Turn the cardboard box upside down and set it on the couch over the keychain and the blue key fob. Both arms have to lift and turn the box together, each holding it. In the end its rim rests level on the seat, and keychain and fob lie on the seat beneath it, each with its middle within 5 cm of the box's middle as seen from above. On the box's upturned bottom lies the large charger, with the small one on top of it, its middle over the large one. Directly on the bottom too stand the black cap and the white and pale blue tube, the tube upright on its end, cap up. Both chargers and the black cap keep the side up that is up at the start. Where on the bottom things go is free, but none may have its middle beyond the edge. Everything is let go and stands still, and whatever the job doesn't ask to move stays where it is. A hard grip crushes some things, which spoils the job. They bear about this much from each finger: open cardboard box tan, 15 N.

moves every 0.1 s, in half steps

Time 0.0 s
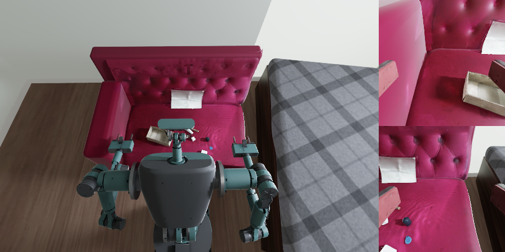C564 R585793374497532595600499504086e592777232 L380810383500536593600494503086e384792244

R509490486491494494500 L514506518493502504494
R517478472481486488500 L524512536484504510494
R529462455469476480500e712430527 L539526559476508511488
R537454443458468474500e761376558 L550544575472510512490
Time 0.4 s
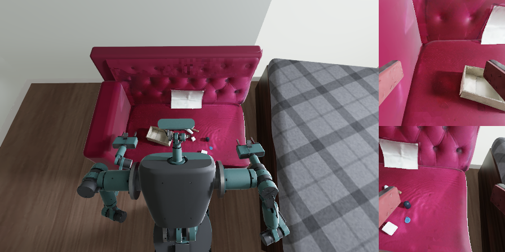C564 R591788367490549587598492516086e618765236 L387815391502548587600499499075e384797257

R538450445455458472500 L554558583472510512488
R534450448454454475500 L552566581474510512490
R521460465453454479490e646228613 L549572578474510512488
R508472482454452483490e590252630 L546576576476510511491
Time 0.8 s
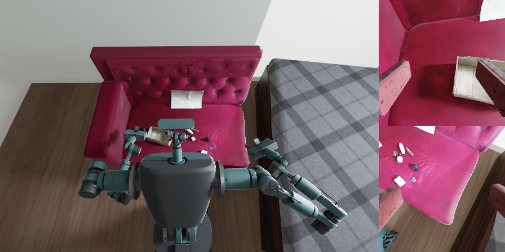C564 R597778358476577560586488550080e656721258 L400831407504565575599506490060e384802282

R463510520459458488487 L546584572475512509487
R427544550464468495490 L541586569473514510490
R411564561478474494490 L533586559471514510486
R407574562487486497493 L527584552471514508489
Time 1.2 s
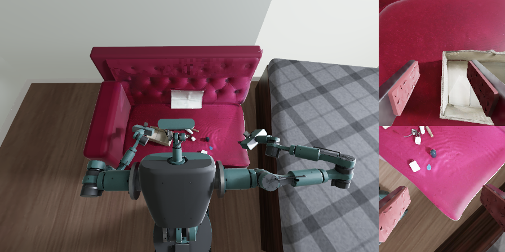C564 R583787369470588537575498567065e659693303 L410850419507580560597508477043e385800304

R403580555493488497494 L513564532477512507490
R403582553496492499500 L500544518483510506493
R402584549498492500495 L494522509491504504500
R403586547 L491504506
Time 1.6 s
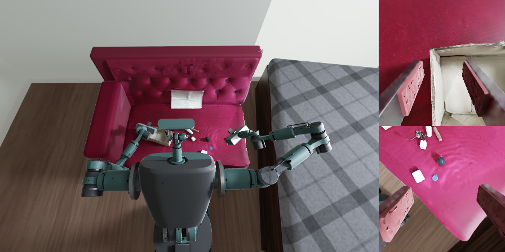C564 R563804381468589533572500569059e643696341 L412858422509586550595507470036e386796315

R403586545500496502500 L490500502
R403586545 L490500502
R405586542502496502500 L490500502
R400586541 L490502500
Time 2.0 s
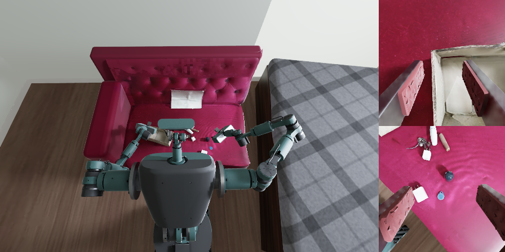C564 R543822391466588533571501570058e626715360 L412858423509586550595508470035e386796315

R402588539502498502500 L494502499
R400586539503498504500
R402586539503498504495
R401586537505498503495
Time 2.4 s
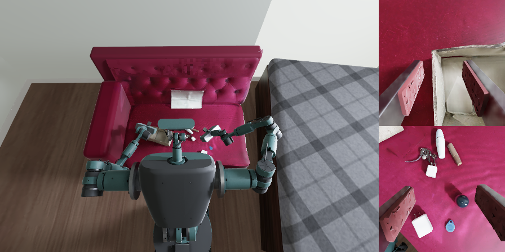C564 R523841400464587535571501570055e607733368 L412858423509586551595508470035e386796315

R403586534505496503500
R403586533503496504500e396578499
R414574530503498504500e405566493
R423564524505498503500
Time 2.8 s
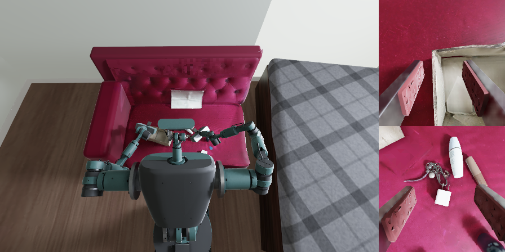C564 R504858408462585537570501571054e588749368 L412858423509586551595508470035e386796315

R439554521
R446546515
R469524508
R488504500
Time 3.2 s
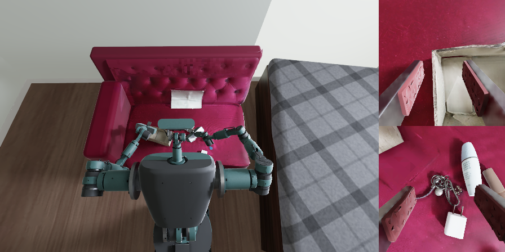C564 R495865411461584537570501571054e576757364 L412858423509586551595508470035e386796315

hold
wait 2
R491520506 L483522495500494500495
R481540508 L467546490500488500495
R473554508 L476556491498492500491
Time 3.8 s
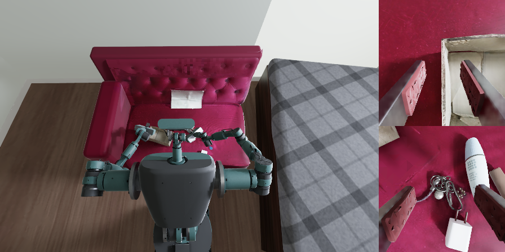C564 R493871412461584538570500571054e571761362 L408864421506586551596508475030e385797314

R474560512 L491554496498498500491
R480548510 L498532500500500500491
R483536508 L500510502502500500491
R491520504 L500502502502500500491
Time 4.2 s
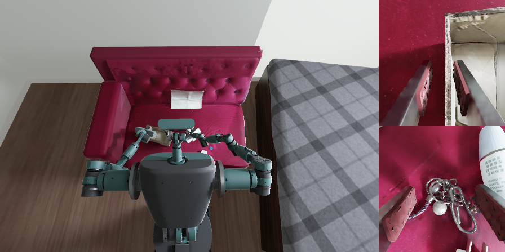C564 R490880414461584538570500571054e560767355 L407870421505586551597508475017e386796314

R494508499 L500500500500500500491
R500500500 L500500500500500500493
R500500500500500500500 L500500500500500500495
R500490502
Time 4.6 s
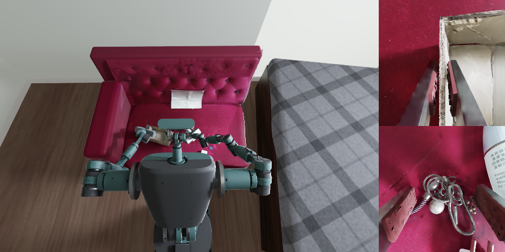C564 R490881413461584537571501571054e559768355 L407870421505586551597508476007e386796314

R498490498
R500496502e503496504
hold
hold
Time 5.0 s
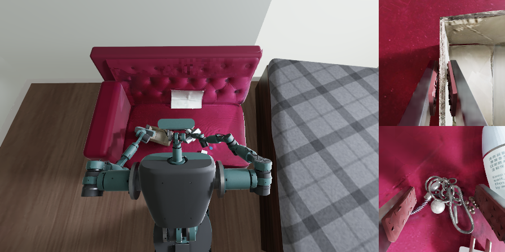C564 R490880413461584537571501571054e560767355 L407870421505586551597508476007e386796314

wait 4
R489502506505498503500
R478506511508494507500
R485506507505496505500
R493508497
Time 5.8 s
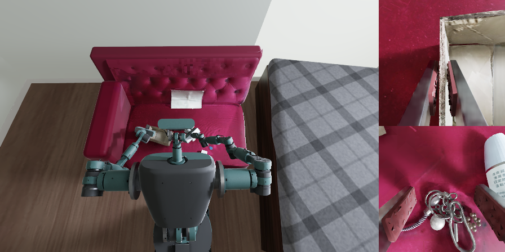C564 R487880416458582540569501572054e559771352 L407870421505586551597508476007e386796314

R500504500500500500495
R500502500500500500495
R500502500500500500491
R500500500500500500491
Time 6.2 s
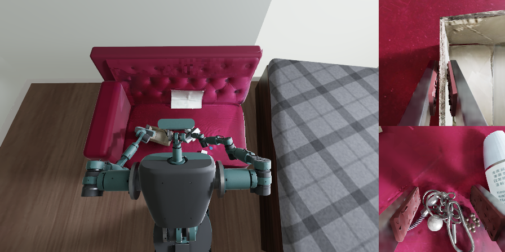C564 R487880416458582540569500572045e558771352 L407870421505586551597508476007e386796314

R500500500500500500491
R500500500500500500491
R500500500500500500491
R500500500500500500491
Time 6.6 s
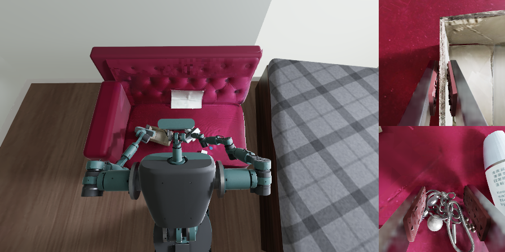C564 R487880416458582540569500572032e558771352 L407870421505586551597508476007e386796314

R500500500500500500491
R500500500500500500491
R500500500500500500491
R500500500500500500491
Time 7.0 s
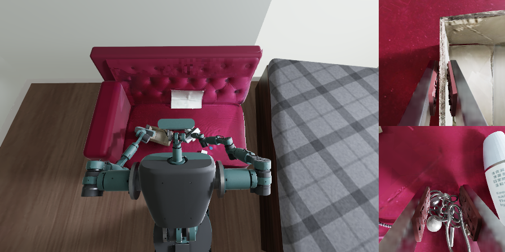C564 R487880416458582540569500572026e558771352 L407870421505586551597508476007e386796314

R500500500500500500495
R500500500500500500495
R500500500500500500495
R491494494500500500506 L502500479500490500500
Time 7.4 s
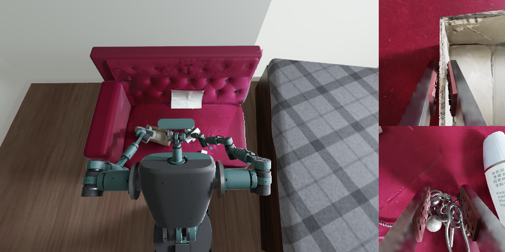C564 R487880416458582540569500572025e559771352 L407870421505586551597508477007e387797313

R483488485 L503498456500482500500
R489462478500508500500 L507502437500476500500
R498440472500518500500e551454547 L510504429498472500500
R519460455500538498500e536476527 L513504424498470500500
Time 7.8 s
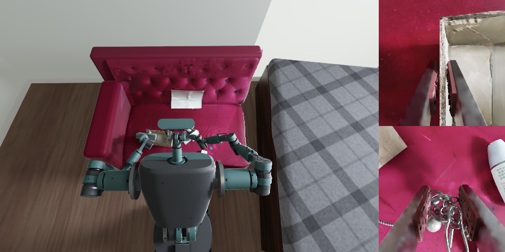C564 R486872410463582544577501563025e565768356 L408869409495586551600508496007e395800301

R527488435502554498500 L513504426500472500500
R529502423500560500500 L513504426500472500500
R529504423500560500500 L513504426498472500500
R526506427500558500500e459524470 L516504427498472500500
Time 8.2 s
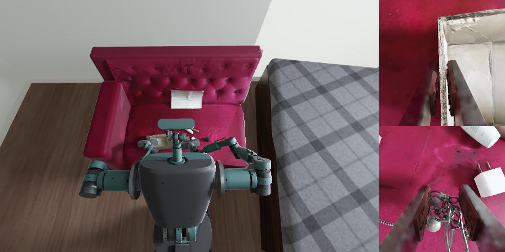C564 R493873395486582556597500523025e564773352 L410869394484586549598507519007e406800287

R522510428500554500500e450518467 L517504427498472500500
R511524455500532500500 L517502427498472500500
R504540481500514500500 L519502427500472500500
R503534493 L520502428500472500500
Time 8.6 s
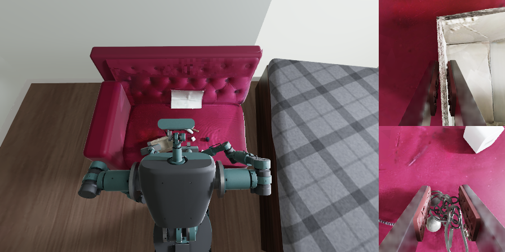C564 R495878388499582558600500503025e557777346 L414869379474586544592507539007e416797277

R502522498 L520504428498474500500
R498510498500500500514 L518502439498478500500
R500506500500500500511e491492504 L516502450498482500500
Re493490506 L509500474500490500518
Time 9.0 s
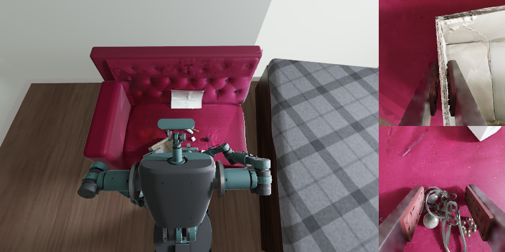C564 R495881386499582557600500502037e555777344 L418870368468586539585507552011e423793271

L502498491500498500518
L500498500500500500507
hold
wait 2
R502476500 L500474500
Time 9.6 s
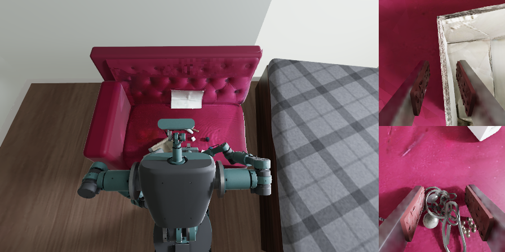C564 R495880386499582557600500502036e557776346 L418869368468586539585508553024e423793269

R504452499498498500500 L500448500
R547452500493480497500 L502434502506516501500
R590460500489466494500 L503428504511532502500
R623470501486460493504 L502444502518552507500
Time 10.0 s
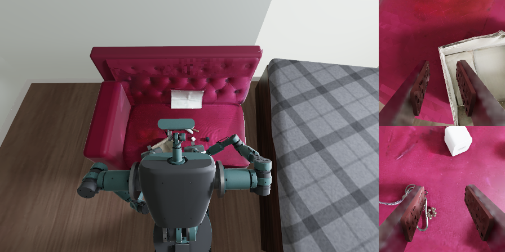C564 R506871385491586551598499520037e573767357 L418854369474583550592506537024e419793262

R624476499484456493500 L502462502527568511500
R631480499484454491500 L502474498529572521506
R626478498482454493500 L500474500530570526506
R622482499484458493505 L501476504533568532506
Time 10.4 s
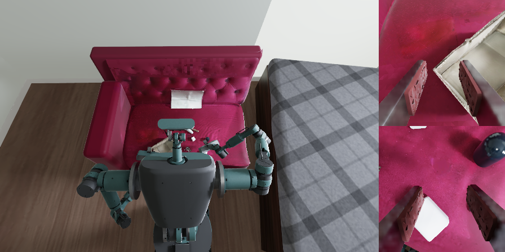C564 R532867384480592534585499552041e599751365 L419847370495566575598519489030e393795250

R616486500486460493505 L500480502534564538500
R568510504491476496500 L503486504534560544500
R526532509496492499500 L503488504534558548500
R502524502 L501490504534552554506
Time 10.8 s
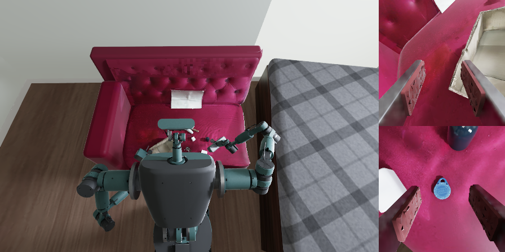C564 R545869385478594526576500565044e607743366 L420844371512546588574555460034e371793249

R502506500 L499494504535548558506
L501496506535546560505
L499500506534544564500
L500500508530540565505
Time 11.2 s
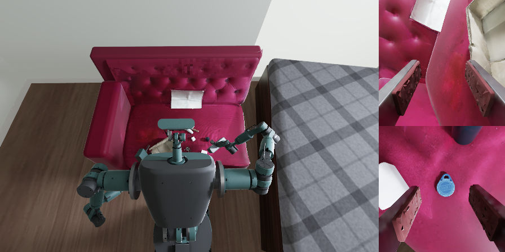C564 R544870384478594525576501565044e607744365 L419844372524533591526588461042e357792255

L498502509528536568500
L497508507526536568505
L497510507524536568500
L497512507522534569500
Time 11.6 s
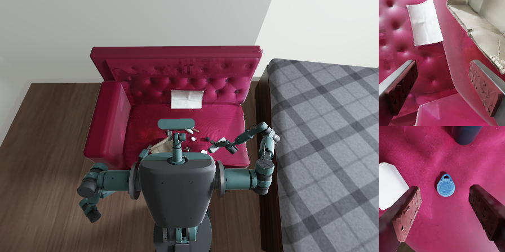C564 R544870384478594525576501565044e607744365 L420845373533530589469593480048e351791261

L495514505519534570500
L495516503515536570506
L495516503512538569506
L495518503510542565505
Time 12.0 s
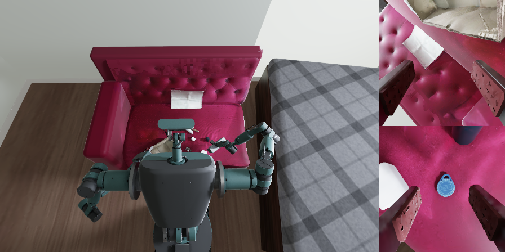C564 R544870384478594525576501565044e607744365 L418849374540540582423564507054e352791260

L495520503508542566500
L492518502503546565505e568518476
L492520500500548561500
L486518503500554559500
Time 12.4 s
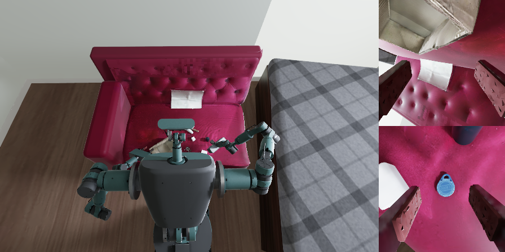C564 R544870384478594525576501565044e607744365 L417854373545558568411523539059e359793259

L488518502495558556500
L486514503493562553505e451500588
L484514501492564549505e442492606
L484512501488564541505
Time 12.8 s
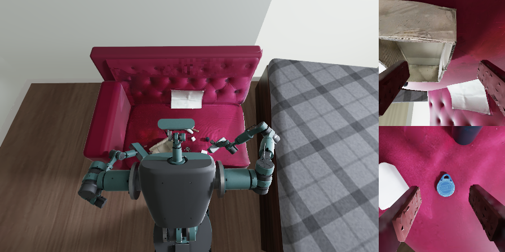C564 R544870384478594525576501565044e607744365 L415857373546578542436497576065e349792278

L484510501485566536500
L485506505487556525500
L487502505489544517500
L490502500488540513500
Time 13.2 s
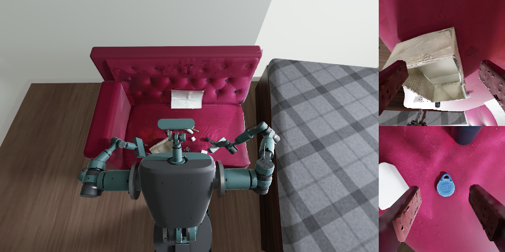C564 R544870384478594525576501565044e607744365 L412859372543589516471497596067e341787300

L490502502486540513500
L495500503491522508500
L499496506
hold
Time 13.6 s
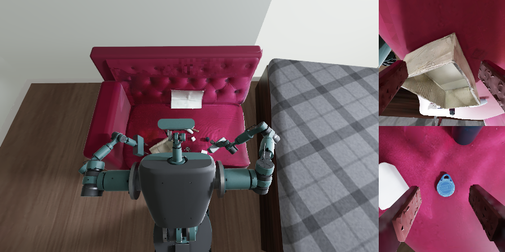C564 R544870384478594525576501565044e607745365 L411860372540591506485500599067e341784309

hold
hold
R495524507500504500500
R492550512500510500500
R492554510500506500500
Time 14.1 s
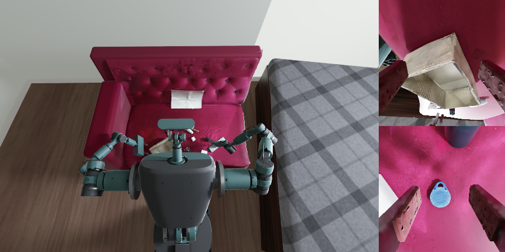C564 R544876387479594527578500562044e605749364 L411860372540591506485500599067e341784309

R491548506
R495528505
R498512498
R500504500500502500493
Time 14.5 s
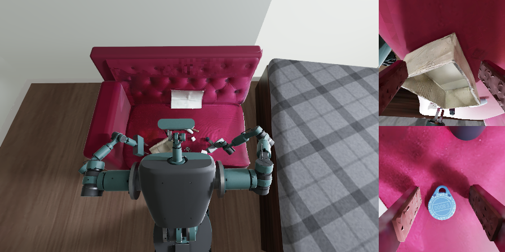C564 R543881388479594527578500562043e602754363 L411860372540591506485500599067e341784309

R500504500500502500493
R500502500500500500485
R500500500500500500485
R500500500500500500485
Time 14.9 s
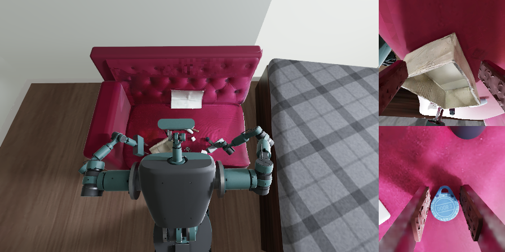C564 R543881388479594527579500562026e602754363 L411860372540591506485500599067e341784309

R500500500500500500485
R500500500500500500486
R500500500500500500493
R500472500500500500493
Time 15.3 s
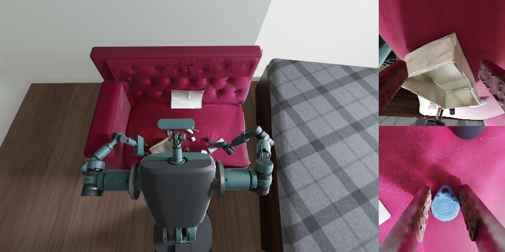C564 R543880387479594526578500562025e602753364 L411860372540591506485500599067e341784309

R500446500500500500493
R464436501500504500490
R429434504500508500490
R392460502500508502490
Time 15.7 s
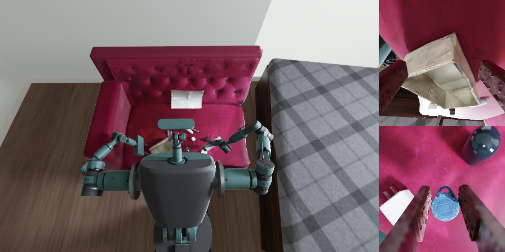C564 R533868388480594527581500559025e595746368 L411860372540591506485500599067e341784309

R372488504500512500490
R359500501500514500490
R357500501500512502490
R361500500500512502490
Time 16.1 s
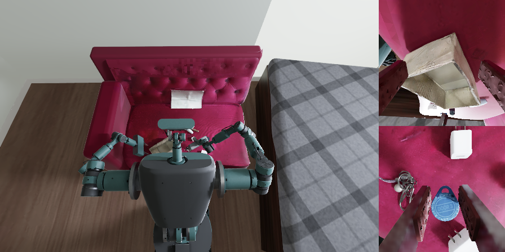C564 R505868389482594530586500550025e571749367 L411860372540591506485500599067e341784309

R361500500500514500490
R377514497500512500490
R395528495498510502490
R446548497
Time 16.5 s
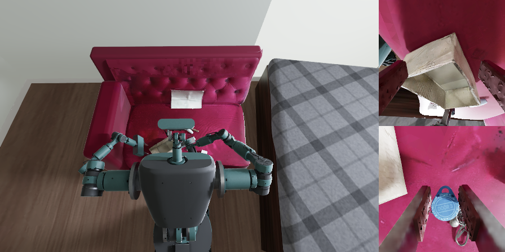C564 R482872390484594531590501544024e550757358 L411860372540591506485500599067e341784309

R483558495
R499546494
R500528498
R498514500500500500514
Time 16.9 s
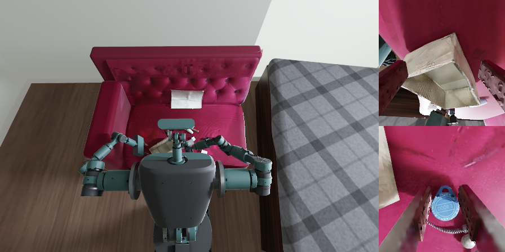C564 R481880390484594531590501543027e546764351 L411860372540591506485500599067e341784309

R500506500500500500511
hold
hold
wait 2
R500476500
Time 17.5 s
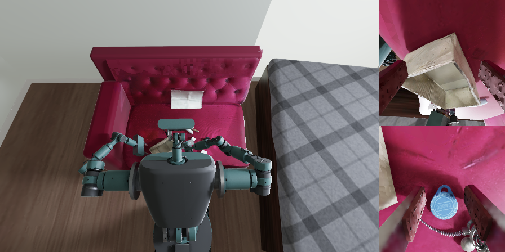C564 R481880389485594530590501543035e546763352 L411860372540591506485500599067e341784309

R500454500
R501422504502496500500
R500400502502492500500
R493426504506468507507
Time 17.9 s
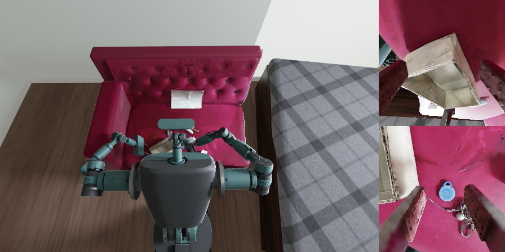C564 R480864388481593530587502550037e552752361 L411860372540591506485500599067e341784309

R486462501507446513507
R490484502507438515510
R487490499507438515507
R489496498509440514509
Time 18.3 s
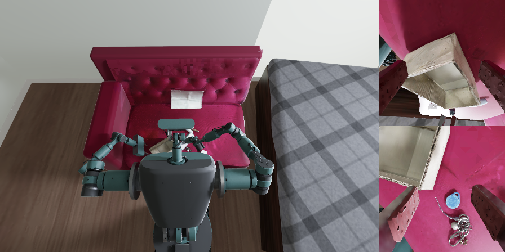C564 R477860387459589521556506583050e560747366 L411860372540591506485500599067e341784309

R487496499509440514507
R489498498507438515509
R487498499507438515507
R489500498507442513508
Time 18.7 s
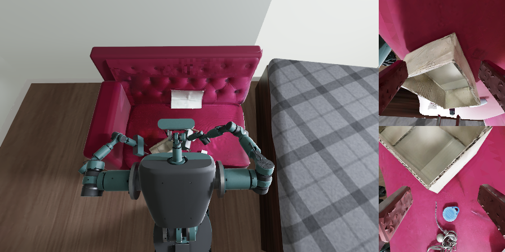C564 R474860387443582503513505599063e561746366 L411860372540591506485500599067e341784309

R487500497507446513506
R491500498506460509505
R493500495503472505500
R497500496501486504500
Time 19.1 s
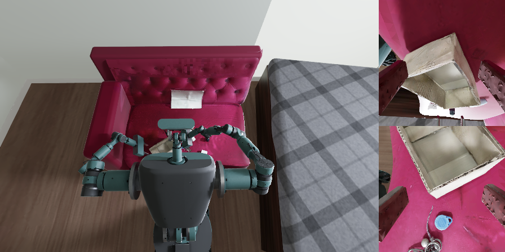C564 R472859387439579491486500599069e557748364 L411860372540591506485500599067e341784309

hold
hold
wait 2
R493516497 L505518503
R486532493 L511534506502500498500
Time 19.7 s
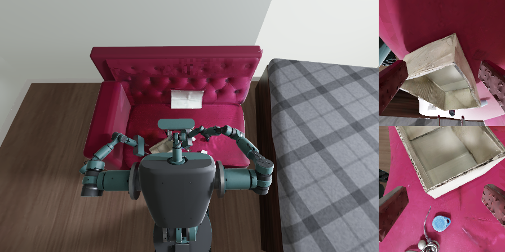C564 R472861387439578491485500599069e556751362 L412862372541591506485501599067e342785309

R481542488 L518542507501500496500
R481546488 L518548507501498496500
R483542487 L516542507
R485536489 L515536505499500496500
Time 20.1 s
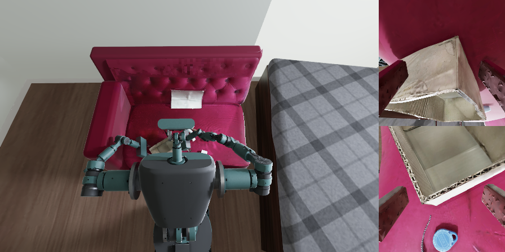C564 R468870386439578491485500599069e550762354 L415871373543590506485501599067e347788309

R491518494500498500495 L509518504500500498495
R497506495500498500495 L504504501500498500495
R500502498500500500495 L500500500500500500495
R500500498500500500495 L500500500500500500495
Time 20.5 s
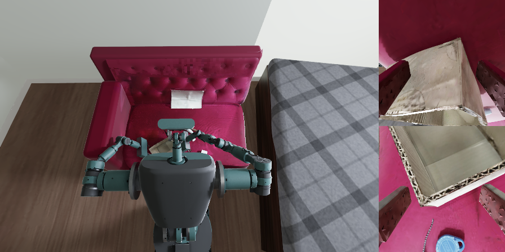C564 R468873384439579490485501599064e547766350 L415873374543590506484501599061e348789309

R500500500500500500495 L500500500500500500495
R500500500500500500495 L500500500500500500495
R500500498500500500495 L500498500500500500495
R500500500500500500495 L500500500500500500495
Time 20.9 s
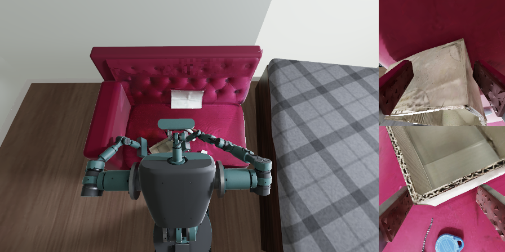C564 R468873384439579491485500599057e547766350 L415873373543590506485501599055e348789309

R500500500500500500495 L500500500500500500495
R500500500500500500495 L500500500500500500495
R500500500500500500495 L500500500500500500495
R500500500500500500495 L500500500500500500495
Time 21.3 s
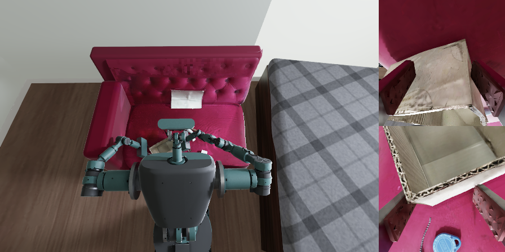C564 R468872385439579491485500599051e547766350 L415873373543590506485501599052e348789309

R500500500500500500495 L500500500500500500495
R500500500500500500495 L500500500500500500507
R500500500500500500495
R500500500500500500495
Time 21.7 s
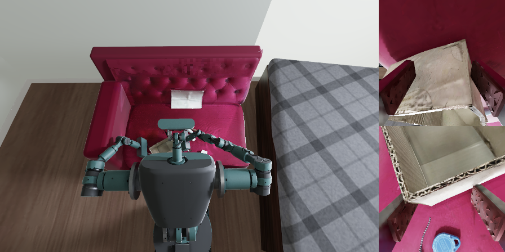C564 R468872385439579491485500599049e547766350 L415873373543590506485501599052e348789309

R500500500500500500495
R500500500500500500507
hold
hold
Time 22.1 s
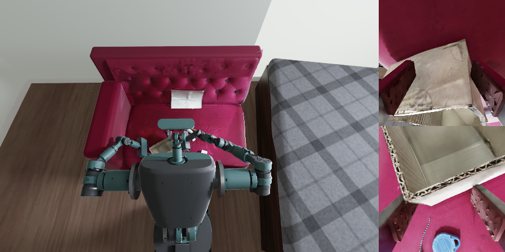C564 R468872385439579491485500599048e548766350 L415873373543590506485501599052e348788309

hold
R500500500 L500500502
R500500498 L502500502
R500492500 L502490500
R500482500 L500482500
R506466499498500502500 L506468501501500496500
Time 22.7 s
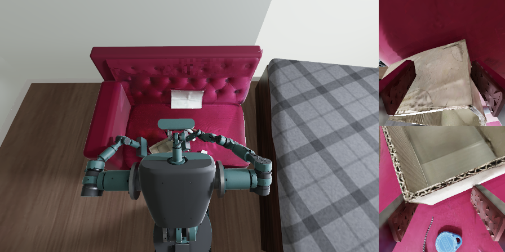C564 R469870384439579491485500599048e551761355 L415871373543590506485501599051e348788309

R512454500499500506500 L515454501502500491500
R537440501496502511500 L537442502500500480500
R557430500493502516500 L558436502500502469500
R576422503475506517500 L576430503485500458500
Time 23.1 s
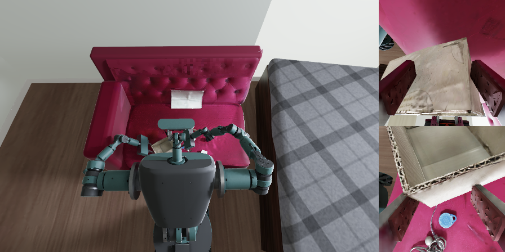C564 R477857385432572487485504599048e566750366 L424858374558581504486505599051e347788309

R585418499459510517500 L587426504471500451500
R575420497453512520500 L579422508463498442500
R562422495451516520500 L567424507458494437500
R542426495449522521500 L550428506454490436500
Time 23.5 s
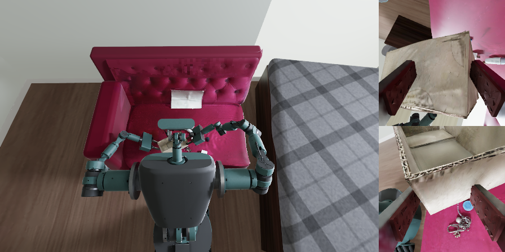C564 R491840384420554473493536593047e582745369 L439843374587548488492537592050e357790315

R531434492447526521500 L538434506452486436500e550504533
R522448489444530518500 L530450508447482442500
R518458488442532516500 L526460507444480446500
R514476487442534514500 L524474507441478453500
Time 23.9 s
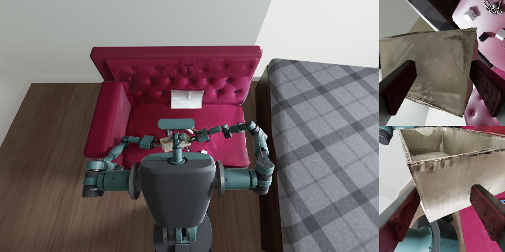C564 R496830382408531475505571570046e592748368 L444834375599504491503572569050e368791320

R512490489441536510500 L520488506439478460500
R512496489440534506500 L518496507436478468500
R511498492440534504500 L516498507435480475500
R509500492439528500500 L511500504433488483500
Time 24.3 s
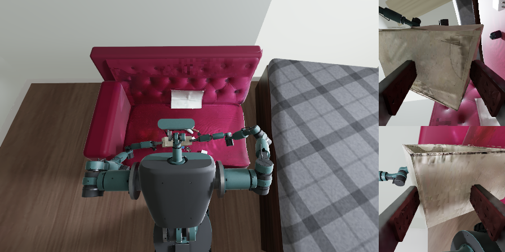C564 R498829380402518488514595529046e599753364 L447833377598483510514595528050e375794318

R507500494436522497500e509502496 L509502502434494489500
R504500497438516497500e498496500 L507500503438500495500
R504500497438512497500 L507500503438504497500
R504500499440514496500 L504502501436502499500
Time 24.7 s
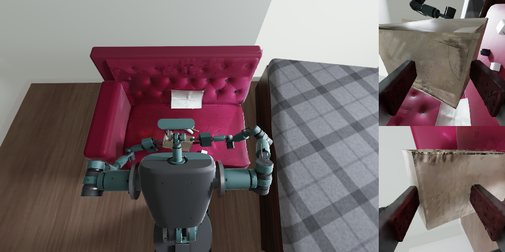C564 R500829379402516493517597480046e600753364 L448833379597486519518596479050e374797308

R504500499440518494500 L504500501437498501500
R504500501441520492500 L504500499438492505500
R507502505443522489500 L506502499438490509500e458506437
R512510510444522485500 L510510498439488511500e453500449
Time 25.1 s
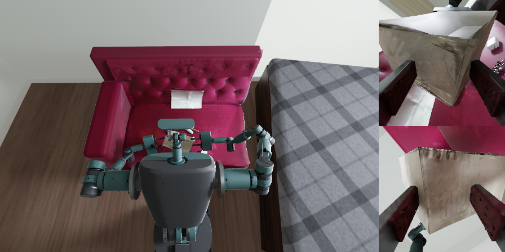C564 R501831379402521500517577438046e603751364 L450832380596501528517576438050e368799296

R517518511445520483500 L514516497440486515500
R525528511449516480500 L520528500442484518500
R531538512450514476500 L526534499445486520500
R533546513454512473507 L532542497447488521500
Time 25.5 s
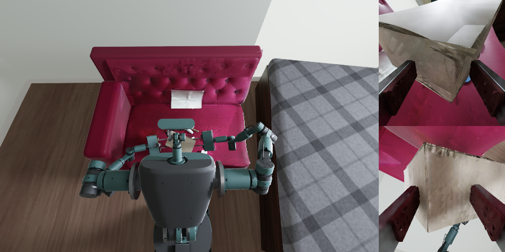C564 R507838381407537500517544412046e602746366 L455839380591527532519543412050e359797295

R533552513457508472500 L533546499450488523500
R531556514459504472500 L531552500452490522500
R527560513463500471500 L527554501455494522500
R520562510468498474500 L521556502461496520500
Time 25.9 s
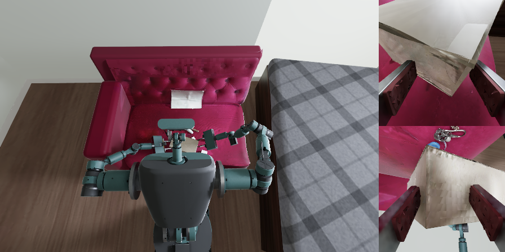C564 R513851383417554489520512403044e594745368 L460851379582552524522510403049e352789313

R514562507472496475500 L515556505467496519500
R505562505485496479500 L509554504481498516500
R503562504498496482500 L505552503493500516507
R500556500501498487500 L504550499497500513500e536516499
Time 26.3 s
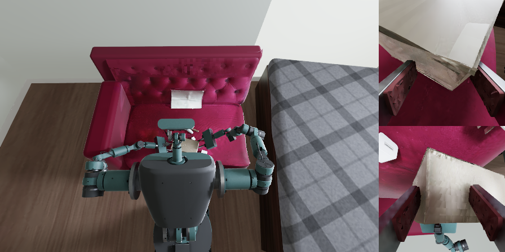C564 R515863386425564483523501403044e584752366 L462863380575564518524499403049e357786325

R498552500502500491500 L502548502498500511500e541528479
R498544498499500496507 L505544497
R499538496 L503538495
R500526498 L502524498
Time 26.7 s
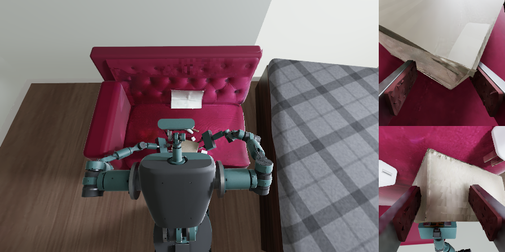C564 R515871386427566482524501403043e580761362 L462871381572567518524500403048e363790321

R499518496 L502516498
R500508500 L502508498e514510487
L504502497e510508490
hold
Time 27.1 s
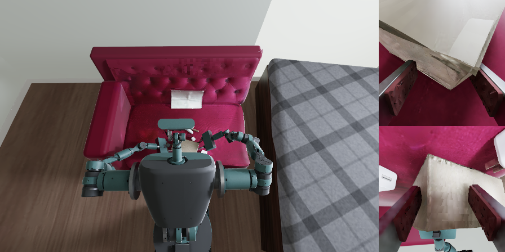C564 R515873386427566483524501403043e579763360 L462872381572566518525500403048e365792319

hold
hold
R502500502500502498514 L497500496500502500514
R504500501 L495500497
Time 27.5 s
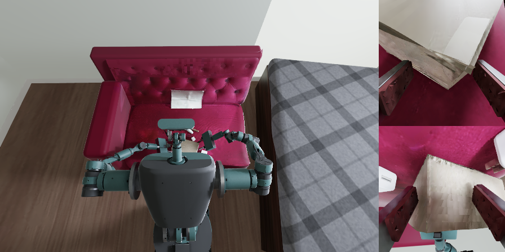C564 R515873386427567483523500403054e579763360 L462872380573567517524500403059e365792319

R511500502500500500496 L489502494500500500495
R517500505500500500495 L485502495500500500495
R520476506500500500495 L480476494500500500496
R520450506 L481446496
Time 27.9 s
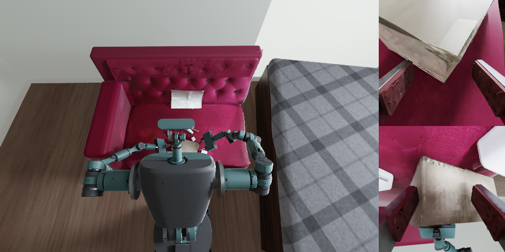C564 R518870385427566481524499403048e581759362 L459869378573566517524498403054e360790318

R525434503516480499500 L463416491503500504500
R530430498532458497500 L449394490506498507500e409456496
R525454491542440497500 L424396487511496512500e408460472
R520480486551428498500 L408406482513494514500
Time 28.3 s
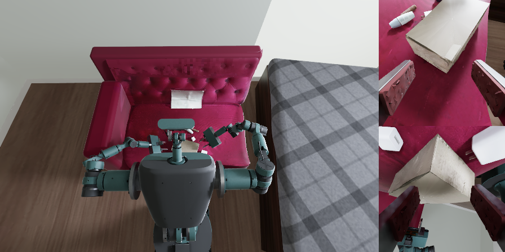C564 R523858385435572476556524421047e585742370 L448847376569569523528504404053e342782316

R515494483553424497504 L389442478513494516504
R514496481553424497500 L379470480514492518500
R513498483554426497500 L401494486511492514500e447472440
R513498485554426497500 L431502492508494509500e469488451
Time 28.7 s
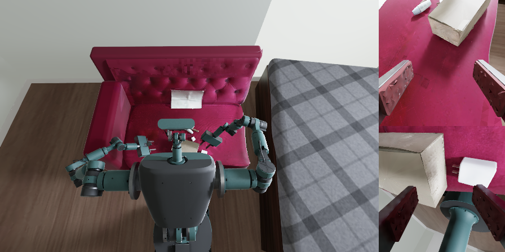C564 R526859380452584475587543478050e582733372 L426840373561572533532515407056e327773307

R513498483553424497500 L468506492
R513496483553424499500 L491502496
R513498483553426499505e527474504
R513498483553426497505
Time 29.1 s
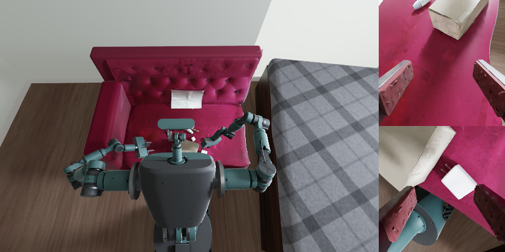C564 R528859376465593487580537547054e584727373 L424841372560573533533516407056e325772304

R513500483554426497500
R511502483555426499500
R509516486551430500500
R507530484549432498500 Le505508493
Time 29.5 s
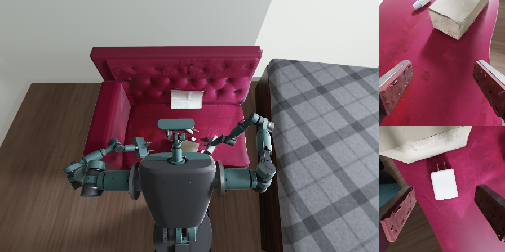C564 R530861374468595507540507591055e592730372 L423841373559573534533516407056e325772304

R500542490526462499500 Le507510492
R495550497506490501500
R498530502
R498506498
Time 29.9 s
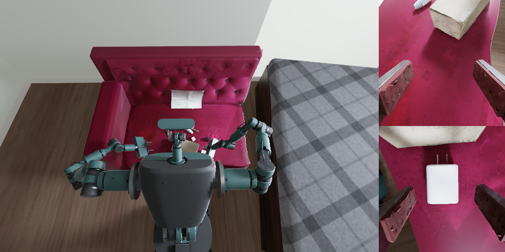C564 R531869373467594510531501595055e593739370 L423841373559573534533516407056e326773303

hold
hold
hold
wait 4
R498516500
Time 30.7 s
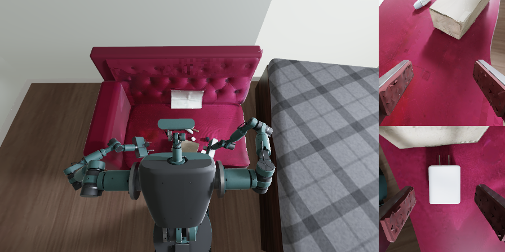C564 R530869373467594510531501595055e592739370 L423841373559573534533516407056e326773303

R492534502
R490544502
R490548500
R492538502
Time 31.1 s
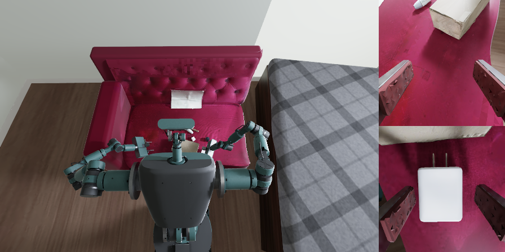C564 R528878374467594510531500595055e591746368 L423841373559573534533516407056e326773303

R492526500
R496514501500500500493
R498508500500500500493
R500502500500500500485
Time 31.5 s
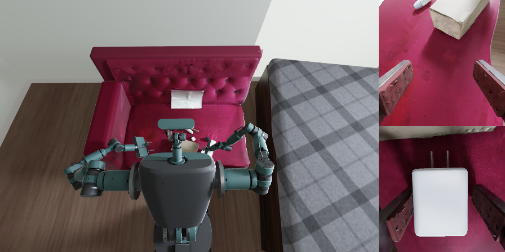C564 R528880374467594510531500595046e590749367 L423841373559573534533516407056e326773303

R500500500500500500485
R500500500500500500485
R500500500500500500485
R500500500500500500493
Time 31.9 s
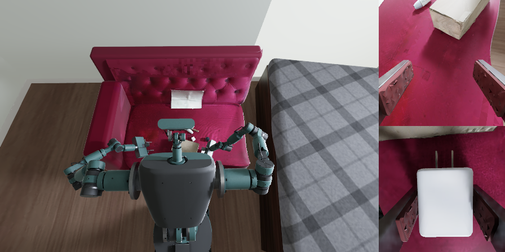C564 R528880374467594510531500595041e590748367 L423841373559573534533516407056e326773303

R500474500500500500493
R500446500500500500493
R500408502
R499382504
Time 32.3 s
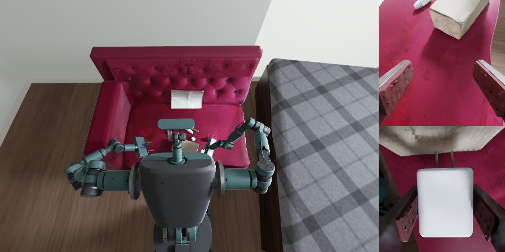C564 R527867373467594509530501595041e588737371 L423841373559573534533516407056e326773303

R481380508500502500490
R462390512500504500490
R417436521502510500490
R379482529502516500490
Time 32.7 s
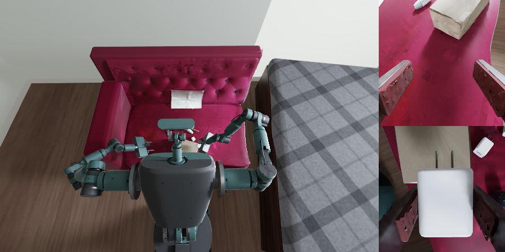C564 R515849377468594512536500593041e576718372 L423841373559573534533516407056e326773303

R366498526500516500490
R366498526500516500490
R366498526500516500490
R365500528502516500490
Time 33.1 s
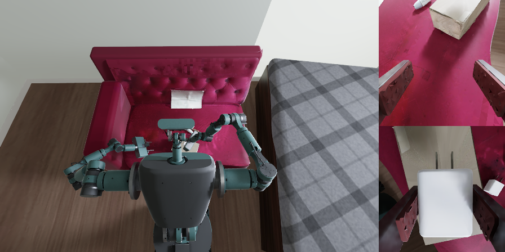C564 R488850382470594515549501587041e546718365 L423841373559573534533516407056e326773303

R382514522502512500490
R399526517500510502490
R445544509
R481558498e479566470
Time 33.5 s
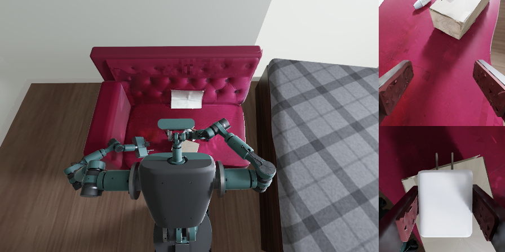C564 R471856387471594518554500584041e527726352 L423841373559573534533516407056e326773303

R500546498e492548481
R499528496
R499516496500500500516
R500506500500500500516
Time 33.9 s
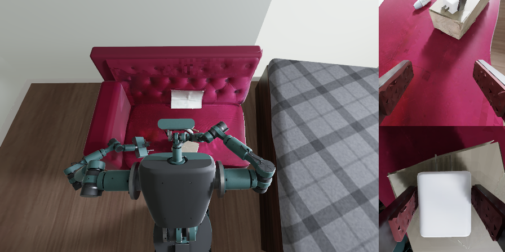C564 R472862386471594518554501584052e526732350 L423841373559573534533516407056e326773303

R500502500500500500508
hold
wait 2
R500474500
R500450500
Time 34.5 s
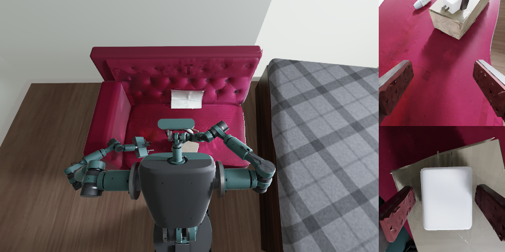C564 R472859385471594517554501584056e527729351 L423841373559573534533516407056e326773303

R512418510500504500500
R523398514498508502500
R565436536493524508500
R602478556490538510500
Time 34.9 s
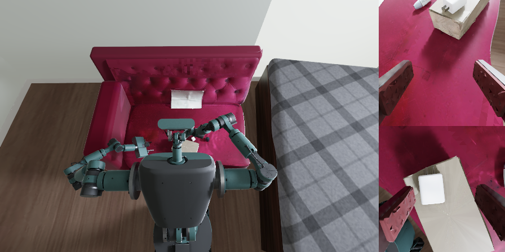C564 R481844392469593519564505577056e536714359 L423841373559573534533516407056e326773303

R625500562488544511494
R619500559490542512494
R605524554490538510495
R589548547491532508500e592556522
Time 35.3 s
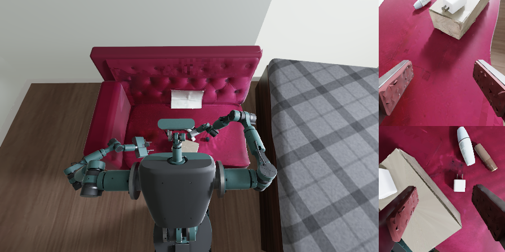C564 R504847403468592521582516555050e562719371 L423841373559573534533516407056e326773303

R546584525495518503500
R510610508
R496590501
R497562496
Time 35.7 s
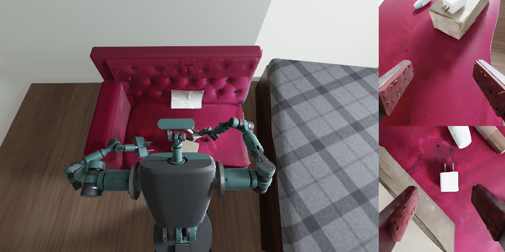C564 R507866404468593520585518550049e565736370 L423841373559573534533516407056e326773303

R498530498
R498508498
hold
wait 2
R498518500500496500500
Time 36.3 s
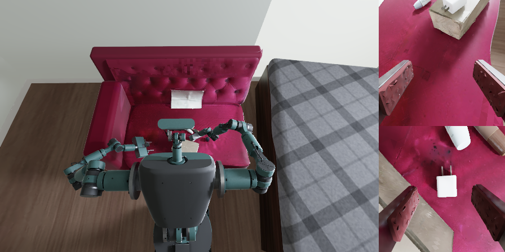C564 R507868405468593521584518551049e563740368 L423841373559573534533516407056e326773303

R496534501500494500500
R492544502
R488546502500496500500
R490538502
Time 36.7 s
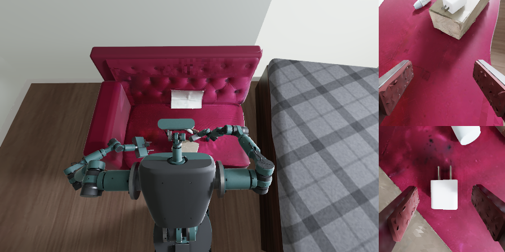C564 R505876406468593520583517553049e558747364 L423841373559573534533516407056e326773303

R492528502
R496516501500500500493
R498506498500500500493
R500502500500500500485
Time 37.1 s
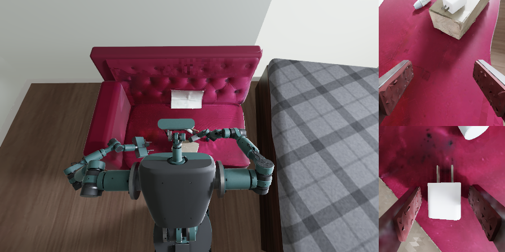C564 R505879407468593520583517554040e556751362 L423841373559573534533516407056e326773303

R500500500500500500485
R500500500500500500485
R500500500500500500485
R500500500500500500485
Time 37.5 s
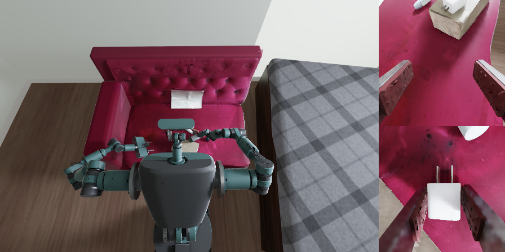C564 R505879407468593520583517554028e556751362 L423841373559573534533516407056e326773303

R500500500500500500493
R500478500500500500493
R500454500500500500493
R498420502
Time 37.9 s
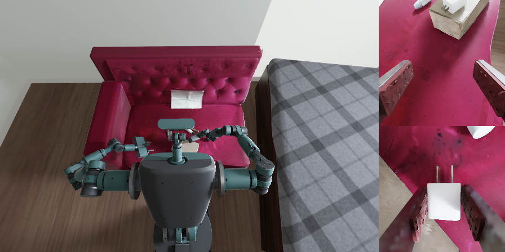C564 R504874405468593519582518554028e557744365 L423841373559573534533516407056e326773303

R500396502
R496382503
R496378503
R456418476505488495490
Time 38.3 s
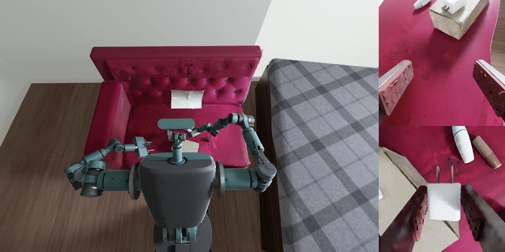C564 R503850405468593520582516555028e558723370 L423841373559573534533516407056e326773303

R418462452510478490490
R398486433510474490490
R398496433510474490490
R401502437510474490490
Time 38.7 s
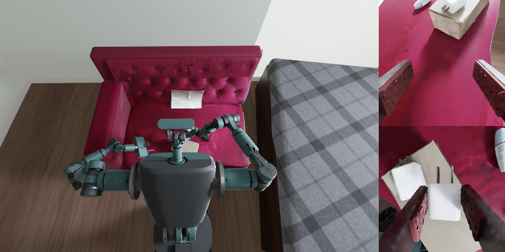C564 R483848391472594520572507569028e537717360 L423841373559573534533516407056e326773303

R405504438510474490490
R439522460507484492490
R472538483504492497490e464542463
R495534495
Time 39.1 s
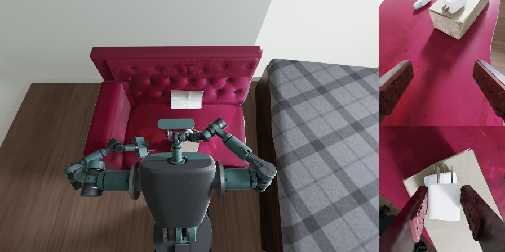C564 R473853385474594522565500576028e522721348 L423841373559573534533516407056e326773303

R497522496
R500512498500500500516
R500508498500500500516
R500504500500500500508
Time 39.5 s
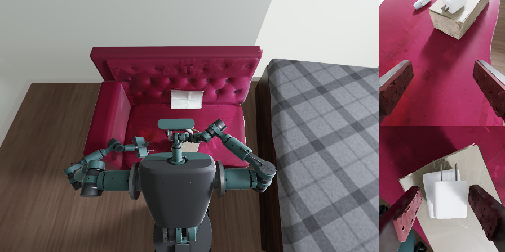C564 R473855385474594522565500576043e522724347 L423841373559573534533516407056e326773303

hold
hold
hold
R500476500
R500452500
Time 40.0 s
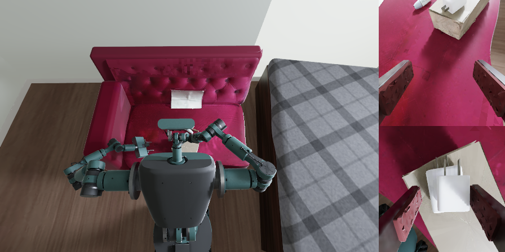C564 R473853384474594521565501576043e523721348 L423841373559573534533516407056e326773303

R529442510500502498500
R557442519497504496500
R592474530495506495500
R612504536495508495500
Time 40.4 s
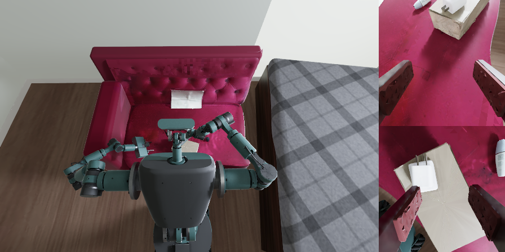C564 R486844390477595520567501574043e531710355 L423841373559573534533516407056e326773303

R624518537494510493505
R621518534492508493505
R621520534492508493500
R620520536494508493500
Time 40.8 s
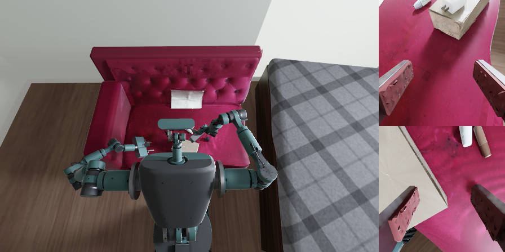C564 R512848397483597517571500570048e547711365 L423841373559573534533516407056e326773303

R620518534494508493500
R621518534492508493500
R600538530495506495505
R579556526497504496505
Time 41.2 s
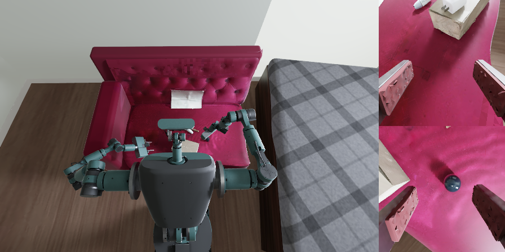C564 R534854403487598514575500566052e558715369 L423841373559573534533516407056e326773303

R543558511
R509550502
R500528498
R500508498
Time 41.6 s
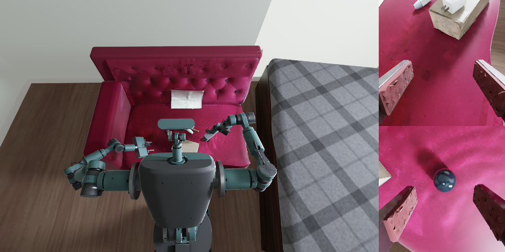C564 R538863404488598513575501566052e561724370 L423841373559573534533516407056e326773303

hold
hold
hold
R501524504
R499548506
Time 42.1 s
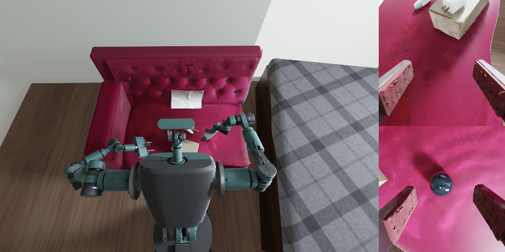C564 R538865406488598514575500566052e560727369 L423841373559573534533516407056e326773303

R498562502
R495564503
R495552503
R496542501
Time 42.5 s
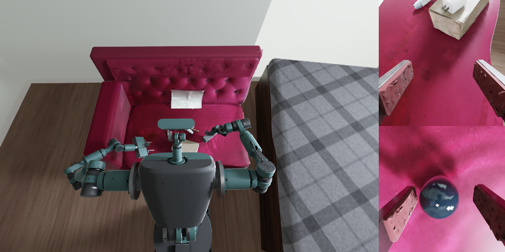C564 R537877406488598513575500566052e558740366 L423841373559573534533516407056e326773303

R498524500500500500493
R500510498500500500493
R500502500500500500485
R500500500500500500485
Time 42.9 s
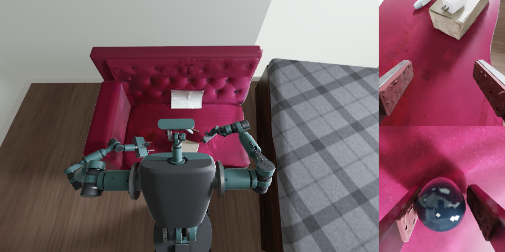C564 R537880406488598513575500566038e558743365 L423841373559573534533516407056e326773303

R500500500500500500485
R500500500500500500485
R500500500500500500485
R500500500500500500493
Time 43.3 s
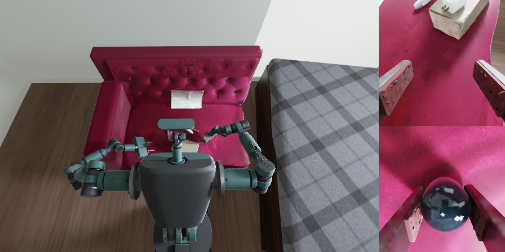C564 R537880406488598513575500566033e558742365 L423841373559573534533516407056e326773303

R500476500500500500493
R500452500500500500493
R478428494500498500490
R456412487500496500490
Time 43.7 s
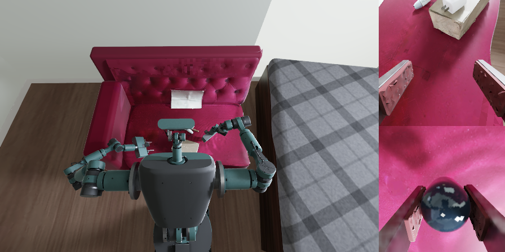C564 R534869404488599512575501567033e555732367 L423841373559573534533516407056e326773303

R421428474500490500490
R397448464500488500490
R387458456500488500490
R389458458502488500490
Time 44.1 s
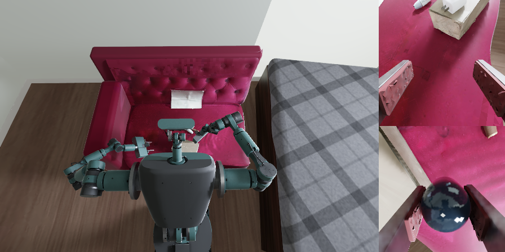C564 R513858396487599511569501572033e540721361 L423841373559573534533516407056e326773303

R389458458502486500490
R387458456500486500490
R407486464500490500490
R427512474500492500490
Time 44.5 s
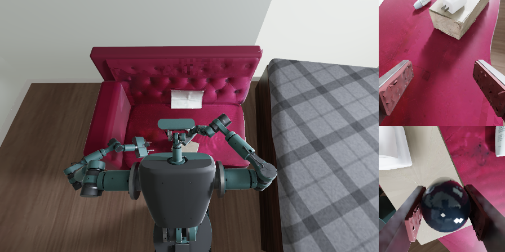C564 R492852390486598511564500577032e526718351 L423841373559573534533516407056e326773303

R464536483
R488550492
R502540500
R502524498
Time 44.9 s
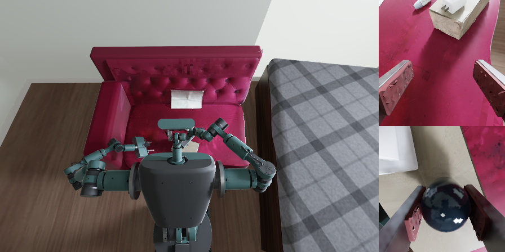C564 R489860388486599510563501578033e525727349 L423841373559573534533516407056e326773303

R500512498500500500516
R500506500500500500516
R500502500500500500508
hold
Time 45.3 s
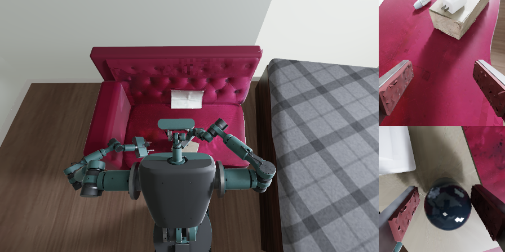C564 R489861388486598510563501578048e525727349 L423841373559573534533516407056e326773303

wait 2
R500478500
R500454500
R501422506
R502400508502500502500
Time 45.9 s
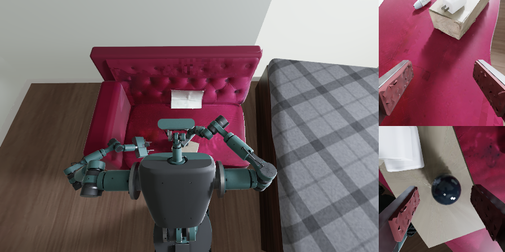C564 R490850387486599510563501578048e525717350 L423841373559573534533516407056e326773303

R512426526510506508500
R522458545515510515500
R531478553516514517495
R532486555518516519495
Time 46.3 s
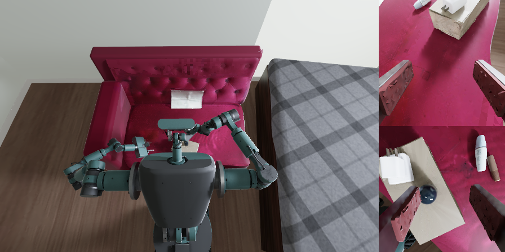C564 R493840397477595523567499574045e540708360 L423841373559573534533516407056e326773303

R536492566521518522494
R543498569519520525495
R543510571521518522495e646592533
R540524563521516520500
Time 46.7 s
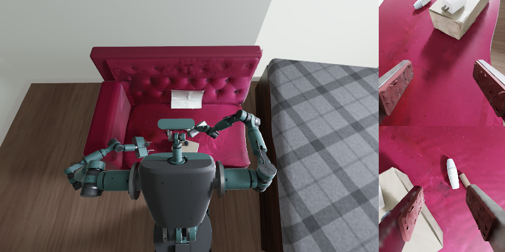C564 R501840411466585541576499565038e573724373 L423841373559573534533516407056e326773303

R526560548515512515500
R518594535510508510500
R506604517503504504500
R499606504
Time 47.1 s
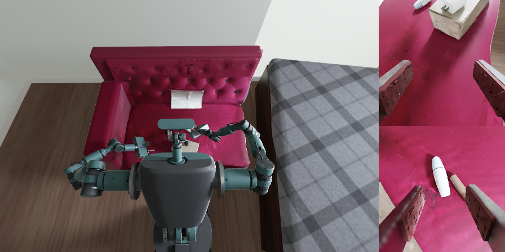C564 R504859418463580548579500561038e580747369 L423841373559573534533516407056e326773303

R494580501
R498558498
R500528500
R500508500
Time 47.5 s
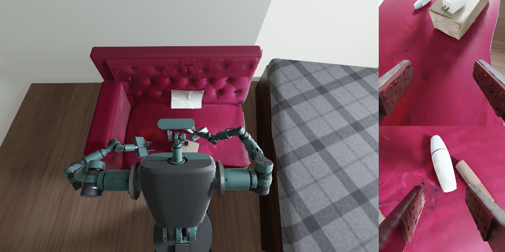C564 R504870417463580547579501561038e577758364 L423841373559573534533516407056e326773303

hold
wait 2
R497506507500488500500
R495510513498478498500
R496520521497474496495
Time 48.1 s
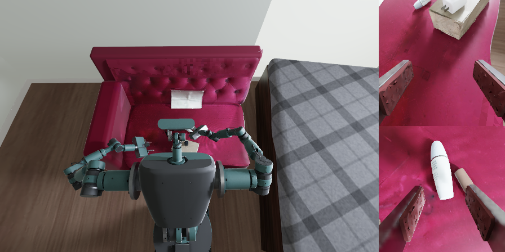C564 R503870421459581542572500569036e577759363 L423841373559573534533516407056e326773303

R492530522497472496495
R492538512498484498500
R493540504
R494532501
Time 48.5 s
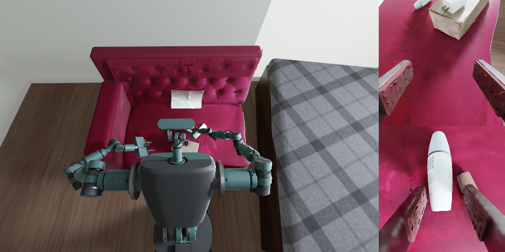C564 R501877424456582537565500576033e571768358 L423841373559573534533516407056e326773303

R494524501
R496514501500502500493
R498506498498502500493
R500502498500500500485
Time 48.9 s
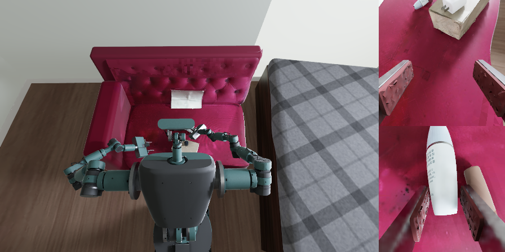C564 R501880424456582537565500576026e567770355 L423841373559573534533516407056e326773303

R500500500500500500485
R500500500500500500486
R500500500500500500493
R500500500500500500493
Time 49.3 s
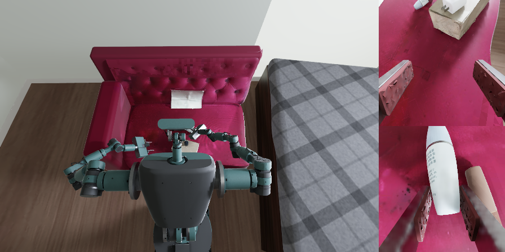C564 R500880423456582537565500576024e567770355 L423841373559573534533516407056e326773303

R500500500500500500493
hold
R500474500
R500448502
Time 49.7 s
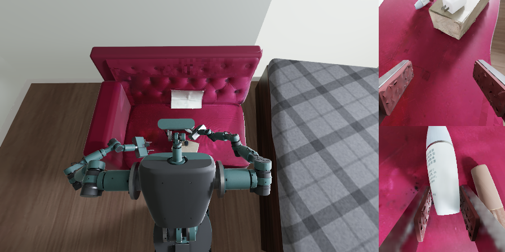C564 R500877422456582536565502576024e570766358 L423841373559573534533516407056e326773303

R507416503
R507388503
R505372505
R505370503
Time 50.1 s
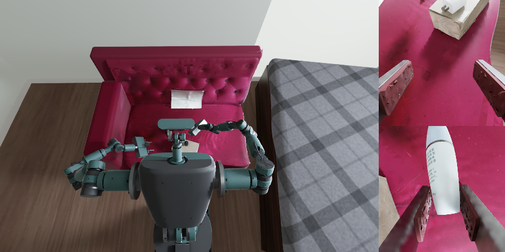C564 R500854422456582536565502576024e576743370 L423841373559573534533516407056e326773303

R507408456502518498490
R512448410502536498490
R514480379500542498490e474464501
R515494374500546500490e477510497
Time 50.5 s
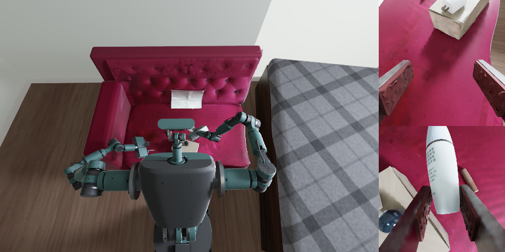C564 R503843404468582548583500556024e572727372 L423841373559573534533516407056e326773303

R512500371500548500490
R509502367500546500490
R511508375500544500490
R510516381498540500490
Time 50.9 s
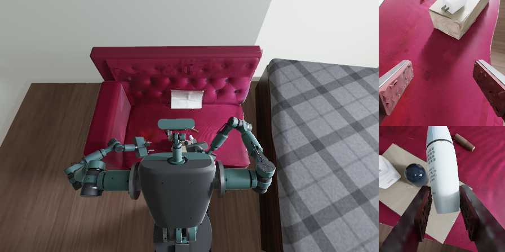C564 R506844378486582556597501524024e563737369 L423841373559573534533516407056e326773303

R504542430498522500490
R498564472500506498490e495570475
R501566494e503562477
R501562496
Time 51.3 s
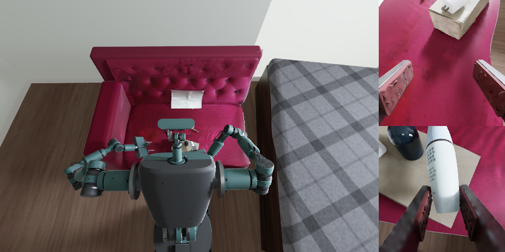C564 R506856371490582556598500518024e559750364 L423841373559573534533516407056e326773303

R500540498
R500524498
R500512500500500502520
R500506500500500502520
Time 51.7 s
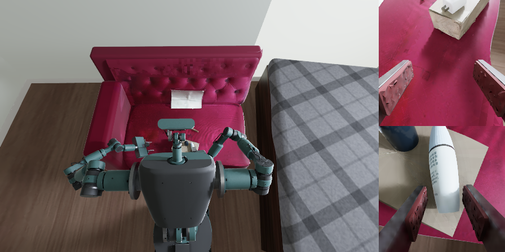C564 R506861371490582557598500518037e559754362 L423841373559573534533516407056e326773303

R500502500500500500511
hold
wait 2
R497500505485498497500
R496498511472496494500
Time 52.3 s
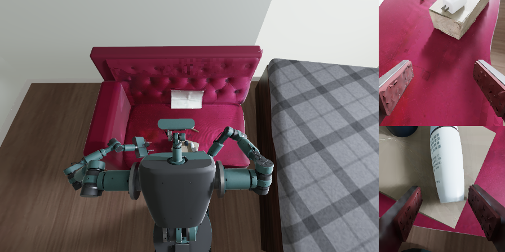C564 R505862370490587549598500519043e560751364 L423841373559573534533516407056e326773303

R496496519460496492500
R497498523450496488500
R496496527455496489500
R494500522460498492500
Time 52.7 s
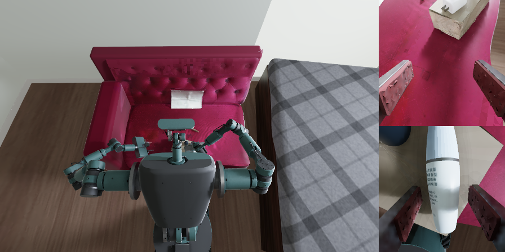C564 R505862376497598519597498525043e561741368 L423841373559573534533516407056e326773303

R493502518462498494500
R493504514464500493500
R494506509468500494500
R495506505472500494500
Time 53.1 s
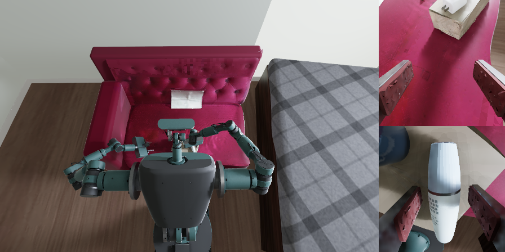C564 R504862380502600495596500528043e559744367 L423841373559573534533516407056e326773303

R496506503485500497493
R496504499496502501493
R500502498498500500485
R500500500500500500485
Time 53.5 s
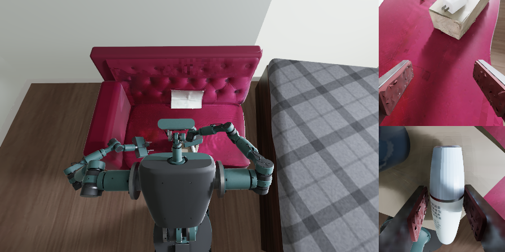C564 R504863379502599490596501527029e557747365 L423841373559573534533516407056e326773303

R500500500500500500485
R500500500500500500485
R500500500500500500485
R500500500500500500493
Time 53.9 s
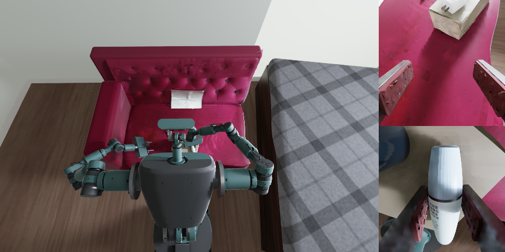C564 R504863379502599490596501527027e557746366 L423841373559573534533516407056e326773303

R498484500513500503493
R498468502524500507493
R503470504531498510490
R503478505537498509490
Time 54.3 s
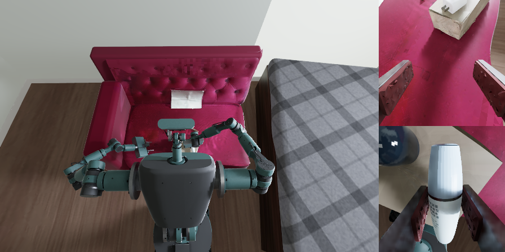C564 R504858379497600508597501525027e560738369 L423841373559573534533516407056e326773303

R502482502541496510490
R501482504543496511490
R500484502546496513490
R498484500550496514490
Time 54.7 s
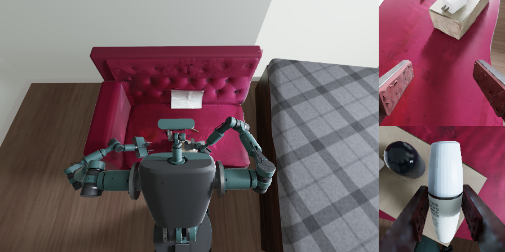C564 R504854381488590541597501526027e559736368 L423841373559573534533516407056e326773303

R498486498554496515490
R498488498559498516490
R497488496561498516490
R497488495561498518490
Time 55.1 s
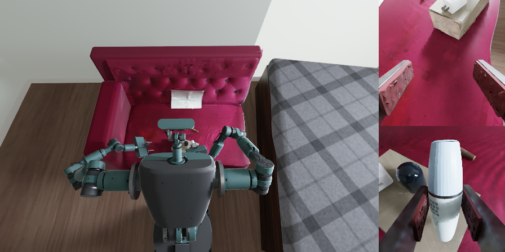C564 R504851382479562576596500527027e556753361 L423841373559573534533516407056e326773303

R497490496563498518490e485612430
R499492494561500516490e491612418
R500496492552500516490
R499496494548498515490
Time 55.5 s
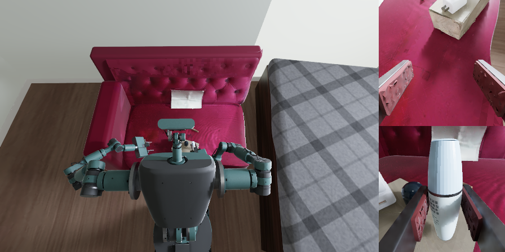C564 R504849382474522594596500527027e554773346 L423841373559573534533516407056e326773303

R499502496535500509490
R501508494520500506490
R500512498509500502490
R500516500
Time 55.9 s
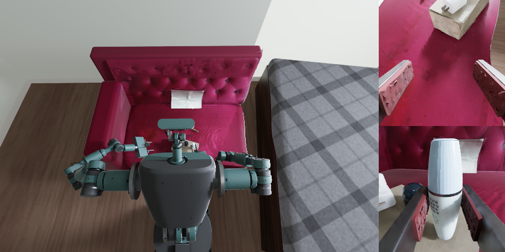C564 R504851381473509596596500527027e553782335 L423841373559573534533516407056e326773303

R500512500
hold
hold
hold
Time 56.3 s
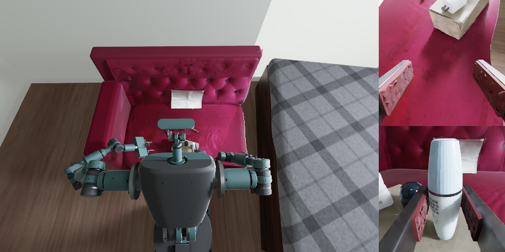C564 R504852381473508596596499527027e553783335 L423841373559573534533516407056e326773303

hold
R500502500500500502520
R500502500500500502520
R500500498500500500511
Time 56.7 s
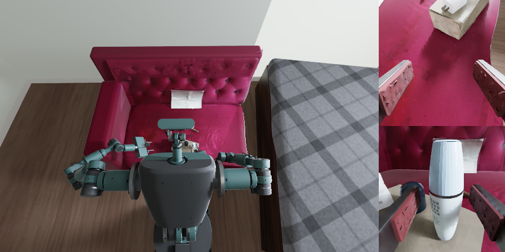C564 R504852381473508596596500527046e553783334 L423841373559573534533516407056e326773303

R500498500
R505486483
R511476463
R515468452
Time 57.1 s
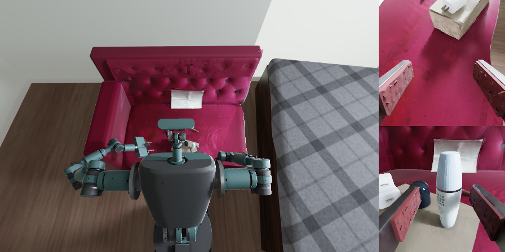C564 R505849375473509596596501527046e553782336 L423841373559573534533516407056e326773303

R516462448
R513440452
R512418461
R507430476
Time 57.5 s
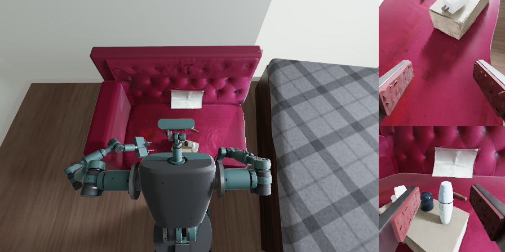C564 R508836366473509596596500527046e554778341 L423841373559573534533516407056e326773303

R503450487
R501474496
R500492500
hold
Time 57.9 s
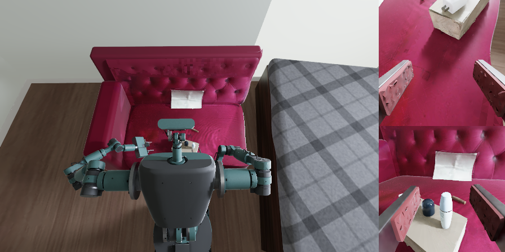C564 R509831365473509596596500527046e553775343 L423841373559573534533516407056e326773303

hold
hold
hold
hold
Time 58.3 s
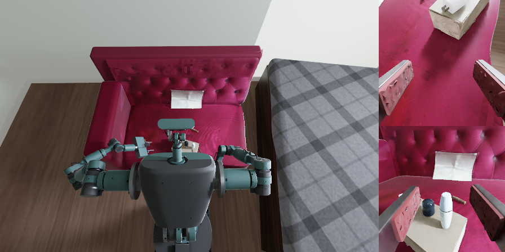C564 R509831365473509596596500527046e553775343 L423841373559573534533516407056e326773303

hold
hold
hold
hold
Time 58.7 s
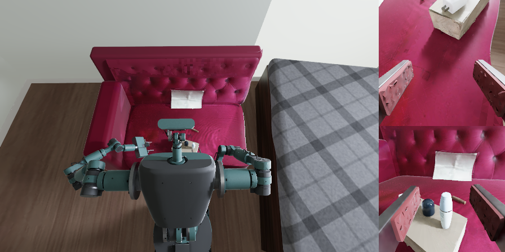C564 R509831365473509596596500527046e553775343 L423841373559573534533516407056e326773303

hold
hold
hold
hold
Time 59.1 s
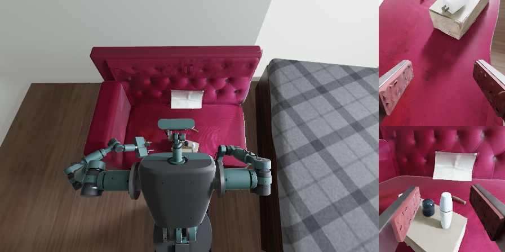C564 R509831365473509596596500527046e553775343 L423841373559573534533516407056e326773303

done
